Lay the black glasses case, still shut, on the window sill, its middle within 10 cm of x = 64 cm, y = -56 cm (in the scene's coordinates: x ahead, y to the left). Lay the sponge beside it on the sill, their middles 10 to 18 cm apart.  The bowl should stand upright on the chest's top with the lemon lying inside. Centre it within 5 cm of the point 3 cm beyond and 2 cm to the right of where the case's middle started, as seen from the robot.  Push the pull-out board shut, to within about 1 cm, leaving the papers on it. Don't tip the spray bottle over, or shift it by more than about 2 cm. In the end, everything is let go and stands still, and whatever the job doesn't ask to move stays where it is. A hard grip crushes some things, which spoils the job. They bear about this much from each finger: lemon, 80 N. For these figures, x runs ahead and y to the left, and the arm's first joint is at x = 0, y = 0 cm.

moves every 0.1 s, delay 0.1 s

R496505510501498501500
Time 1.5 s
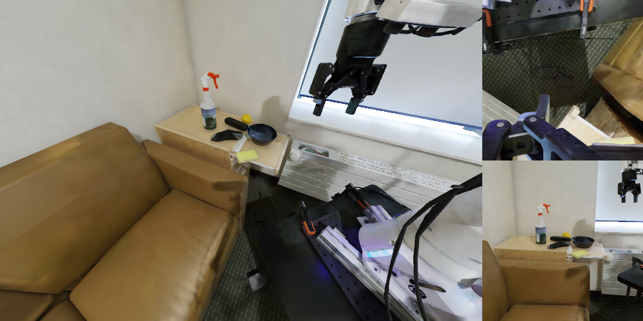C544 R559538331502599483401499483089e613443240

R491510521503496501500
R483521542505492502500
R476530558507488503500
R471537571507486503500
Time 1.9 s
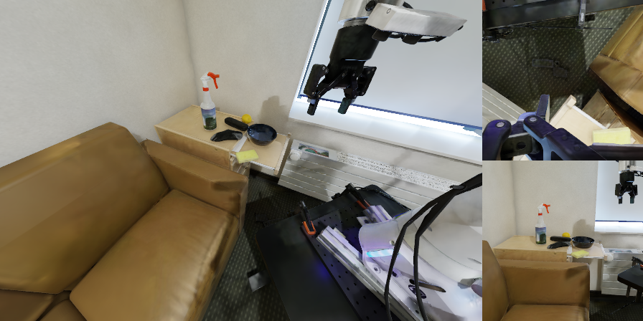C544 R557541337500599488402498480089e611441244

R467540578507484503500
R466540582507484503500
R465541585507484503500
R466541586507484503500
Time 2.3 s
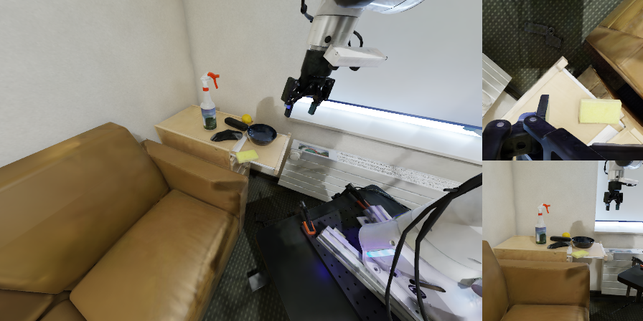C544 R546553360496600500407496464089e602436266

R467541588508484503500
R467541588508483503500
R467541588509483503500
R467542589509483503500
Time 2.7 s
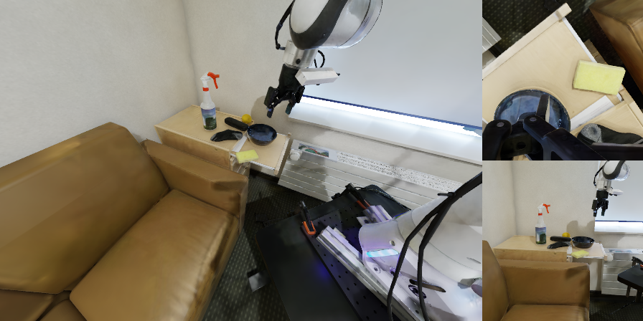C544 R537564383491599508413496450089e592438289

R466542589510483504500
R466542589510484504500
R466542590510484504500
R465542590510484504500
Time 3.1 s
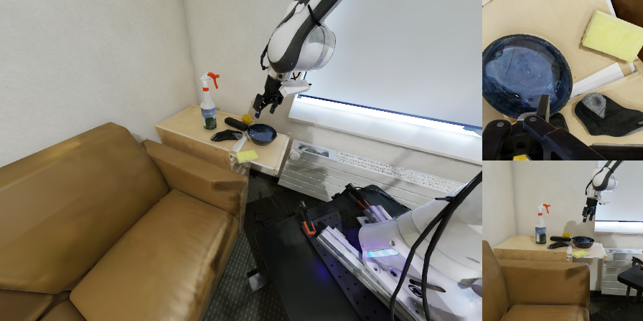C544 R528574402486598515421498439089e585446308

R464542591510483504500
R463541589510483505500
R462540589511484505500
R467534577509487505500
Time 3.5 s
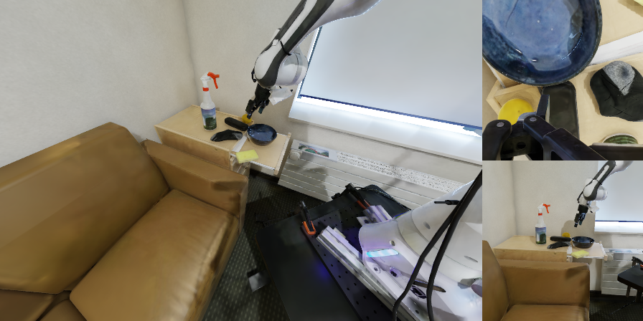C544 R520585425480596521431501427089e580460326

R472528565508489504500
R480517545506492503500
R487507530504495502500
R492501519503497502500
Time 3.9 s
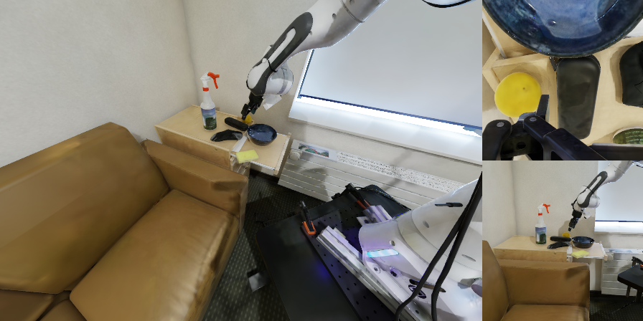C544 R513594440475594525438504422089e578474337

R494497513502497501500
R496496509502498501500
R497497507
R499499506
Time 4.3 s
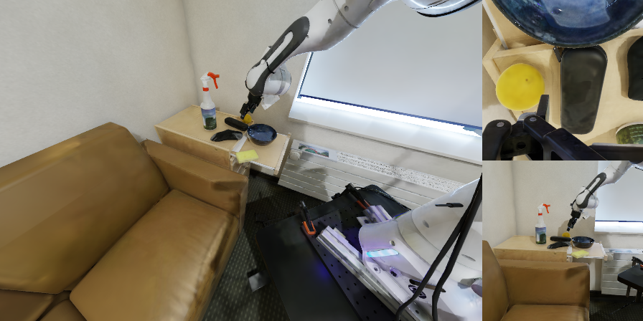C544 R511594443473593526439505421089e578476339

R500500504
R500501502
hold
hold
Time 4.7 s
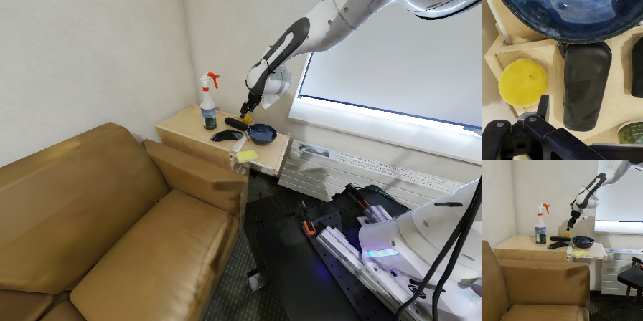C544 R512594444473593526440505420089e578477339

hold
hold
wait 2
R495510503500500500492
R489520507500499499492
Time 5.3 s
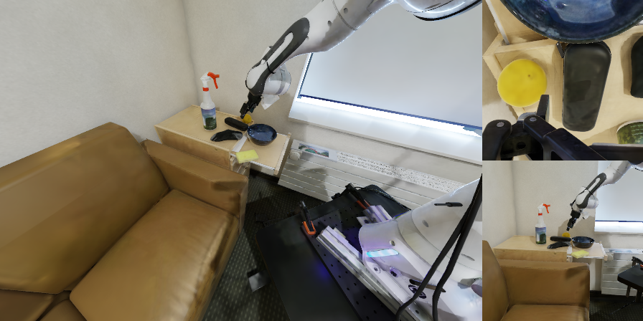C544 R511594444473593526440505420087e578478340

R483536512500499499494
R479547517
R480551518
R482551520
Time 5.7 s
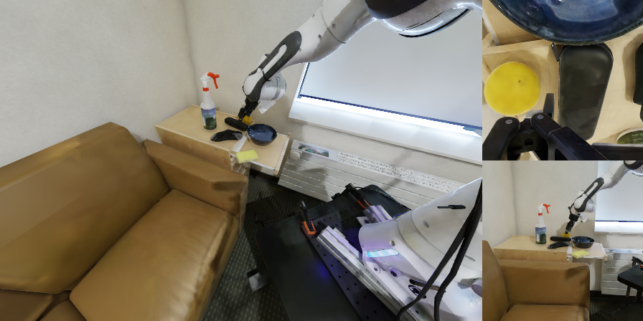C544 R507604446472593525441504419080e576486343

R486543519
R488535518
R492521514
R495510510
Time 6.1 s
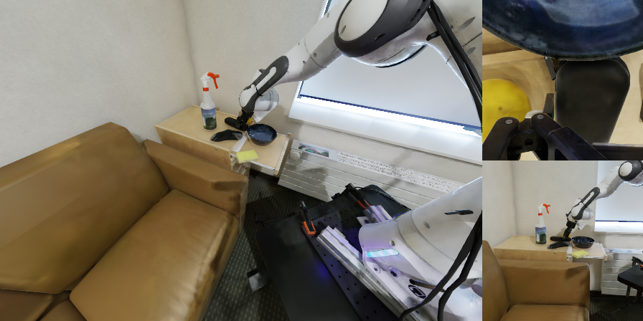C544 R503616449472592525441504420080e573498346

R497503507
R498500504
R499500502
hold
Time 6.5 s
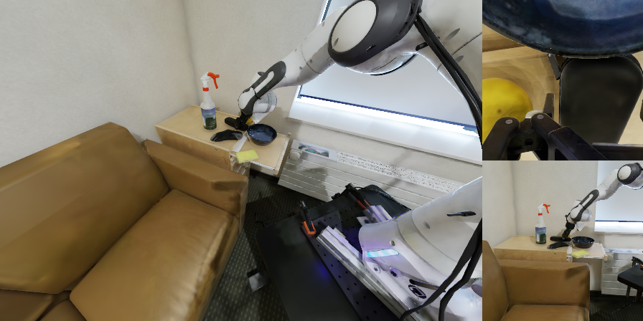C544 R503617451471592526441504420080e572501346

hold
hold
hold
hold
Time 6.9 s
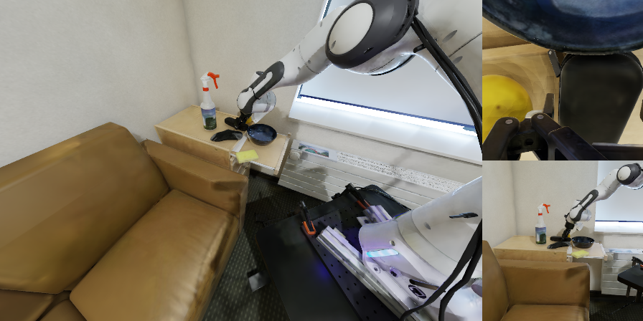C544 R502617451473593526442506419080e571501346

R501500500499502501460
R501500500500501501460
R500500500500501501460
R500500500500500501460
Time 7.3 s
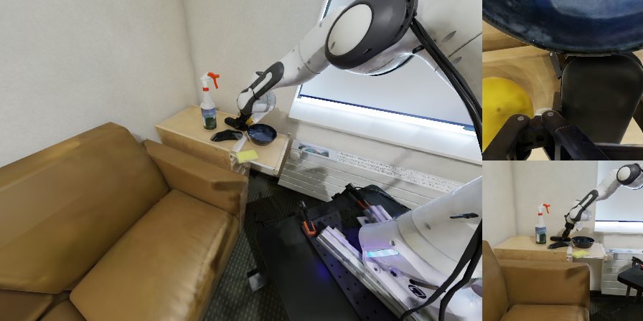C544 R503617451473593526440505420061e571502346

R500500500500500501460
R500500499500500501460
R500491499500500501460
R500483499
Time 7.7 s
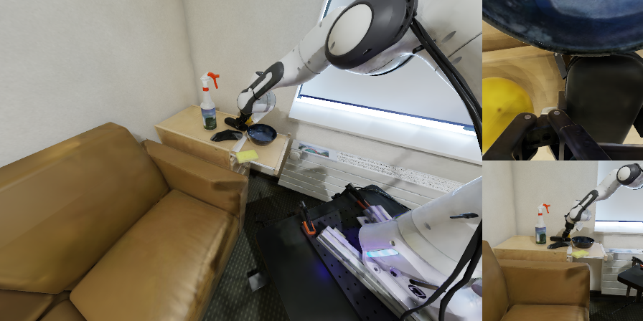C544 R503617451473593526440505420060e571501346

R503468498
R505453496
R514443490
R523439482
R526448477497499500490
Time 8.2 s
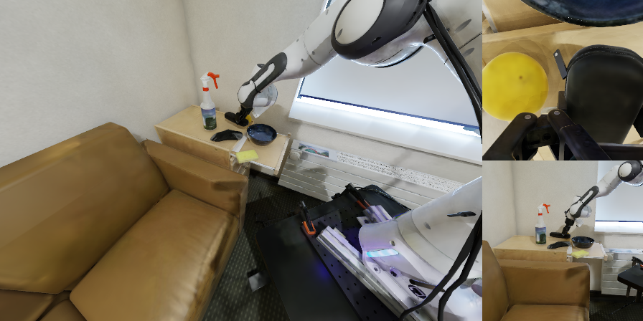C544 R504605454473592529440507421060e573494345

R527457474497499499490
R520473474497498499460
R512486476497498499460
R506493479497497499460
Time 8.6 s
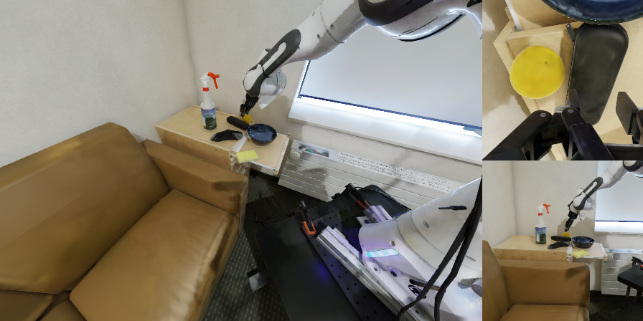C544 R510595452473592529438507421036e576484343

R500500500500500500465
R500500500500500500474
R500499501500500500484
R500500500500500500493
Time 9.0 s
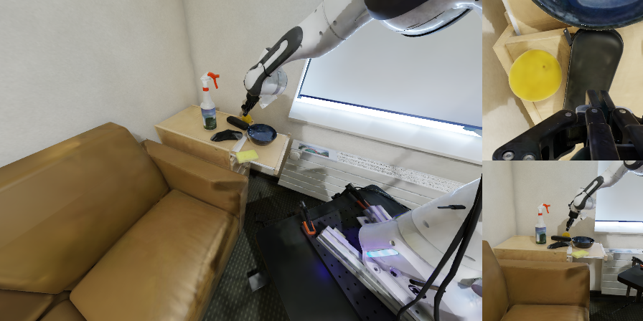C544 R510596451474592528439506421004e577483342

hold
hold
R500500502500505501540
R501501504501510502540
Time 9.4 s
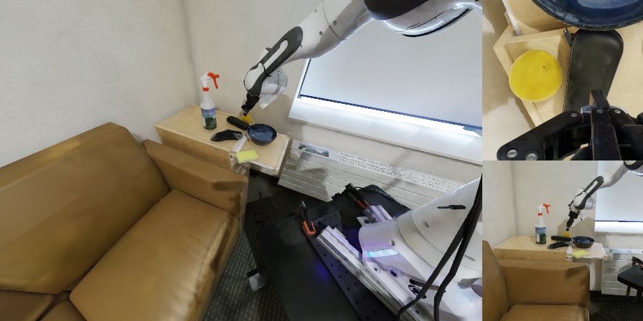C544 R510596451474592528438506422002e576483342

R501502508502520504540
R501503511503527506540
R500504512504533507540
R501505512504536508540
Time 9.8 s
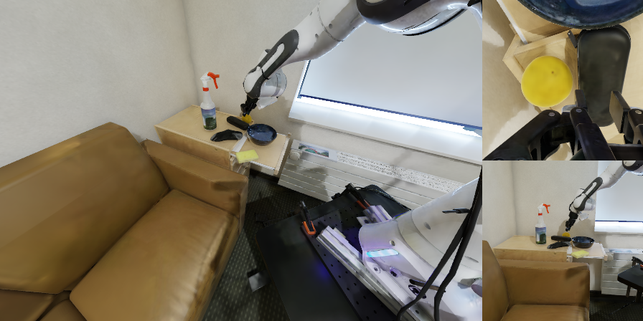C544 R512596454477591535421503439038e571484340

R502504512505538508540
R503504513505538508540
R504504514505539508533
R504504515505539508525
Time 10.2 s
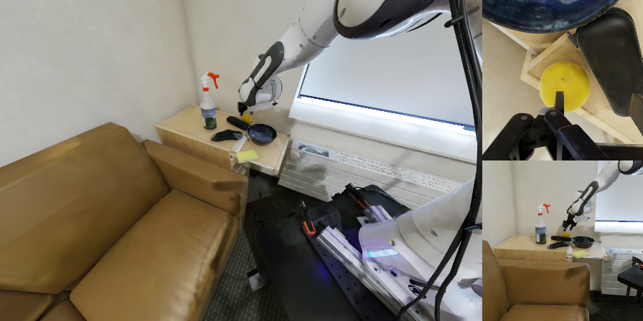C544 R512598457485589544405499470068e562486337

R504504517505538508516
R504505518505537508507
R505506515504531506500
R505506514503525505500
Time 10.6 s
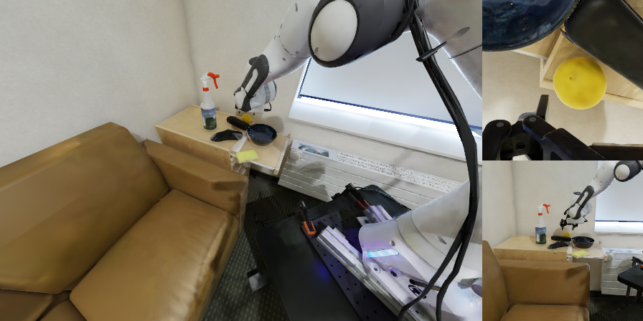C544 R513598461497586552401490512089e552492331

R505506510502516503500
R505505508501509501500
R506504505500505500500
R506502504499503500500
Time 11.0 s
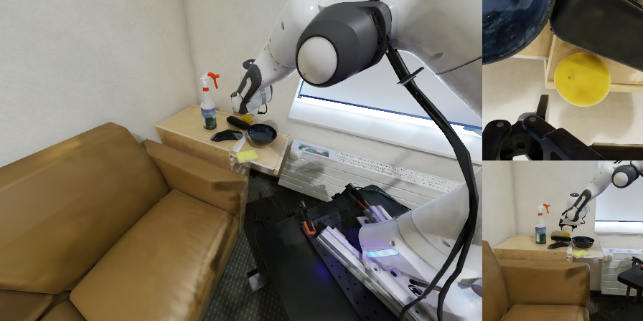C544 R513599463501584554404487523089e548497330

R506502502
R506502501
R505502501
R504502501
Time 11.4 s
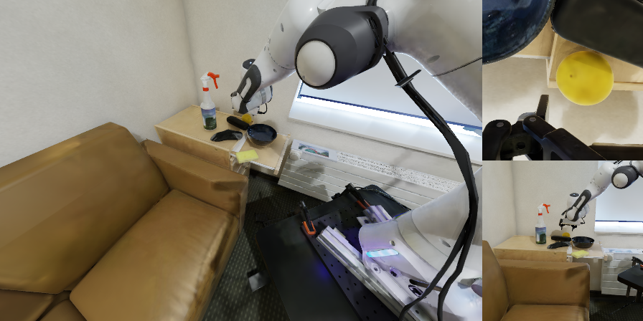C544 R514599463502585553404487525089e548497330

R502502501
hold
hold
hold
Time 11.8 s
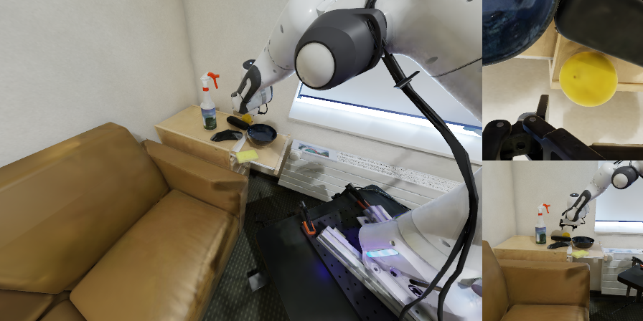C544 R514600463503585553404487525089e548498330

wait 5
R499507503
R499515508
R500526515
R500534521
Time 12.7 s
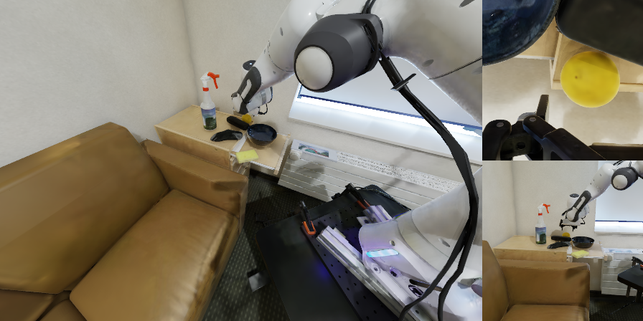C544 R515602464503585552404488525089e549501332

R499535523
R498532523
R496526520
R494522518
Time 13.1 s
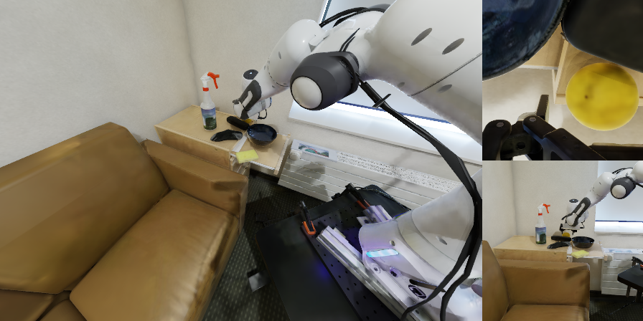C544 R517612470504585552404488526089e552511336

R493513513
R493507509
R494502506
R495499504
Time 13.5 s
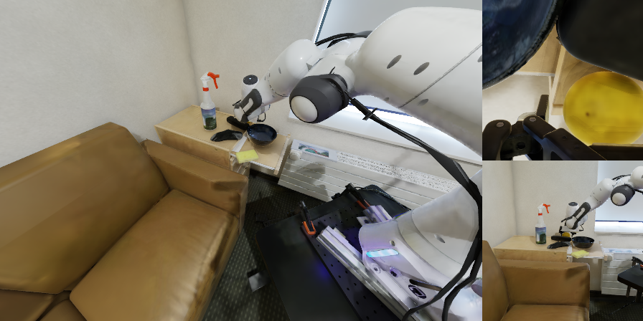C544 R516616472503585552404488525089e554518338

R497498503
R498498502
hold
hold
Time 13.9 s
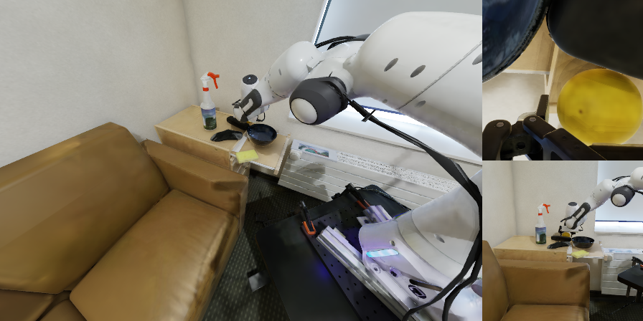C544 R515615473502585553404487525089e555519338

hold
hold
hold
hold
R500500500500500499460
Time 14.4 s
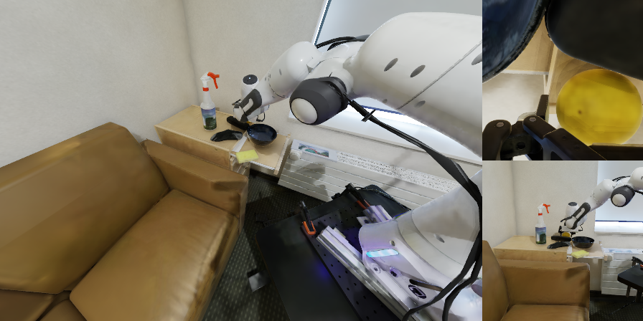C544 R515615473502585553404487525089e555519339

R500500500500500500460
R500500500500500500460
R500500500500500500460
R500501500500500500460
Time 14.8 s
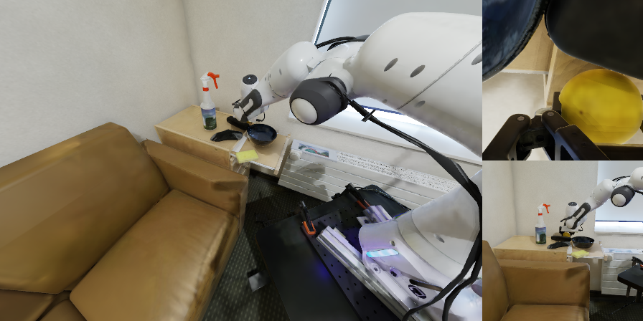C544 R515615473502585553404487525066e555519339

R501502499500500500460
R501490499500500500460
R501478499500500500460
R507461492
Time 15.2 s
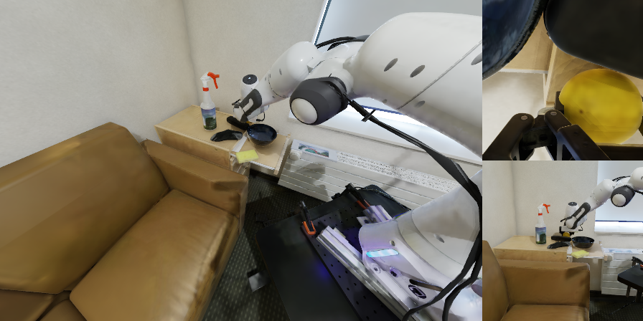C544 R515615473502585553404487525064e555518338

R514446485
R520445476
R524452468
R519468468
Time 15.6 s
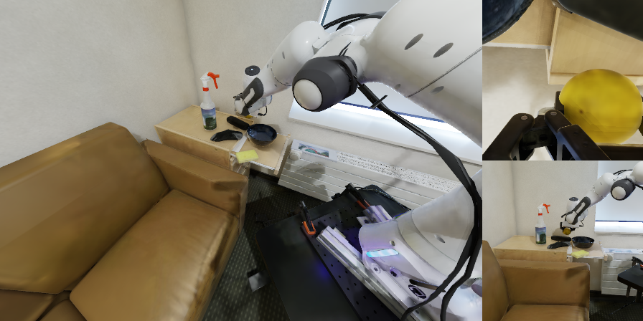C544 R518603473502584554405486527064e553508337

R514482472498498498490
R509490478
R505492484
R504492489
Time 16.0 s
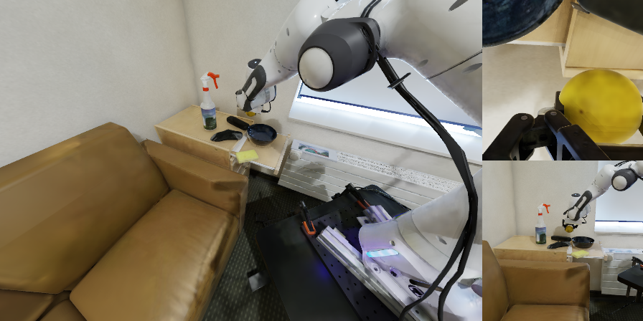C544 R521600468504585552405487528064e552499334

R504490491501497499490
R505492492
R508497492
R509503493
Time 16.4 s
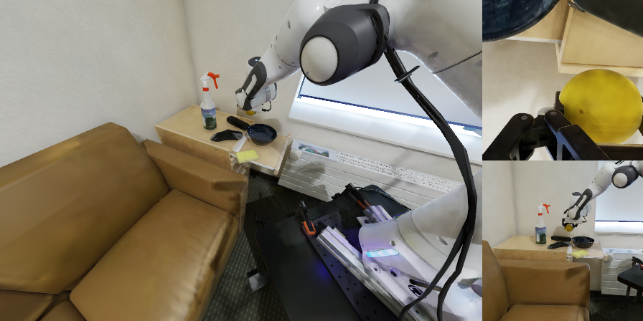C544 R519597467502584554404487525064e552497333

R507506496
R505506499
R501504501
R499501503
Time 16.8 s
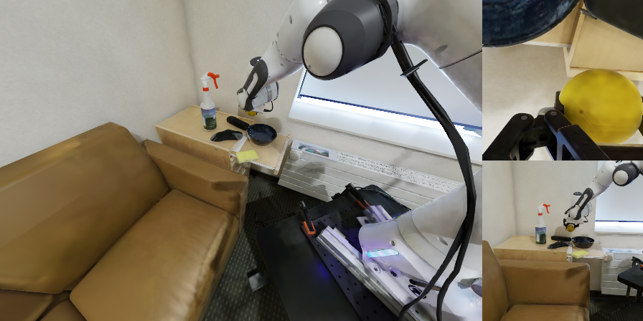C544 R522598465503585552404488525064e552494332

R498500503
R498500504
R498500504
R499500504
R498501503
R498501503
R499502502
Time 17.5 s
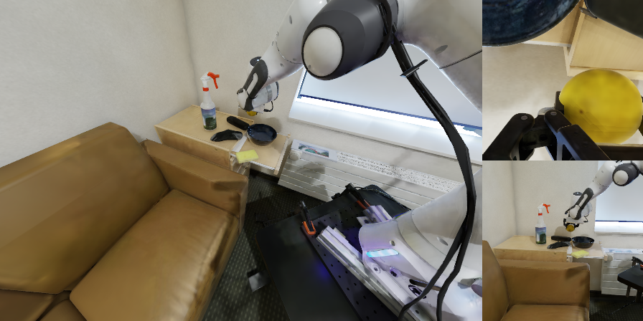C544 R522597465503585553404488525064e552494332

R499502502
R500503502
R500502501
hold
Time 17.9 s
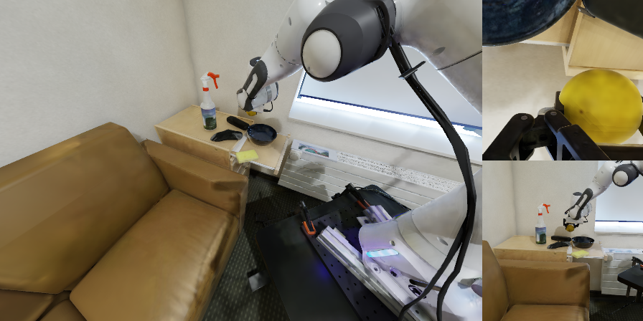C544 R521598466503585553404488525064e551495332

hold
hold
R503499495500495501490
R505499489500489501490
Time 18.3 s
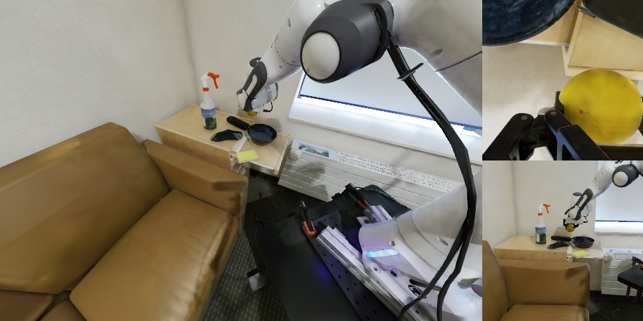C544 R521598466503585553404488524064e553495333

R510499478499478501490
R515498467498469501490
R517493457498462501490
R517487452498458501490
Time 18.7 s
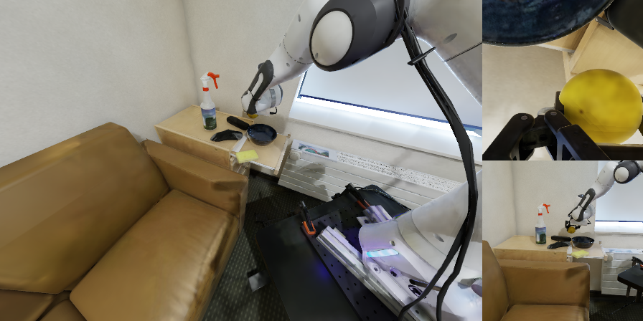C544 R524602464493584553401488505064e559492336

R513481448499456501490
R510478446500454501490
R508478445502454501490
R507479445502453501490
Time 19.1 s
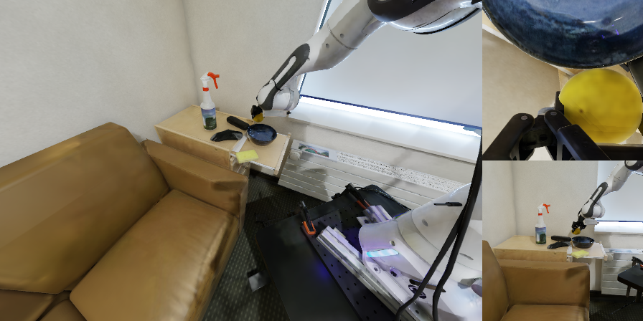C544 R532602453469586541409486461064e588482344

R507484445503454500490
R506487446502454500490
R501504456503463501490
R496521466503471501490
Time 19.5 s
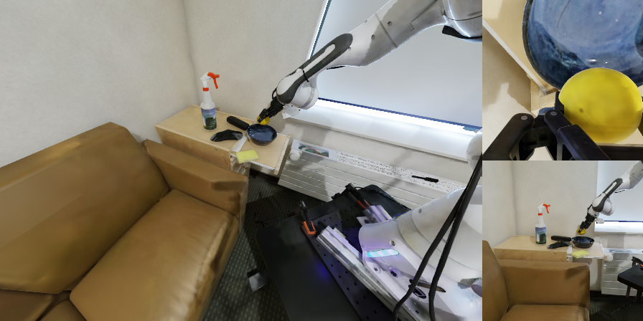C544 R538600440455586525432485428064e611481345

R489536477503481501490
R483544484502488502490
R481538492502492502490
R484532500504495501490
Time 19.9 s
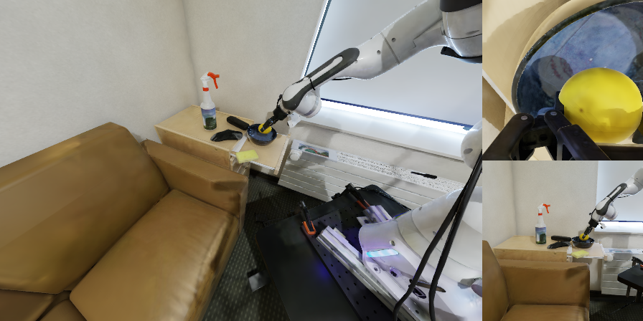C544 R539614433452586517442483420064e619488347

R486524505505496500490
R486519506505496500490
R487509505505496500490
R490506504504497500490
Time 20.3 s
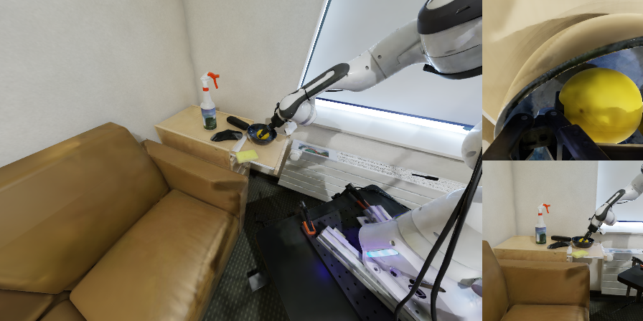C544 R538621434451585518443484420064e618494349

R492506502504497499490
R493505501503497499490
R493502501503497499515
R493499501503497499515
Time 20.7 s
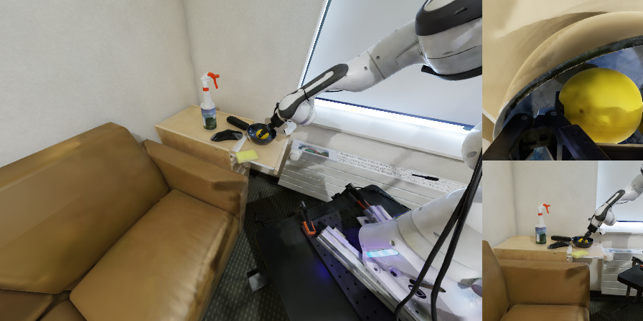C544 R537621434451585518443484420064e618495350

R493499501503497499515
R493499501503497499509
R494497501503497499500
R494497501503497499500
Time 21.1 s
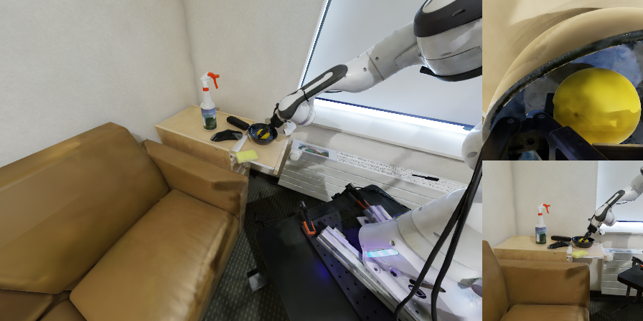C544 R537622434451585518443483420079e618496350

R494496501503497499500
R494496501503497499500
R494497501503497499500
R495497500503498500500
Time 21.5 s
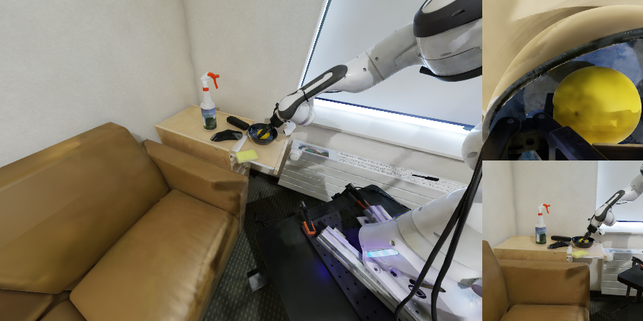C544 R537621434451585518444485419079e618496350

R495497499
R497498499
R498499498
R499499497
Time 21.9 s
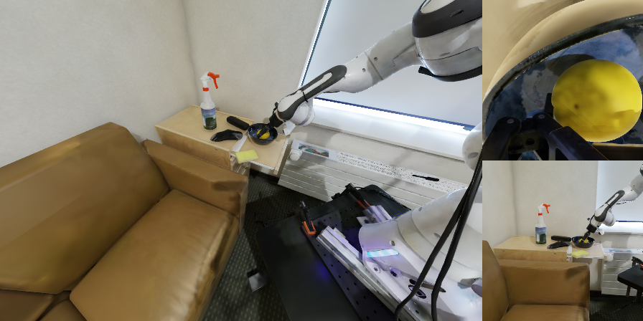C544 R536621435451585519445487418079e617496350

R500500497
R500500497
R500500497
R501500498
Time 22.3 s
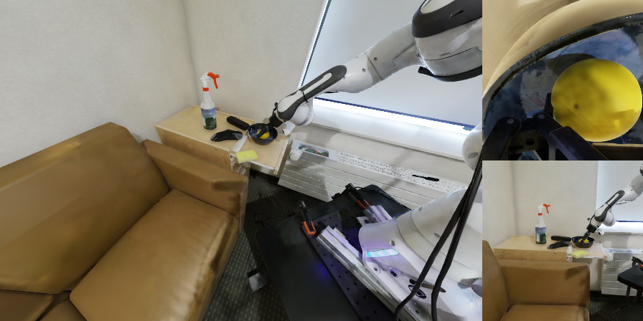C544 R535621435451585520445487418079e617496350

R501499498
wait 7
R499498500
R499498500
hold
hold
R500487500
R500476500
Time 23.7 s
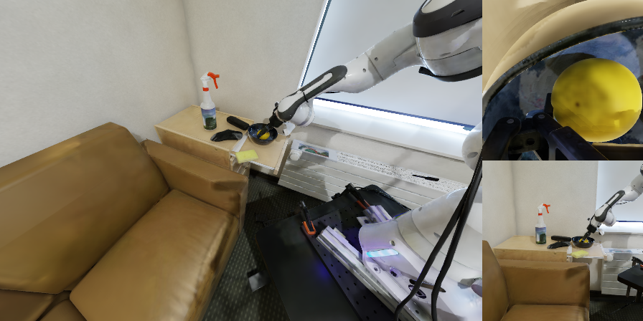C544 R535621434450584519445486418079e618494349

R497454502500501498500
R494437503499501497500
R476438511499504491500
R459445519498507487500
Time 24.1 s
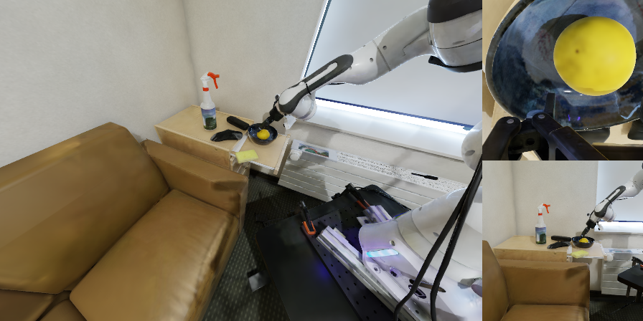C544 R533606438451584522445490417079e613488347

R443460527499510483500
R432470537501512481500
R439479537502511484510
R451485536502510487510
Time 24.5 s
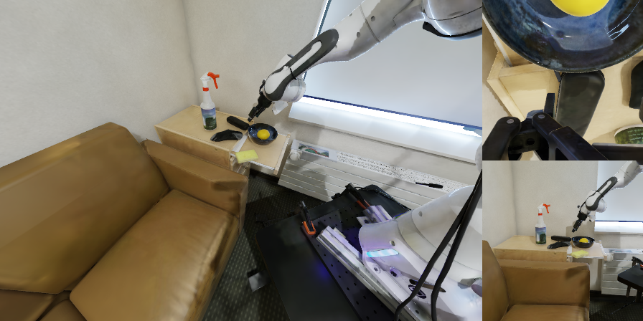C544 R515595443466591525439500421082e595479344

R474494528501508491507
R493501522500506495500
R501506517500505497500
R503509512499504498500
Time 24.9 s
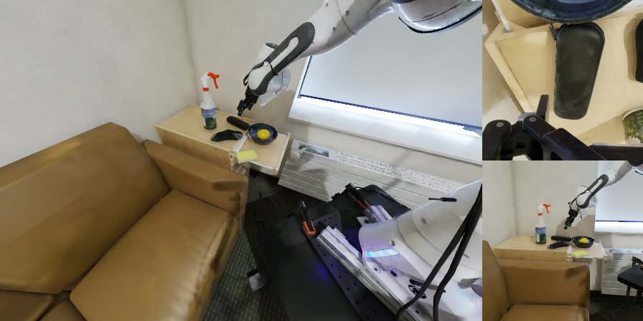C544 R508592448473592528437505423089e582480343

R500508509499504499500
R497506507499503499500
R495504506
R496502505
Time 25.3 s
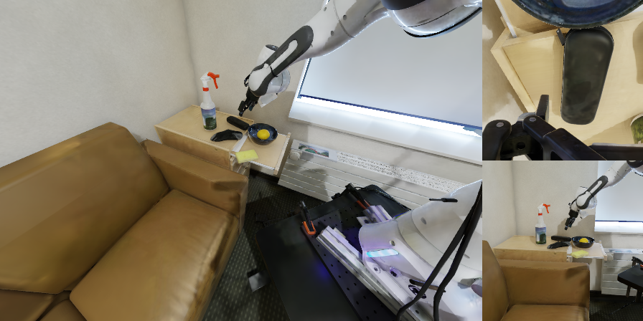C544 R509594450474593528435505424089e582482343

R497500503
hold
hold
R502499500
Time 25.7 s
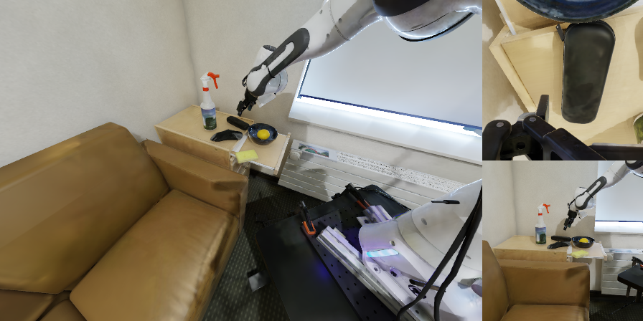C544 R508594450475593528434505425089e581483344

R502500499
R501500498
R501500498
R501500498
R501500498
R501500498
R501500498
R497508502
R494516505
R489528511
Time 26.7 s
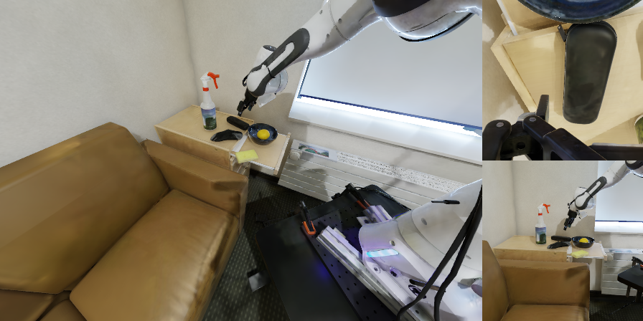C544 R508594451475593528434505425089e580484344

R483538518
R481544522
R480547524
R482543523
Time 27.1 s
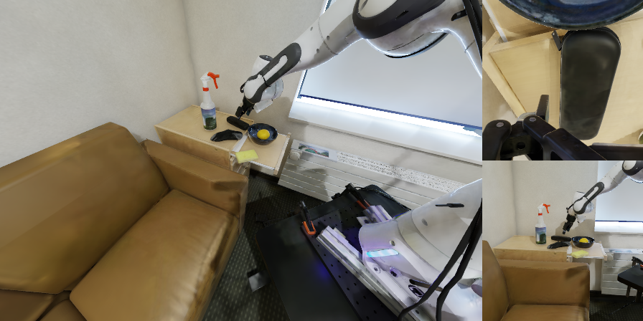C544 R506604452475593527434504425089e578493346

R484537523
R487530521
R489524520
R492515516
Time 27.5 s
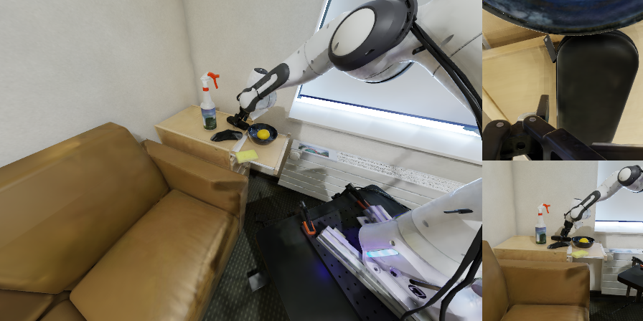C544 R502616455475593527433504426089e574506348

R494508513
R496503510
R497500509
R498499507
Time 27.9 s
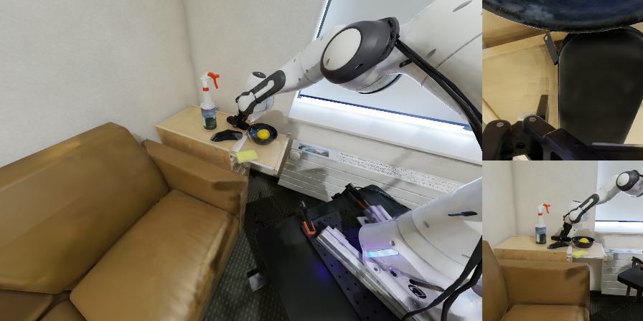C544 R501618458475593528433504426089e573511348

R498500506
R498501504
R498502502
R499501501
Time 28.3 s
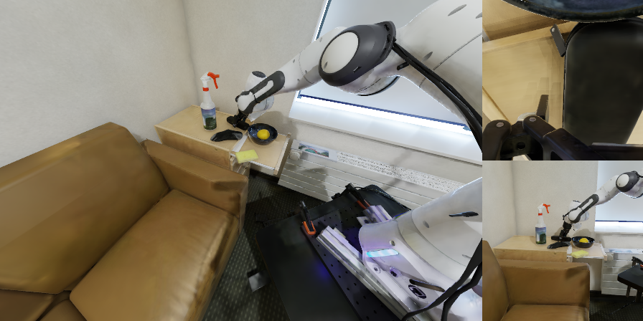C544 R501618459475593528434505425089e573513348

hold
hold
hold
hold
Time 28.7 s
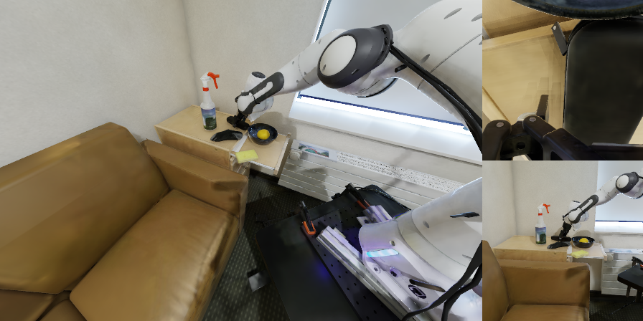C544 R500619460475593529435506425089e572514348

hold
R500500499499501500460
R500500499499500500460
R500500499500500500460
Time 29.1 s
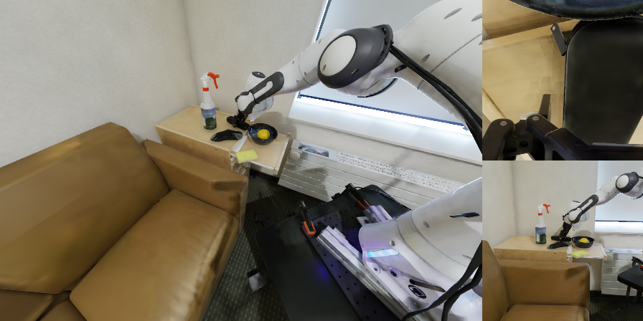C544 R500619459475593528434505425076e572514348

R500499500500500500460
R500499500500500500460
R500500499500500500460
R500500499500500500460
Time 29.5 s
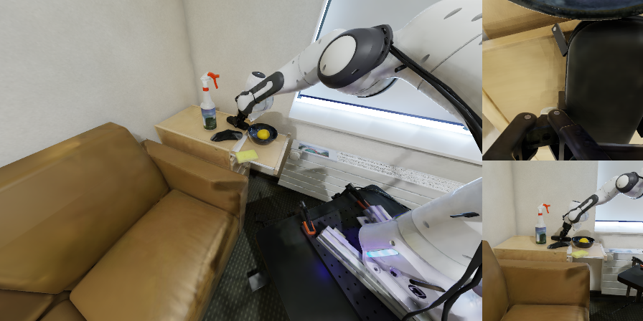C544 R500619459475593528434505425060e572514348

R500500499500500500460
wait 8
R498492501
R496484503
R497469503
R498456503
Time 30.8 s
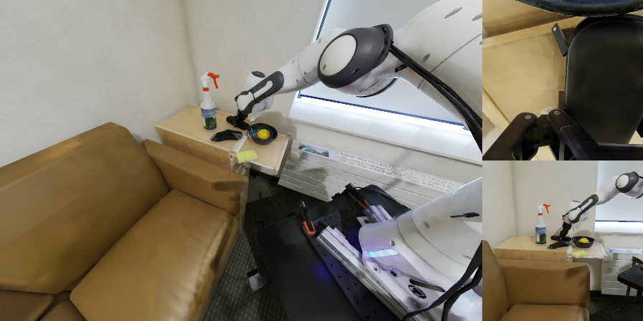C544 R500617460475592529435505425060e572511348

R509445497
R520440489
R528448484
R532456480497501499490
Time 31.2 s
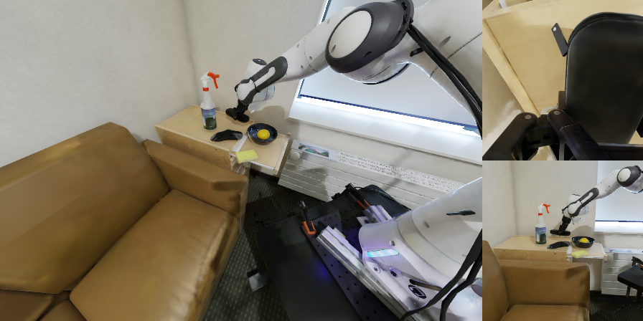C544 R501602461475592530435507425060e574502347

R524472481
R514484483
R505492486
R500496490
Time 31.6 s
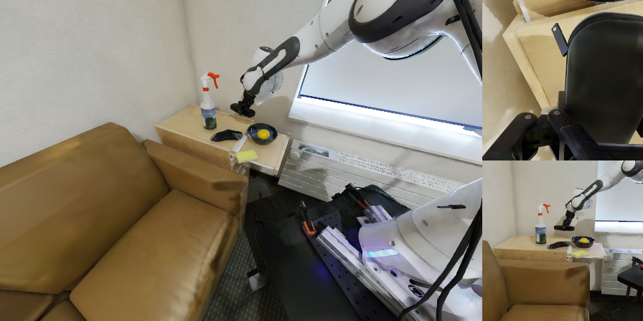C544 R508596458477593529434507425060e578492346

R499496493
R499495497
R500495500
R500496501
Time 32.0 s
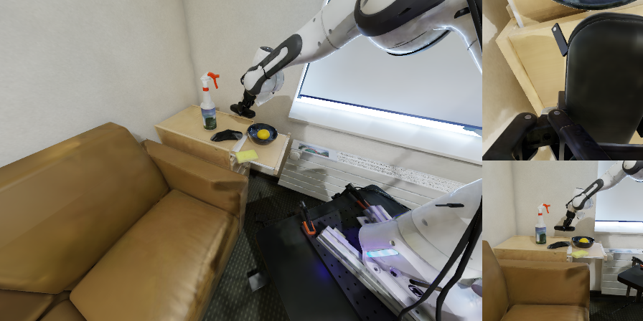C544 R507595456476593528434505425060e579490346

R500498502
hold
hold
hold
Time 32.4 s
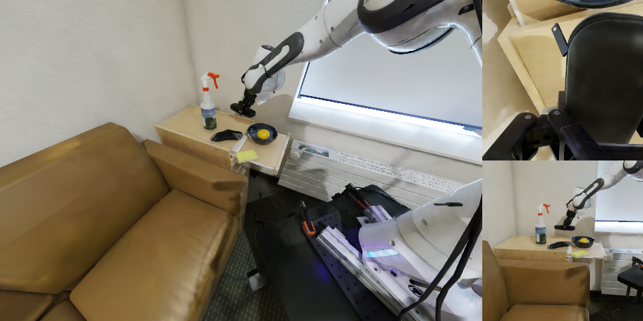C544 R508594456475593528434505425060e579489345

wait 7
R512500498500503500490
R524499495500506500490
R550497489500512500490
R572493482500517499490
R590488475500520498490
R597485468499522498490
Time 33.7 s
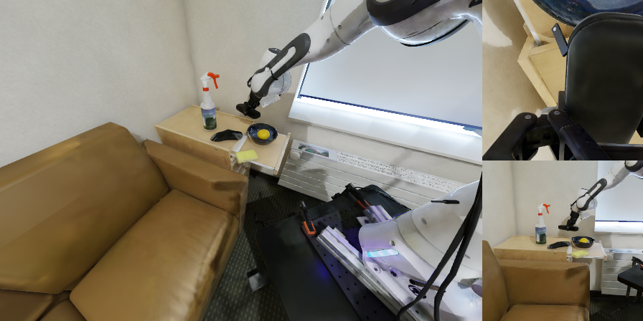C544 R522596456478592532425505435060e584483344

R599483464498523499490
R598483461498523499490
R597484463498523499490
R596485466499523499490
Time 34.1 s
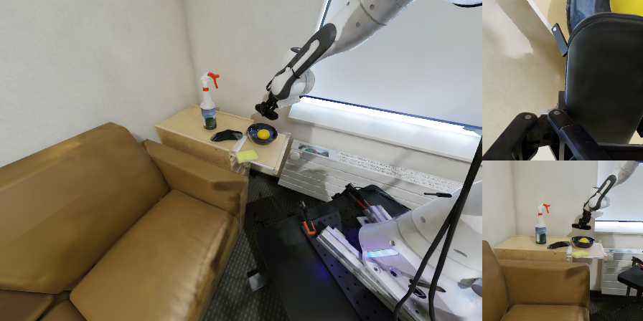C544 R547593451486592536413506450059e590472339

R594486472499523500490
R593487477499523500490
R592489484499522500490
R592491490500522500490
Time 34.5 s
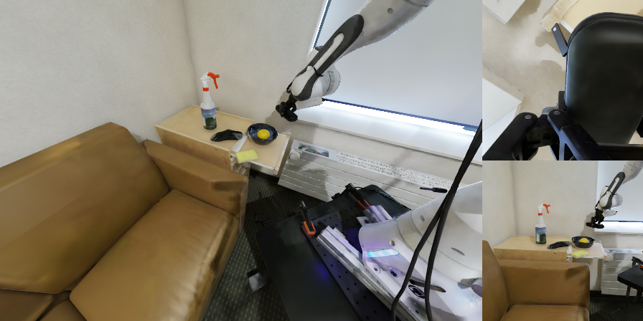C544 R576591446495593537404506471059e596463334

R590493497500521501490
R589494502500520501490
R588496509500519501490
R588497514500519501490
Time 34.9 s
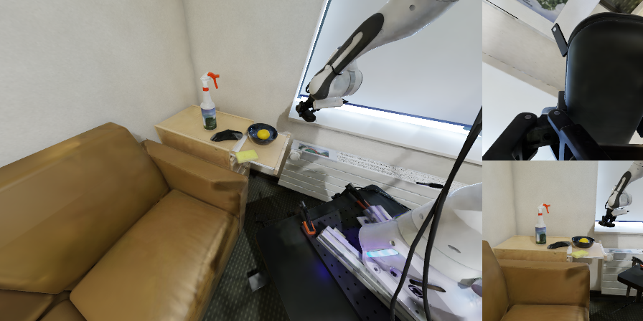C544 R608590446504593538400506494059e604462333

R586499523500519501490
R585504529499518500490
R584508534499517500490
R583510538498517501490
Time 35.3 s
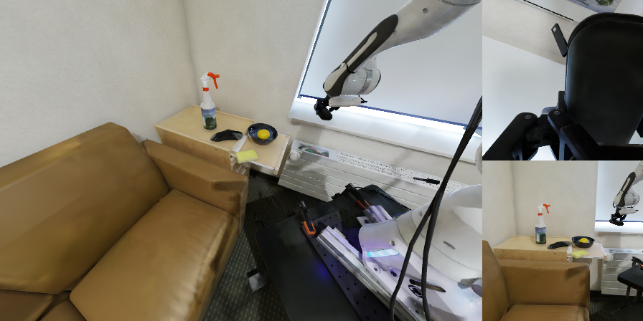C544 R634589451510592538401506512059e611465335

R584512540498517501490
R585511541499517501490
R585511542499517500490
R584512542499517500490
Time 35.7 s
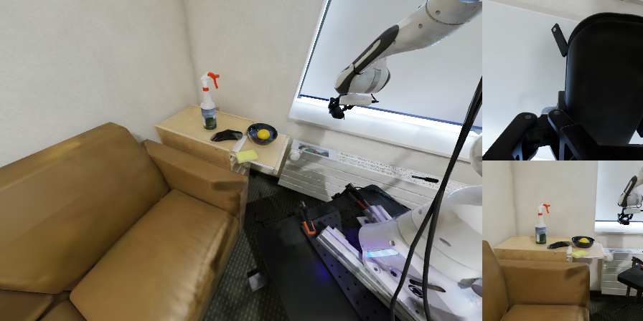C544 R657590459515592535404506527059e618474340

R565525536499513500490
R546537530500509500490
R524545522500506500490
R511547516500503500490
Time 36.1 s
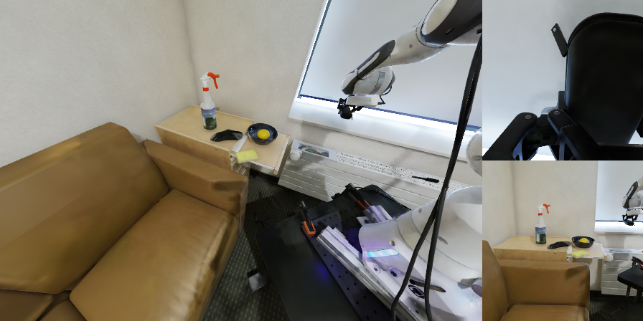C544 R677598466520592533408506539059e624489346

R505540513
R504531511
R504518510
R505508509
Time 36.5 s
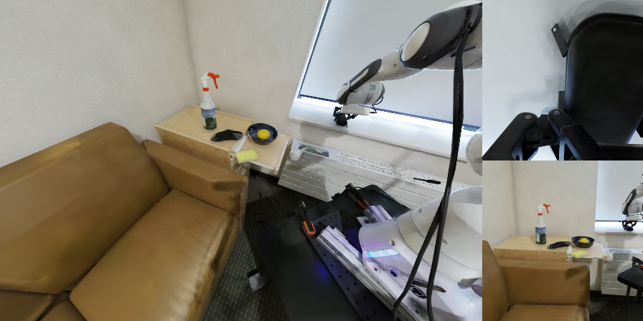C544 R677608468520593532408506539060e626498349

R504507505
R504507504
R503504503500502500530
R503501502500502500530
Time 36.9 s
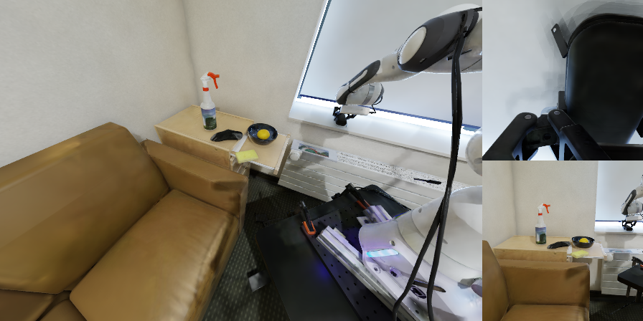C544 R677608469520592533408506539060e626500349

R503501501499501500530
R502501501499501500521
R502500501499501500513
R502501500
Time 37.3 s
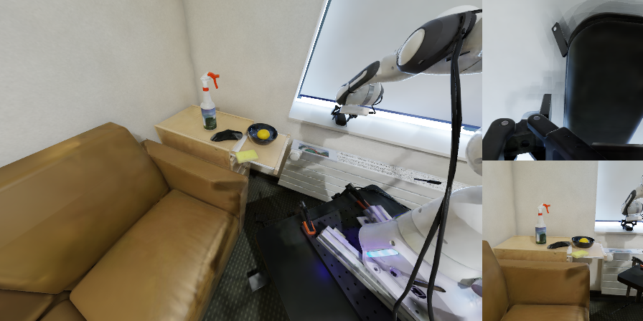C544 R677608470520592533409506540089e626500349

R502501500
R502501500
hold
hold
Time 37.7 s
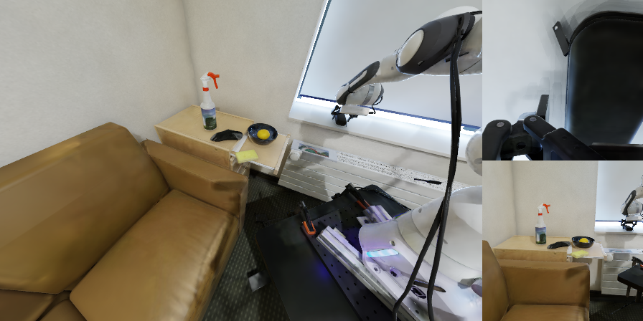C544 R678608470520592533409506540089e626501349

hold
hold
hold
hold
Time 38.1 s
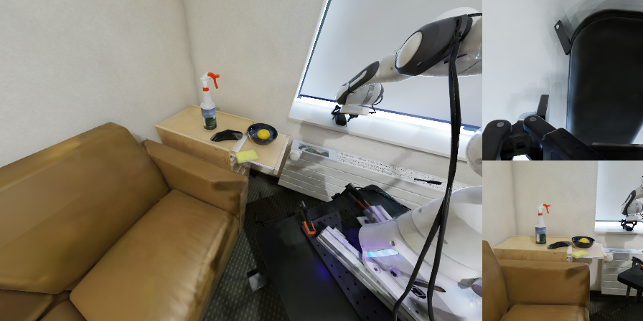C544 R678608470520593532409506541089e626501349

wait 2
R498488495
R495477491
R482457482
R468441471
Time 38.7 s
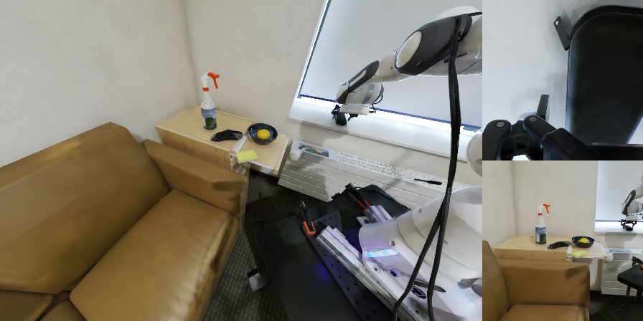C544 R678606470521592532409506541089e625499349

R444446463
R425457455
R412474450
R407485447
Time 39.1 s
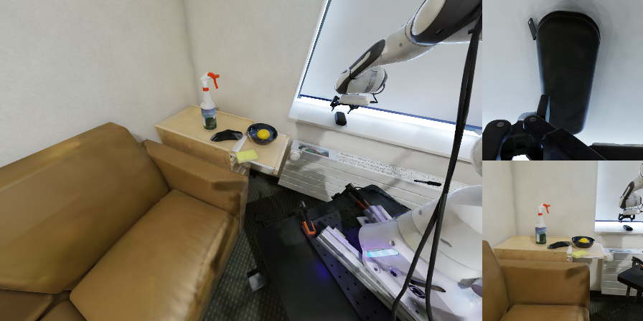C544 R661592466521592532409506541089e615482345

R409489447
R411489448
R414488449500498500500
R415487450500497500500
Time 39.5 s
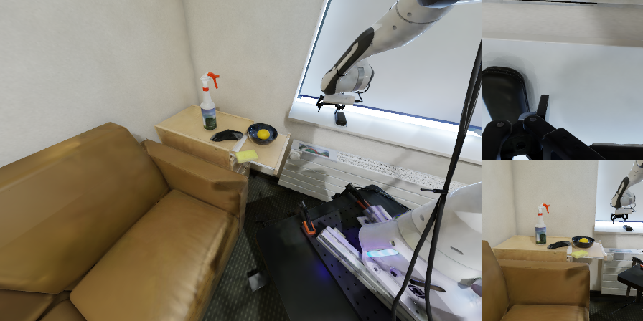C544 R637590457521593531409506542089e601471340

R415489450500494499500
R415491451500491498500
R415494451499487497500
R416496451498483497500
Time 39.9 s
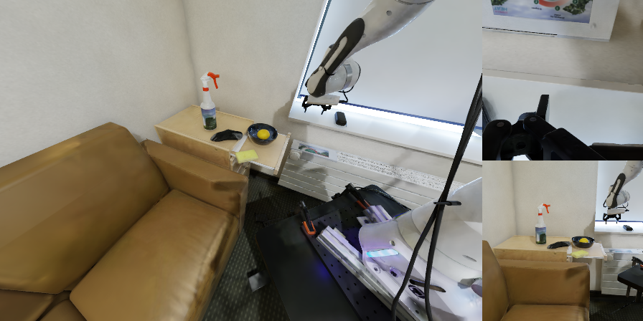C544 R611588448521592532408509537089e589464333

R418500450497476496500
R419502450496471494500
R428505452496465492500
R435507455495460491500
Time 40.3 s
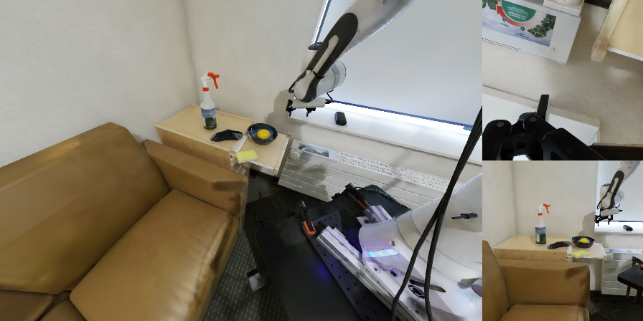C544 R582590436519592533402516512089e579460325

R445509459494457491460
R452510462494455491460
R455510464493454491460
R455509464493453491460
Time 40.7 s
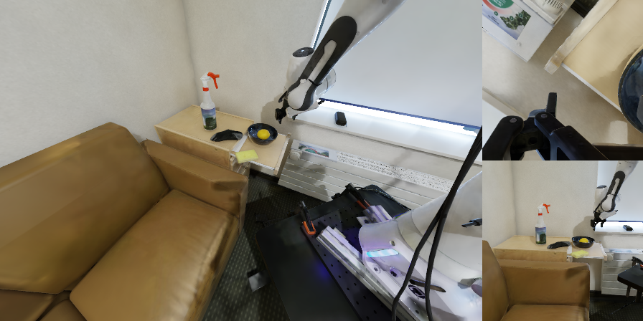C544 R568593429517592534406525478071e575459323

R453509464493453491470
R452509465493453491479
R452509465493453491488
R452509465493452491500
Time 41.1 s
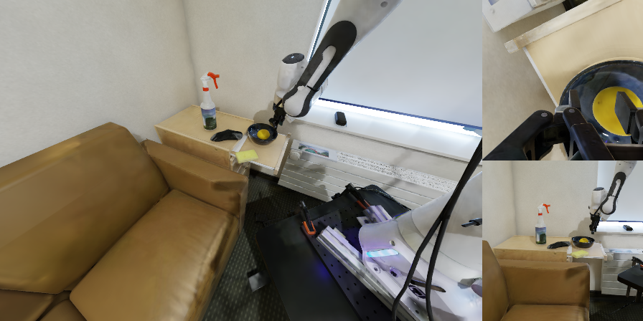C544 R553598421512593534431533435037e574459322

R452510465493453491500
R452512466493454491500
R459511469494461493500
R466510474494467494500
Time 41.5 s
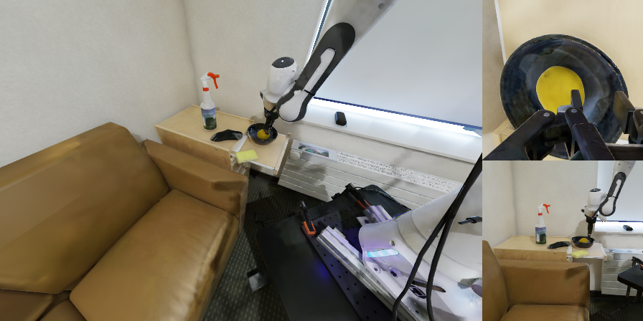C544 R539601413507594532466533412037e573460322

R479507482496477496500
R488503489498485497500
R494501493499490499500
R496500494499492499500
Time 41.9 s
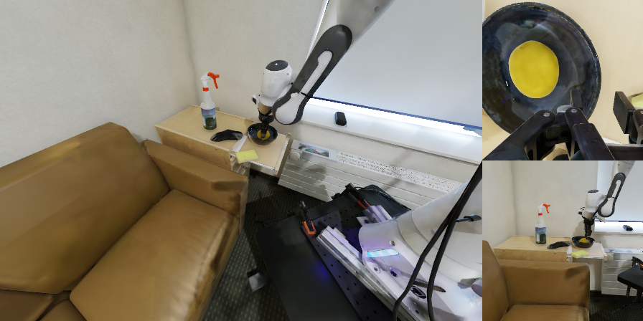C544 R535603410506595531480531407037e573460323

R496500494499493500500
R495500493499494500500
R495500494499495500500
R496499495499497500500
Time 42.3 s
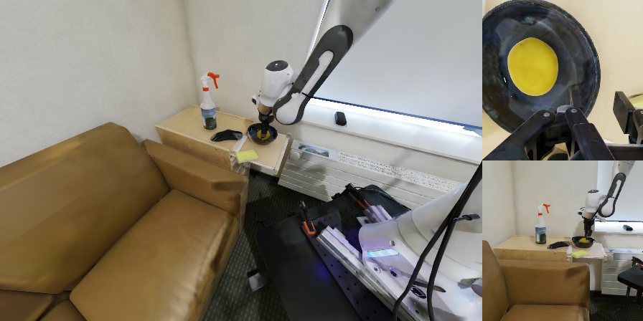C544 R534603409506595530484531406037e573460323

R498499496
R500499497
R502499498
R502499498
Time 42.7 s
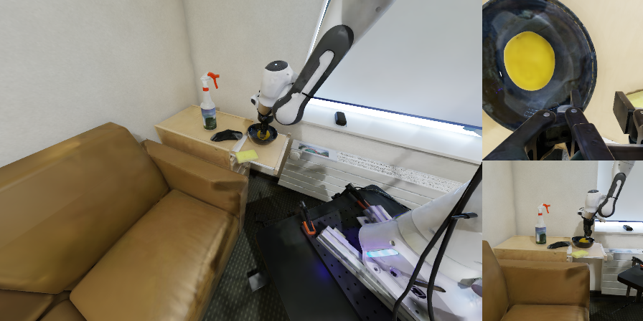C544 R534603409505595530485530406037e574460324

R502499498
R502498498
R501498498
R501498499
R501498499
R501498499
R500498499
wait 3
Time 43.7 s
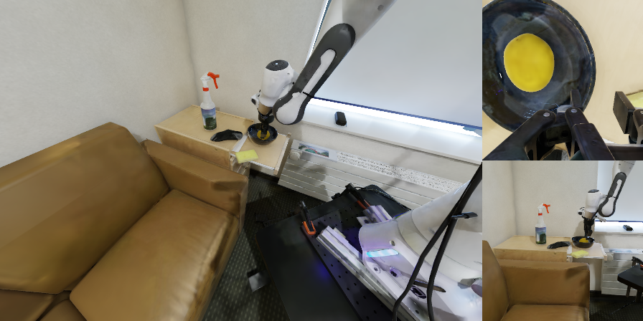C544 R534603408505595530485530406037e574460323

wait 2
R501512501
R503524503
R504536507
R503546513
R499546517
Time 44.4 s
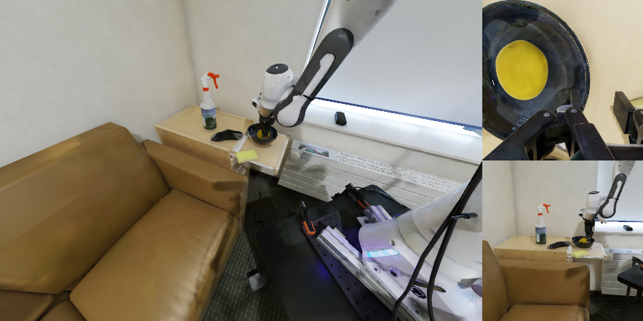C544 R536607407506596528486529405037e573462325

R495543520503500502500
R492531518503500502500
R491520515503500502500
R491512513503500502500
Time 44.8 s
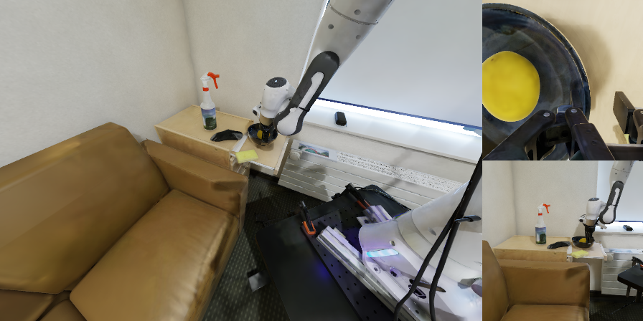C544 R538617409506596527486528405037e571468330

R492507512503500502500
R493506510503501502500
R494507509503501502500
R495508507
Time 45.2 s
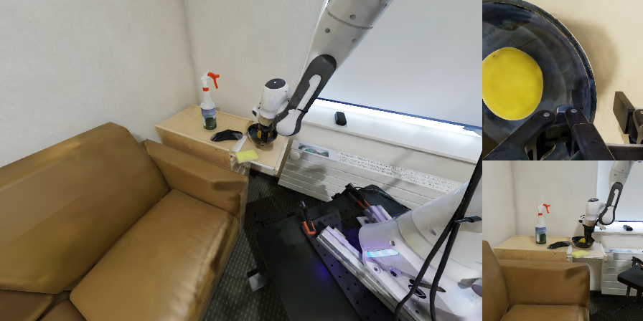C544 R536617411505596529486529406037e570470331

R496507505
R498504503
R499501502
hold
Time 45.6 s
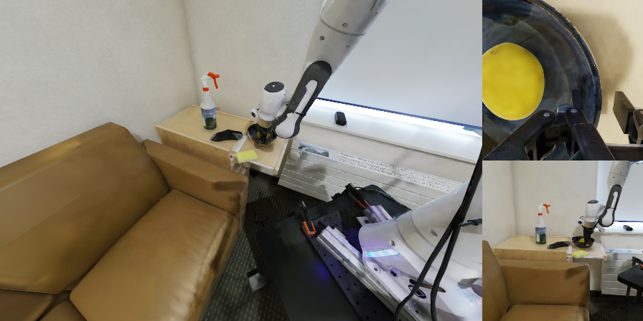C544 R535620412505595530485531406037e568472331

R501497500
R501498499
R501498498
R501498498
R501498498
R501498498
R501498498
R501498498
R501498498499500500464
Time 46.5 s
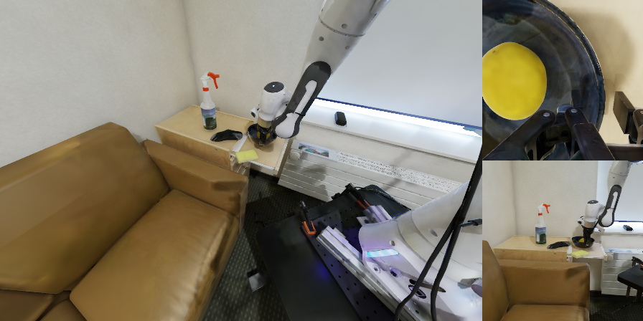C544 R535619413505595530485531406037e568472331

R501499498499500500464
R501499498499500500467
R501499498499500500477
R501499498499500500486
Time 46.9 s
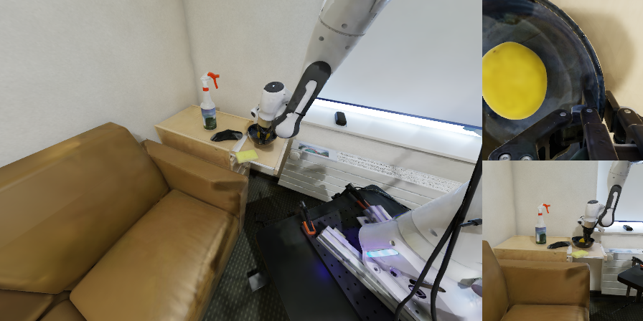C544 R535619413505595530485531406007e568472331

R501500498499500500494
R500490498499499500494
R500482498500499500494
R499470499
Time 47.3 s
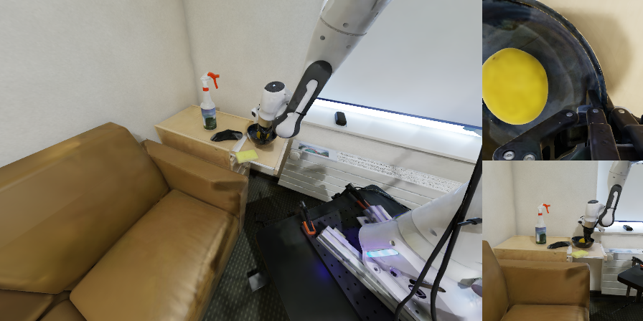C544 R536619412504595530484530406006e569471331

R498459503
R495448508
R492441510
R491444511
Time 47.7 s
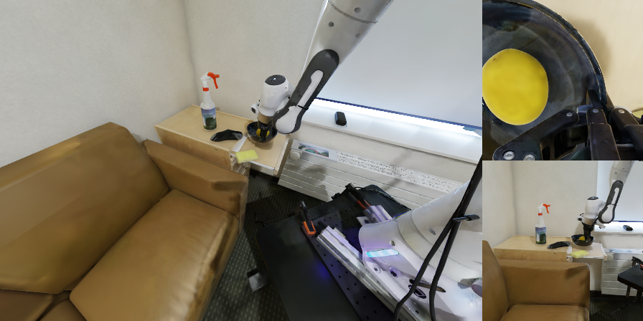C544 R534611412504596529484530406006e572466328

R490449510
R494463507
R497476506
R499485505
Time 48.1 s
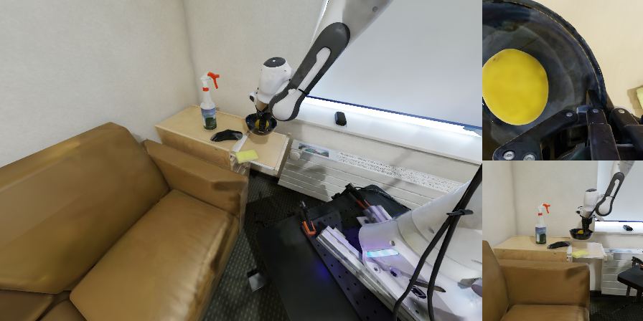C544 R532600413504595530485530406006e575461325

R500489505
R500490506
R499489507
R498489507
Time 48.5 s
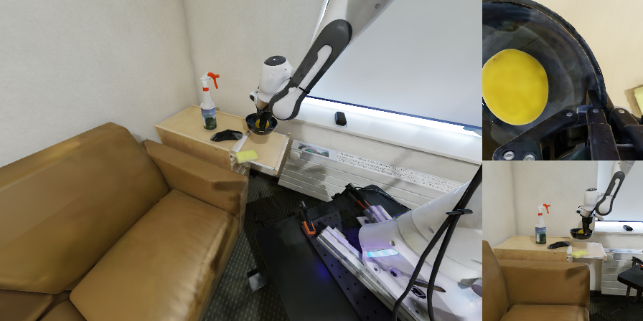C544 R532600412504595529485530406006e576460324

R498490506
R498494505
R499498503
R499501502
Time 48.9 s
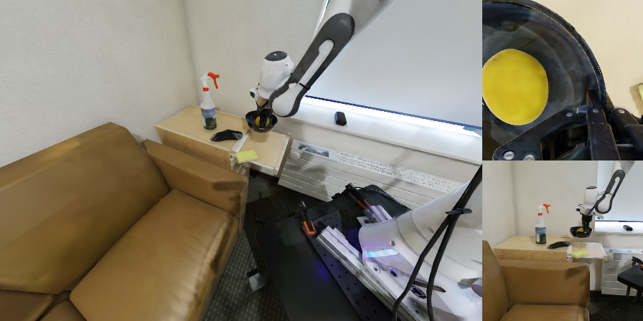C544 R532597414504595530485531406006e576459324

R499503501
R499503501
R499502501
R499502502
R499502502
R499502502
R499503501
R499503501
R499502501
hold
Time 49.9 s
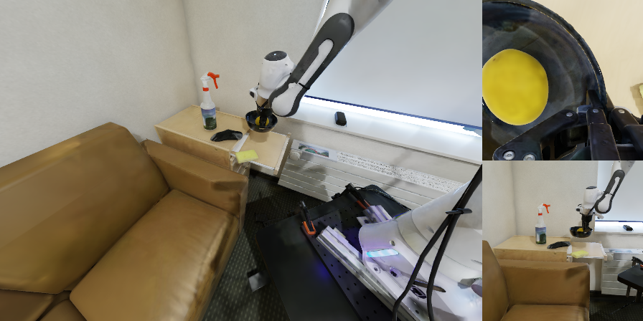C544 R532598414504595530485531406006e576459324

hold
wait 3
R493499507500498500494
R486499514500497500494
R474498528500494500494
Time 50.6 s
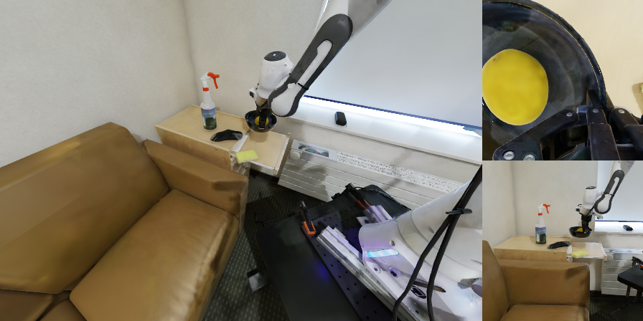C544 R530597415504595530486531406006e576460325

R464497538500491500494
R458498546500489500494
R455499551500488500494
R454501552500488500494
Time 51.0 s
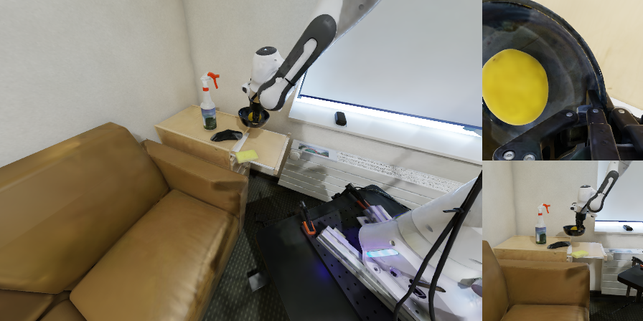C544 R521595424502595531494531405006e575465329

R453502553500488500494
R454507552500489500494
R455512551500489500494
R467527539500492500494
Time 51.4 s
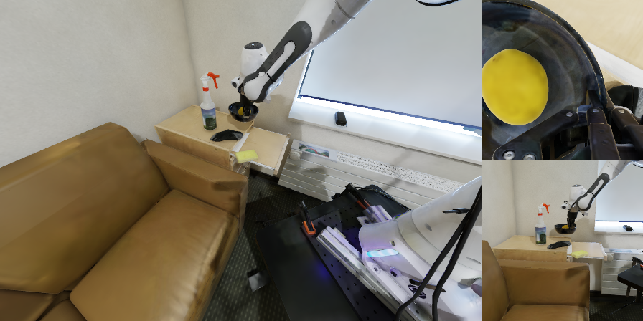C544 R507594438498595530506530405006e572477336

R478541527500495501494
R488546516
R493543510
R493535508
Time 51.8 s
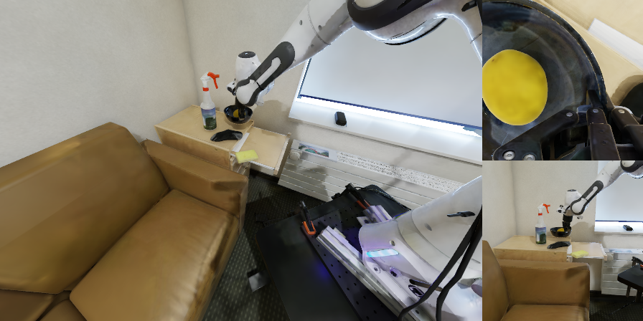C544 R504605443497596528509528404006e569488341

R492527508503498501494
R492516508504498501494
R493509507504498500494
R495509504503498499494
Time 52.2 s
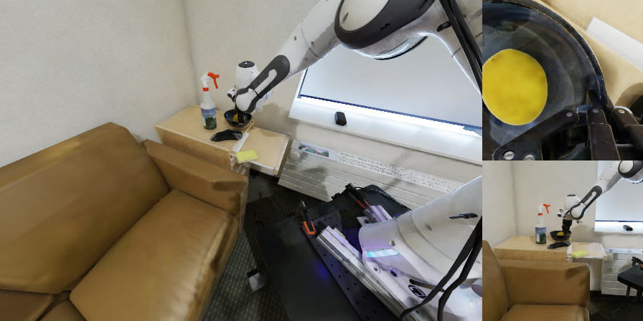C544 R503610444496596528509528404006e569493343

R495508503503498499494
R496505502503498499526
R496502502502498499526
R497502501502498499525
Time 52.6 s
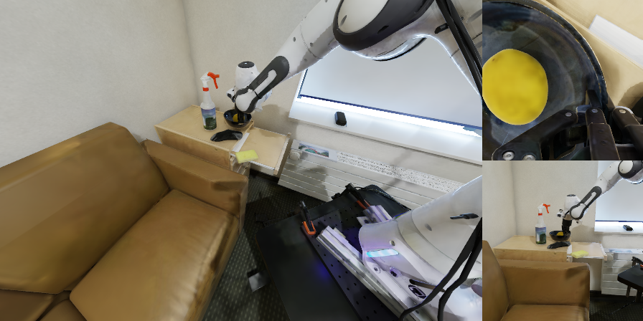C544 R502609445495595529509530405017e568494343

R500506499501499498516
R503510495500499498507
R503512494
R504512493
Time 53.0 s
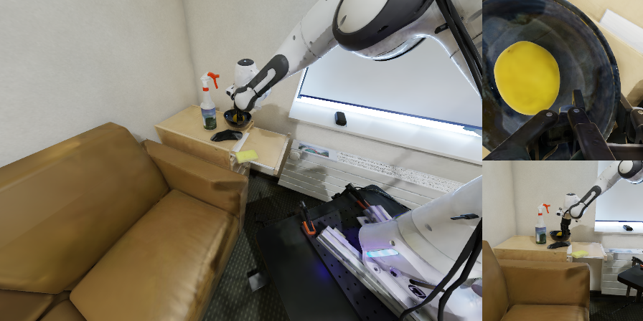C544 R501607447495595531509531405033e568494343

R504512493
R503512493
R503510494
R502506497
R501502499
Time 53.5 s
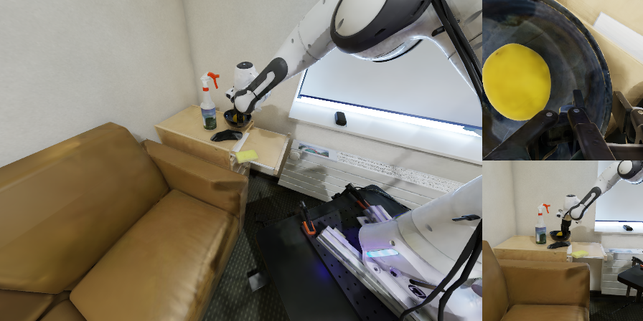C544 R502611445497595530511530405033e567495343

hold
hold
hold
hold
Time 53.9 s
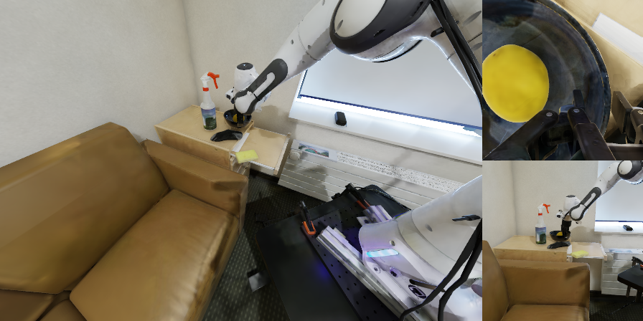C544 R502611445496595530511530405033e567494342

hold
R501488496
R501477492
R506459479498500501500
R510444465496499502500
R522455443490496506500
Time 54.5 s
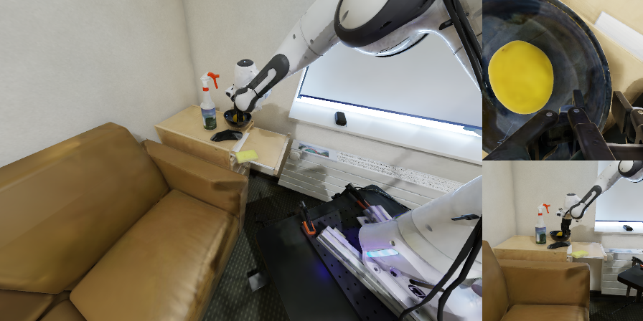C544 R501604444495595531512531406033e570488341

R532471424485493510500
R542489412481489513500
R546499407479487514500
R545503406480486514540
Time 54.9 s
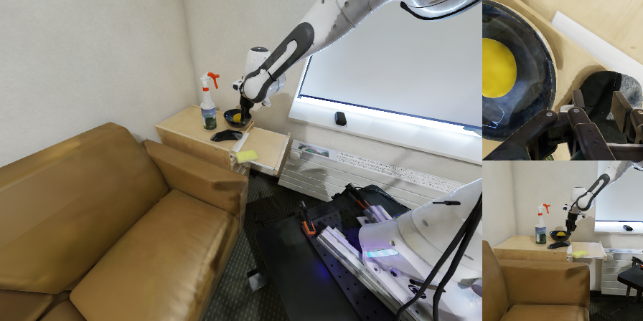C544 R510599424484598515515517403033e583474338

R541503407481486515540
R526518418484487513540
R512533431488489511540
R497538453493492508535
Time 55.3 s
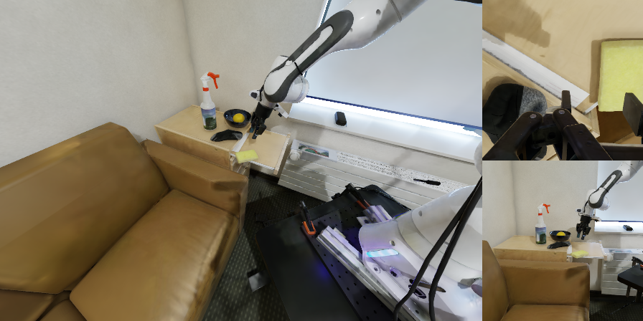C544 R521604403473596496524503403058e598469338

R484538471496495507527
R482524487498497506518
R486512498499498504510
R491503505500498502500
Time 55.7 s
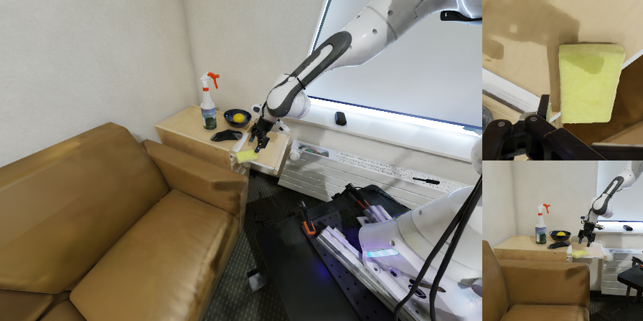C544 R520614392469594490527499404088e602473341

R493498508
R494497508
R494498507
R495499505
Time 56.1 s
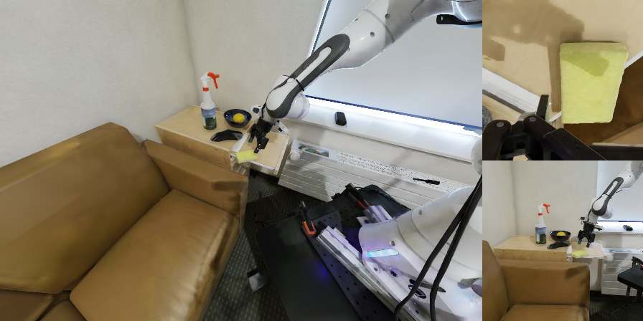C544 R519615393468594490528500404089e601474342

R496500502
R498501500
R500502499
R501501499
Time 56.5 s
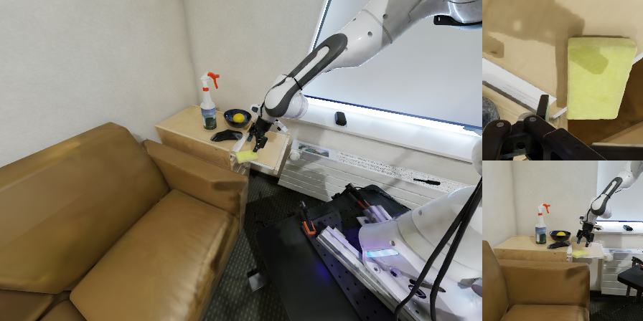C544 R517614394467594490529500404089e601474342

hold
hold
hold
hold
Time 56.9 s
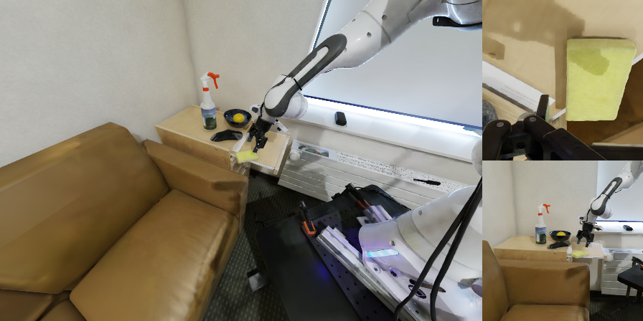C544 R518615393467594489529499404089e600476343

R497508496500498500500
R493516492500497500500
R490525491500497500500
R487531493
R487530497
R488528501
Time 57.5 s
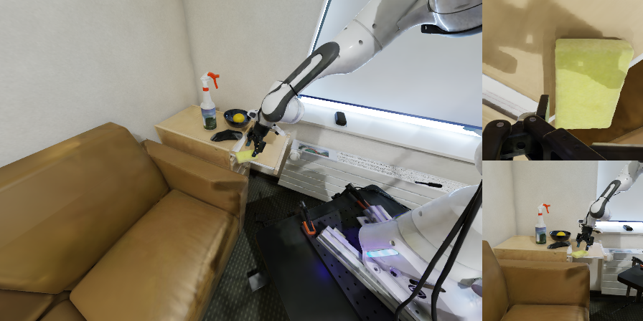C544 R515622389469594486532497405089e598479344

R491519504503500502500
R494511505503500501500
R497505506503500501500
R498501506503500501500
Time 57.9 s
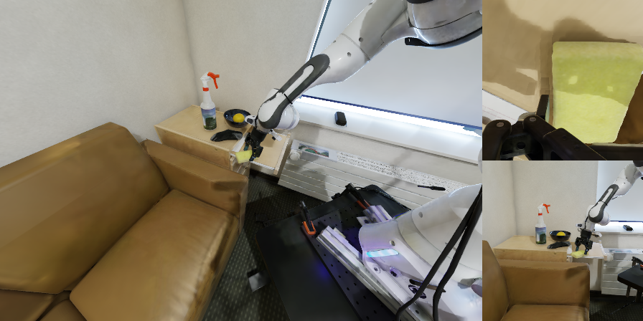C544 R514627389468594486532497405089e596483346

R499500505503500501500
R499501504503500501500
R499501502
hold
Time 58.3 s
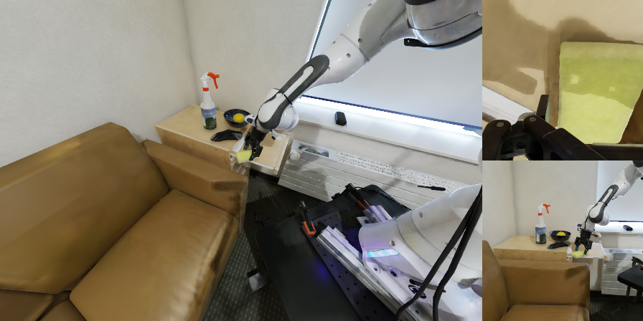C544 R513627390468594488532499405089e595483346

hold
hold
hold
R501499499
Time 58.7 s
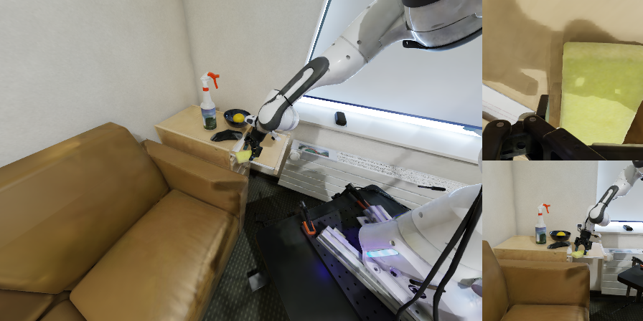C544 R513627391467594489532500405089e596484347

R501499499
R501499499
R501499499
R501499499
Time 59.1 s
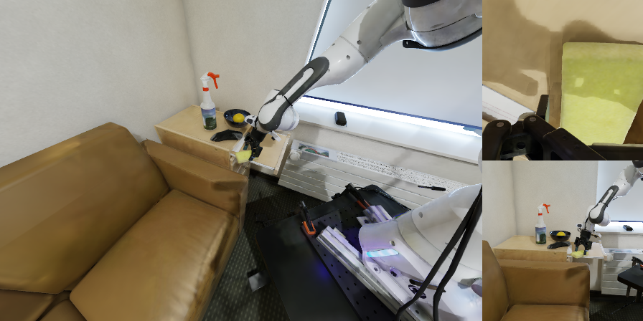C544 R513627391467594489532500405089e596484347

R501499499
hold
R501499500500499500460
R501499500500499500460
R500499500500499500460
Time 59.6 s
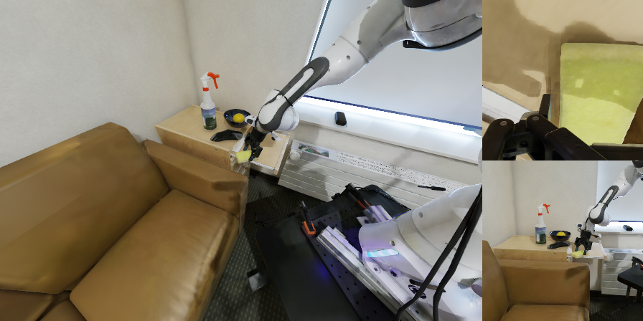C544 R513627390468594489532500405076e596484347

R500499499500500500460
R500499499500500500460
R500499499500500500460
R500486499500500500460
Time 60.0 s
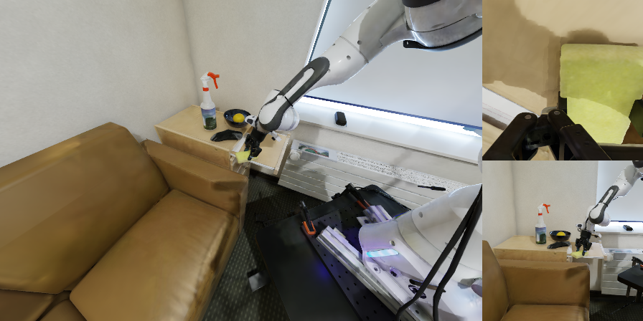C544 R513627390468594489532500405060e596483347

R500474499500500500460
R508456504
R517442507
R526444509
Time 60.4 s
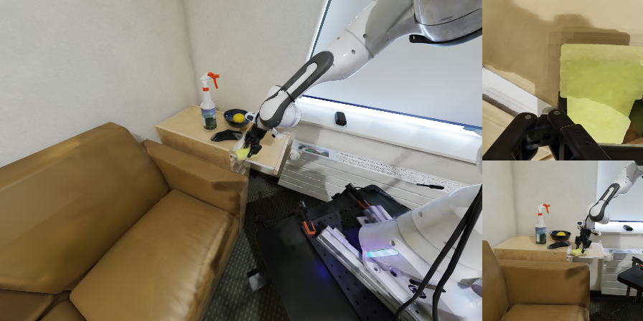C544 R513621392466594490532501405060e598480345

R531451508
R524469502
R514484497498498499490
R504493493498497500490
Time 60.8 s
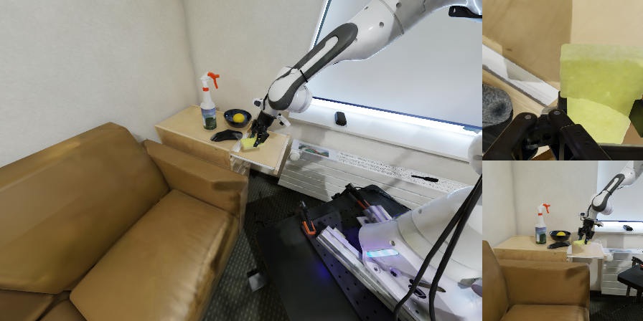C544 R521608396468594491530501405060e604471340

R499497493498497500490
R498497494498498501490
R499497497
R499497498
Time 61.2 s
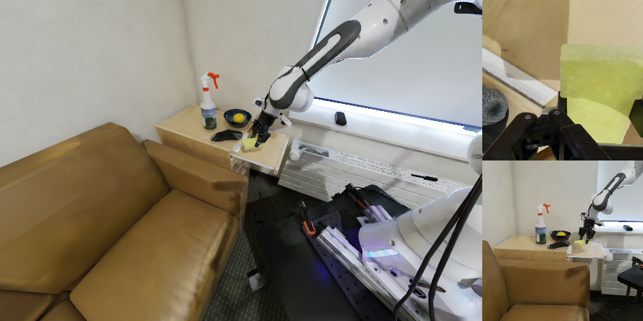C544 R521608395467594490531500405060e605470339

R500497500
R501497501
R501498501
hold
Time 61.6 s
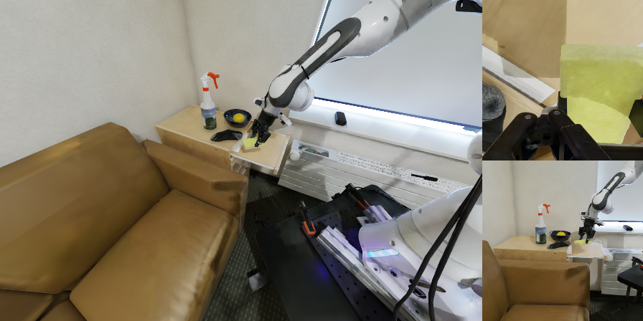C544 R521607394467594489532500405060e605470339

hold
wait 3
R510499506500504500490
R521497513500508500490
R543493525500517500490
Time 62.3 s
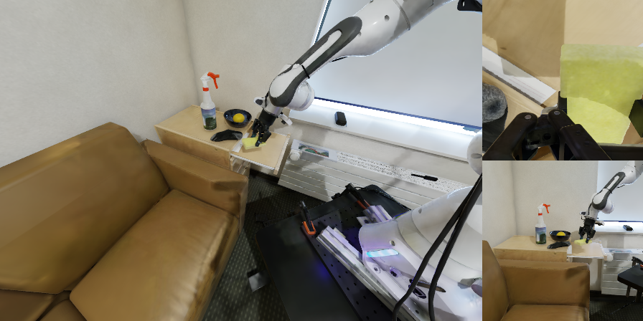C544 R522606395467594489531500405060e606469339

R560489534500524499490
R573487540500530499490
R578486543501533499490
R579486543501535498490
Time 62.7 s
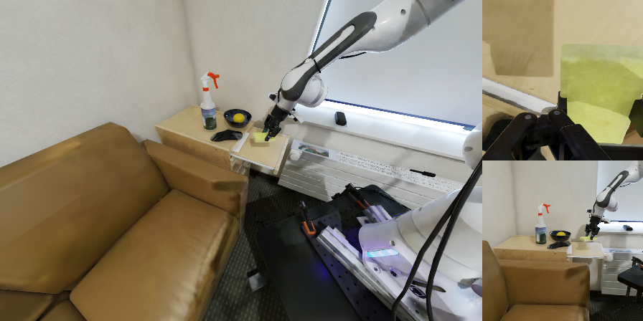C544 R539603406465593495510498401060e613467336

R578486542501536498490
R576486542501537498490
R575486542501537498490
R575486544501537499490
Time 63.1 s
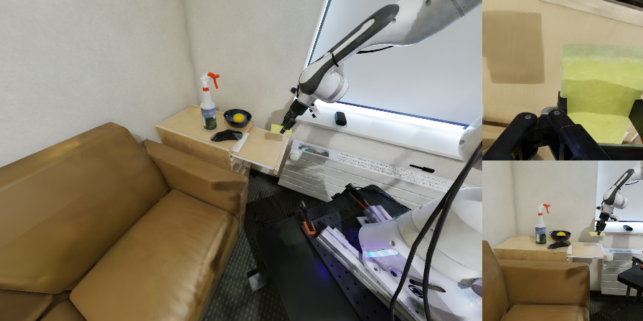C544 R566599420466594508472498404060e619464332

R575485546501537499490
R575486549501537499490
R575487551501538499490
R574490554501540499490
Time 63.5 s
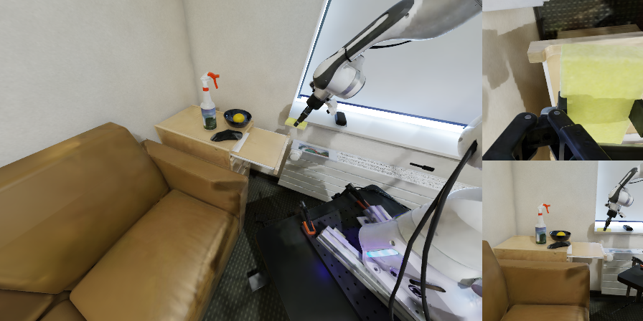C544 R587595431471594518444498417060e622462330

R572492556501541499490
R567496559501543499490
R563500562501544499490
R557506563501545500490
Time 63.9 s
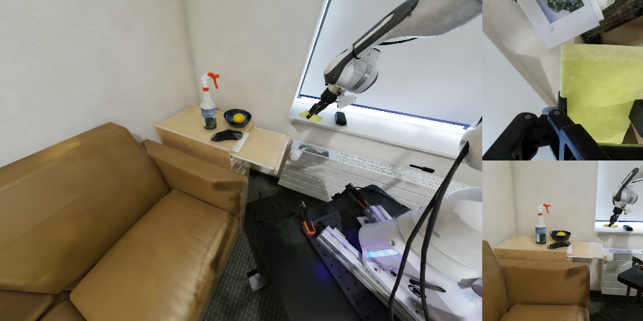C544 R611590445481594528416499446060e621464332

R553510563501545500490
R549514562500545500490
R547515562500545500490
R547515563500545499490
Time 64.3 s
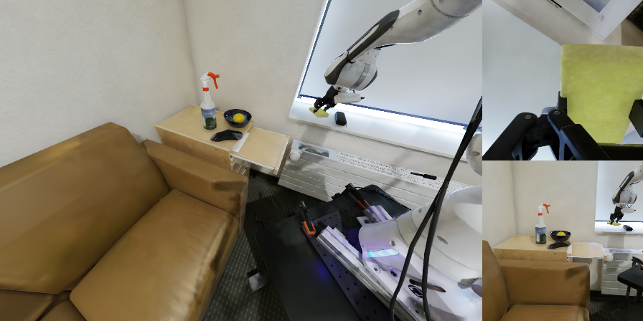C544 R630590461497594533400498494060e616473339

R547515564500545498490
R538526555501537498490
R529538547502528497490
R516546534502517497490
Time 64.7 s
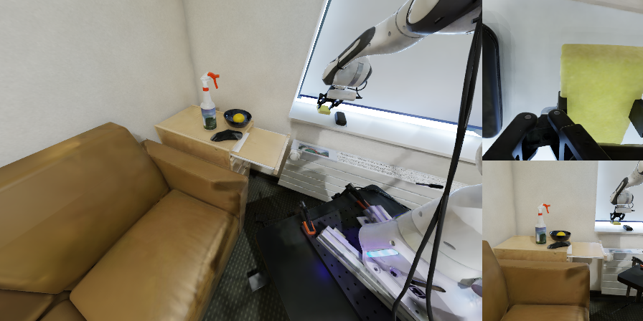C544 R642592472508595531404498529060e612484347

R508549524501510497490
R503544518501505497490
R501537514501503497490
R501524512501502497490
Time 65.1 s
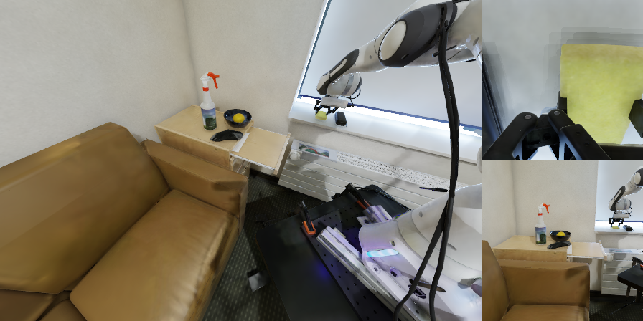C544 R644606477511595530408498539060e612498351

R501514511502502497490
R501508510502502498490
R501506508502502498490
R501504507501502498530
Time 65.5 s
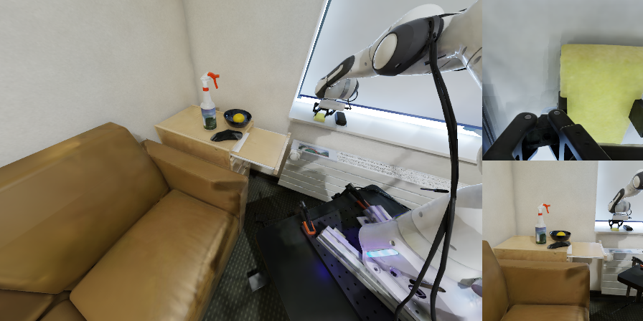C544 R644607478511595530408498539060e612502352

R501502506501502498530
R501502505501502498530
R501502504500502498522
R500503503500501498513
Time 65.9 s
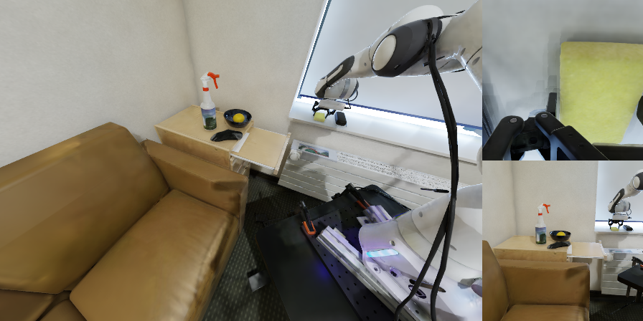C544 R645607479511594531408498539080e612502352

R500504502
R500504502
R500504502
R500504502
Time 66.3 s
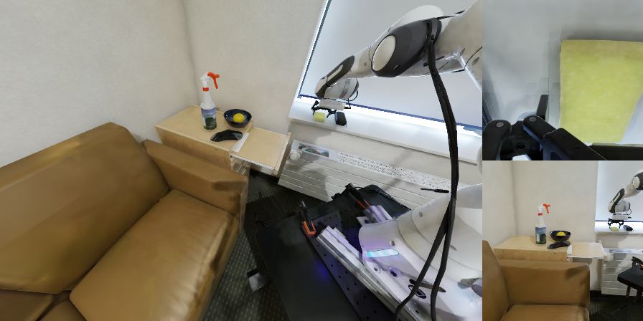C544 R645607479512594531408499540089e611503352

R499503501
hold
hold
R502499500
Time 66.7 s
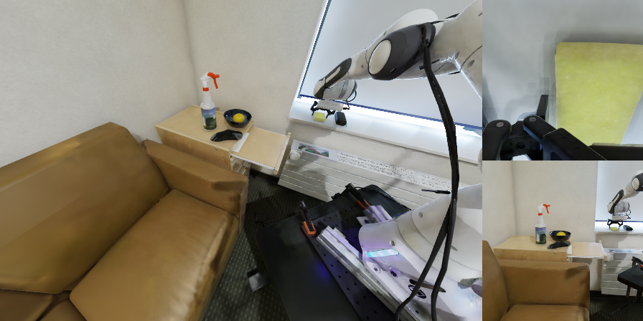C544 R644608480513594531408499540089e611504353

R502499500
hold
hold
hold
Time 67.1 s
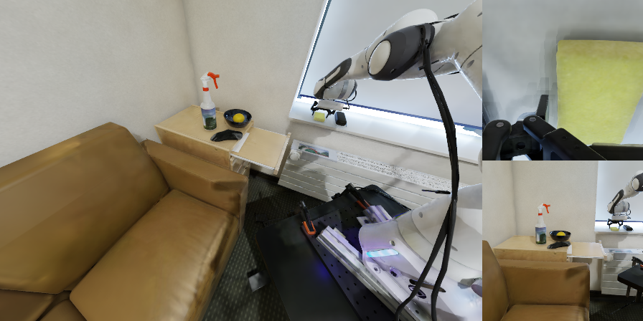C544 R645608480513594531408500540089e611504353

hold
R499488495
R497477492
R486460478499494500500
R475448463498488500500
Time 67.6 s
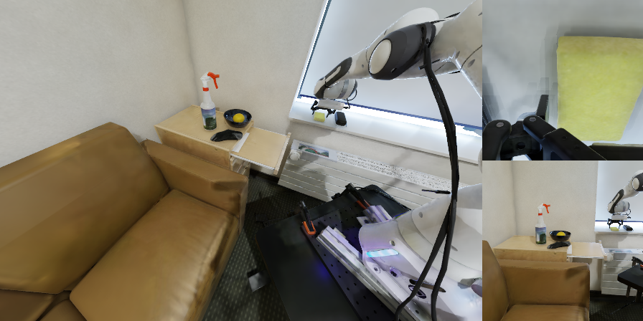C544 R645605480514594531408500540089e610500351

R458456446497475501500
R444469434495465502500
R436485424494458502460
R436493420495455501460
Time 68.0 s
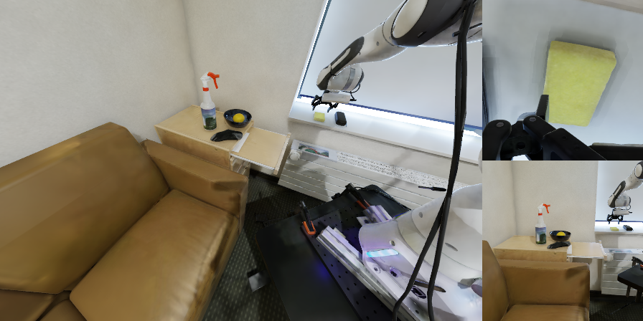C544 R633596470506595530401501515086e610484346

R437499418496453501460
R439502416497453500460
R441509414498453500460
R443514413499454499460
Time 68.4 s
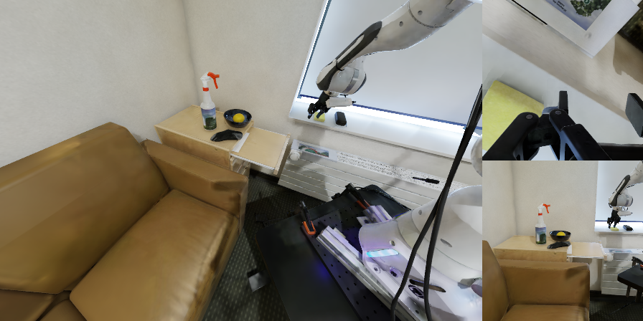C544 R618599453493597525403499477053e613472340

R447521414500456499460
R450525415501458498461
R453528417502459498470
R454529418502460499479
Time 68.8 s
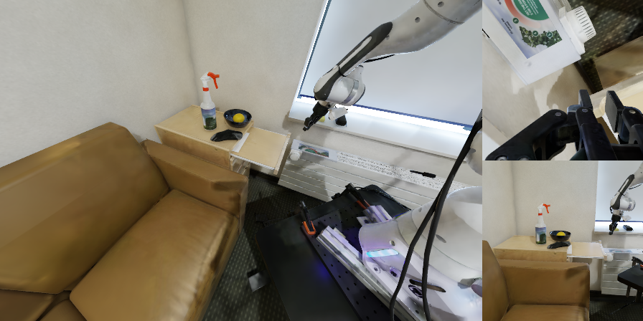C544 R602608431484597517420498439017e617467336

R455532422502462499488
R456534426502464499500
R459539441503472500500
R462544454503479500500
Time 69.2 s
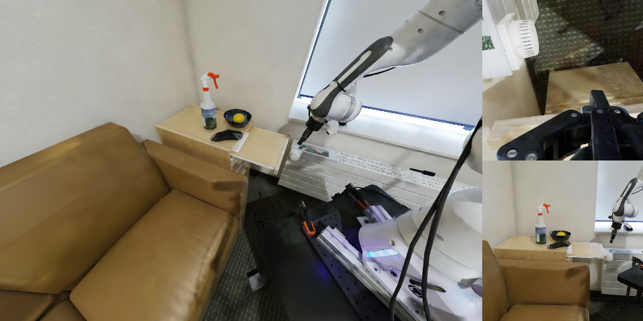C544 R590620409481598509446497416000e618468336

R468542470504486501500
R474540481504491500500
R484526490504494500500
R492513497504495499500
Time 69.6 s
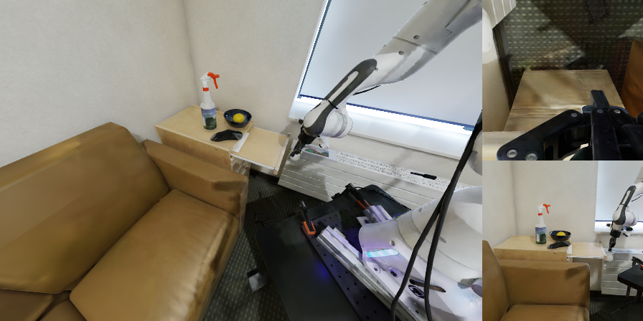C544 R580634398479598506456496410000e616475341

R497503501504496499500
R499497503504496499500
R499496502504496499500
R498496501503496500500
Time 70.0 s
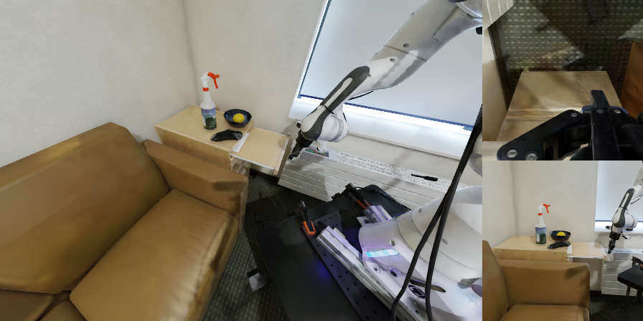C544 R579635399479598507457497410000e614477343

R498497499503497500500
R498497497
R499498496
R500498496
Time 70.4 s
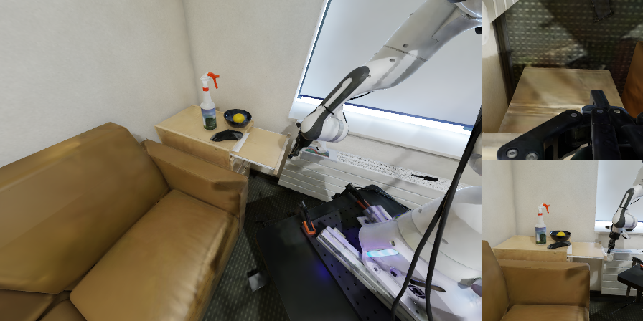C544 R579635400479597509459500409000e614477343

R500498497
R501498499
R501498499
R501497500
R501497500
R501498500
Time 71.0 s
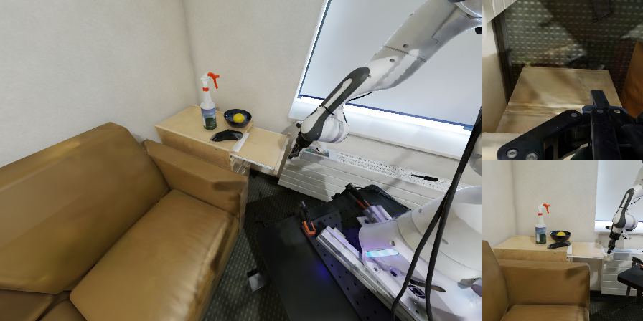C544 R579635399479597509460500408000e614477343

hold
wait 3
R493500503
R485501506
R477501510
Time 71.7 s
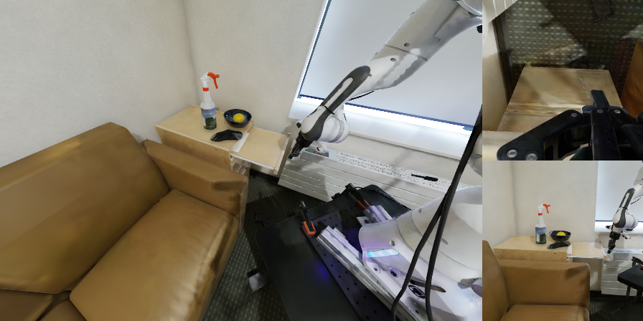C544 R578635399479597509460500408000e613476343

R470501514
R463502518
R459504521
R455506523
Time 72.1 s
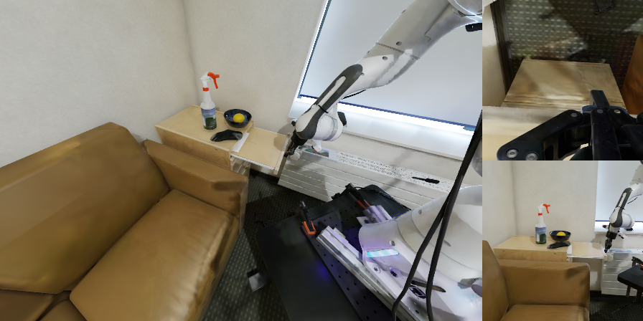C544 R571634401479597510461501408000e609477343

R448506527
R442507529
R440508531
R440509531
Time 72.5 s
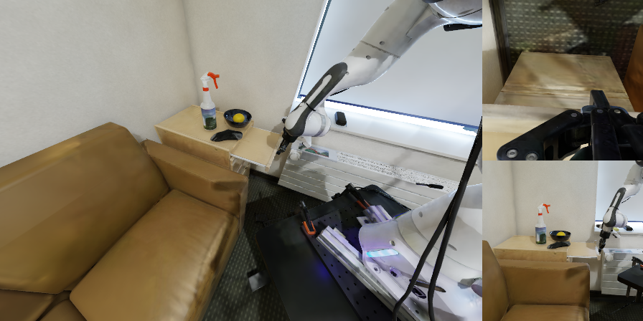C544 R558633407480597509461500408000e599478344

R441510531
R442510531
R442510530
R442510530
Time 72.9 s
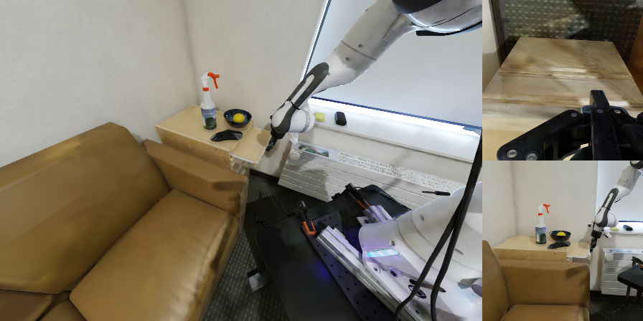C544 R545633413480597509461500408000e591482345

R442511531
R442511531
R442511531
R448510528
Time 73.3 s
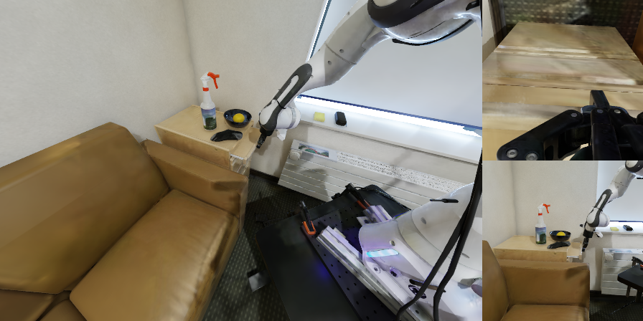C544 R529633420480598509461500408000e583487346

R454509526
R463508522
R470508519
R475507517
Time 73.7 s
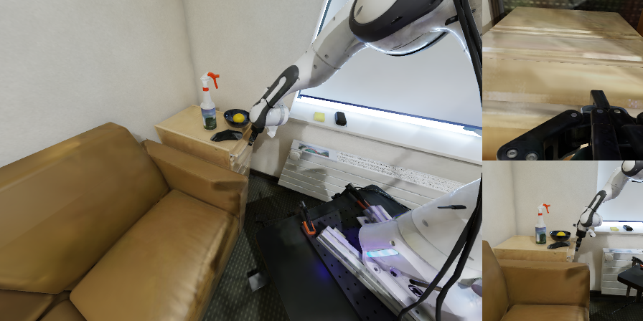C544 R519632424479597509462500408000e577491346

R477506516
R482507514
R486507511
R490508509
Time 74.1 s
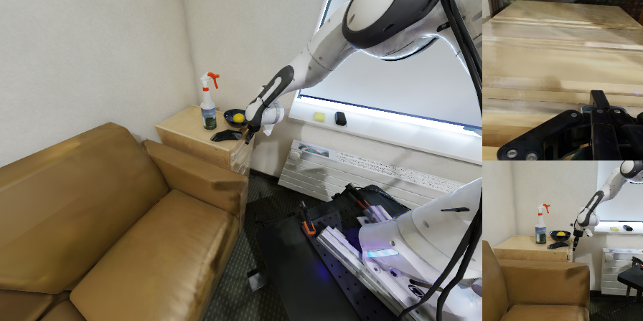C544 R515632426479597509462500408000e575494346

R492509508
R493509507
R494509507
R494508506
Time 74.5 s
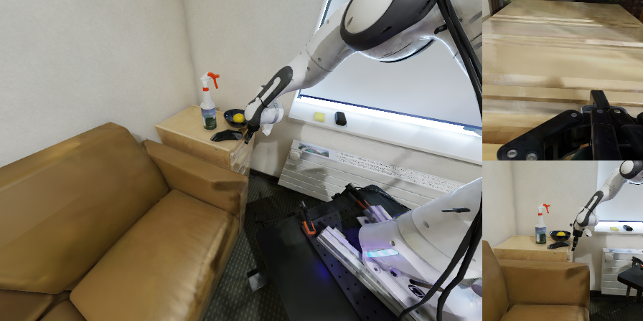C544 R514632427479597509461500408000e575495346

R495506505
R494502504
R494500504
R494498503
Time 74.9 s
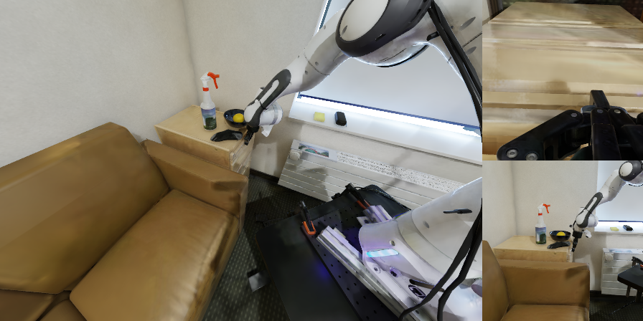C544 R514634427480598508460499409000e575496346

R494498503
R494498503
R494498503
R494498503
R494498503
R494498503
R494498503
R504495498
R515492494
R530475487
R546457479
R552435474
R552419469
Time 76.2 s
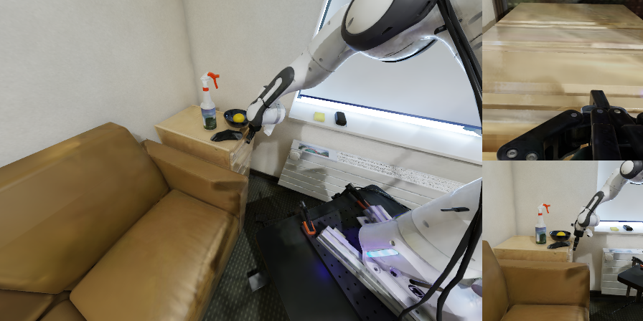C544 R519630428479597510458500409000e577492346

R544423468498497499540
R537434465498496499540
R528458466497496498540
R521478469497496498540
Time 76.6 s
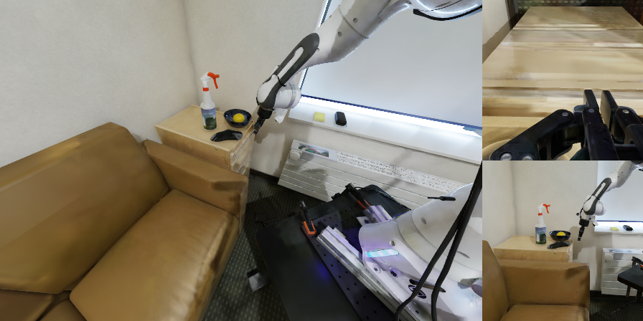C544 R528608426479597512456501410021e585475340

R517492473497496499540
R514498477497496499540
R514499481498496499540
R514497483498496499540
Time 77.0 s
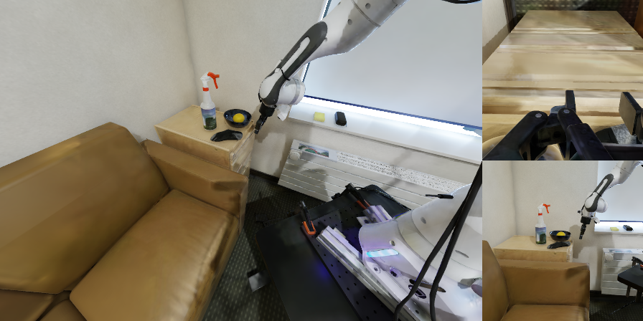C544 R529607424479597511457501410051e586471338

R512497485498497500533
R509497488499498500525
R505499491499499500516
R502500494499500499507
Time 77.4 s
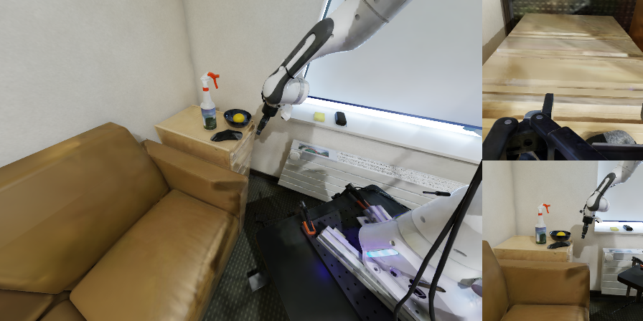C544 R532606420479597509460500409089e588469337

R499501498
R498502500
R498502502
R498502502
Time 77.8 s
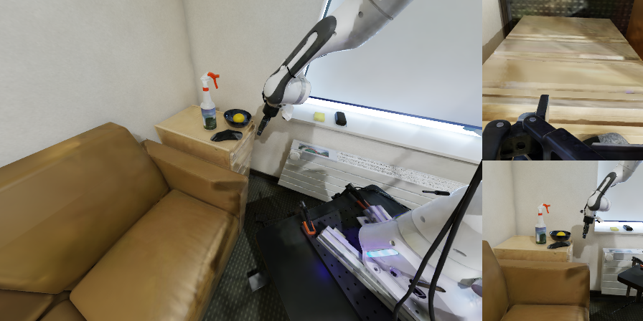C544 R533606419479597508460499408089e588468336

R498502502
R498502503
R499502503
R500501504
R500501504
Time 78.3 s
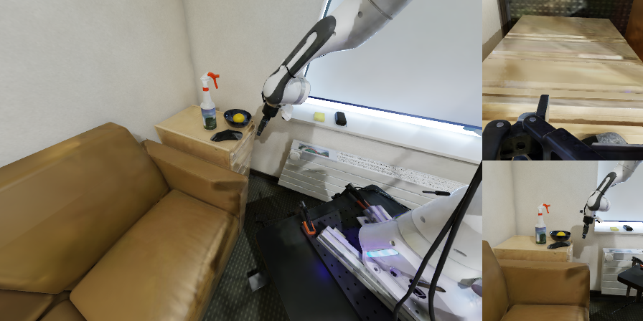C544 R532606419479598508460499408089e588468336

R500501504
R500502502
R499502501
R499503501
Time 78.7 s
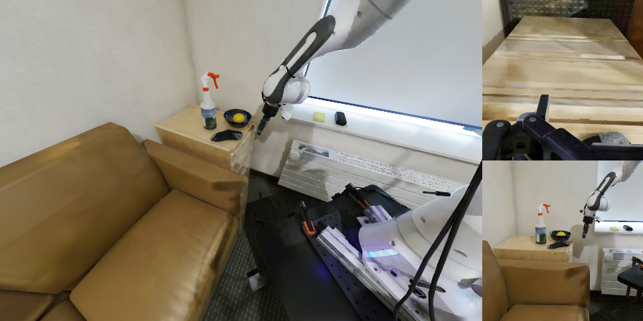C544 R532606420480598508459499409089e588468336

R499502501
hold
hold
hold
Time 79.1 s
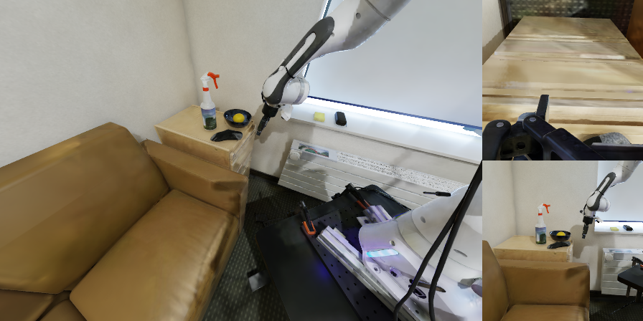C544 R532606420480598508459499409089e588468336

hold
hold
hold
hold
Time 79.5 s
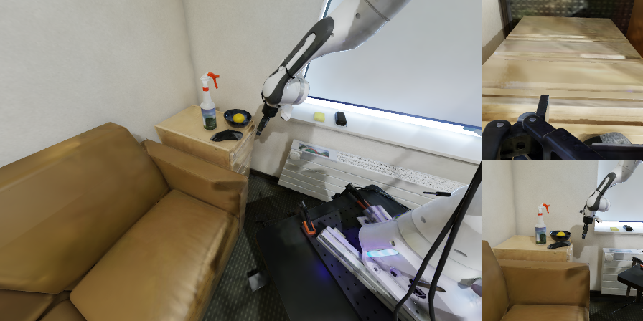C544 R532606420480598508459499409089e588468336

hold
hold
hold
hold
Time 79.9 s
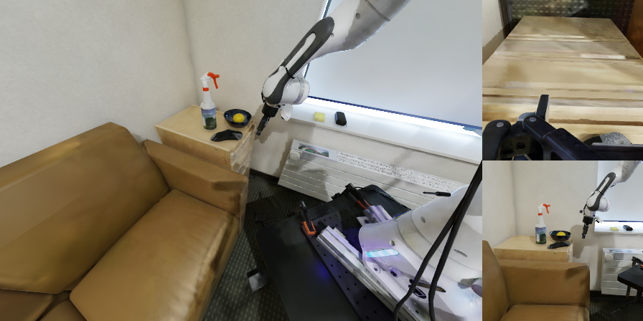C544 R532606420480598508459499409089e588468336

hold
hold
hold
hold
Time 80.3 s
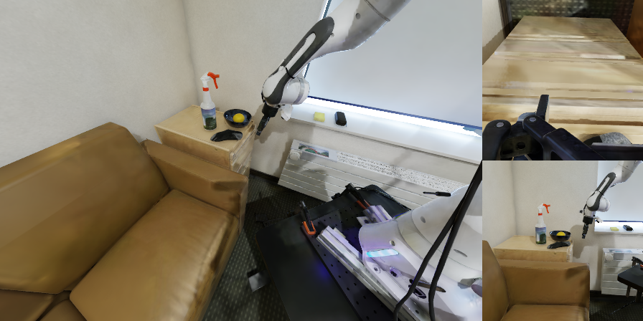C544 R532606420480598508459499409089e588468336

done
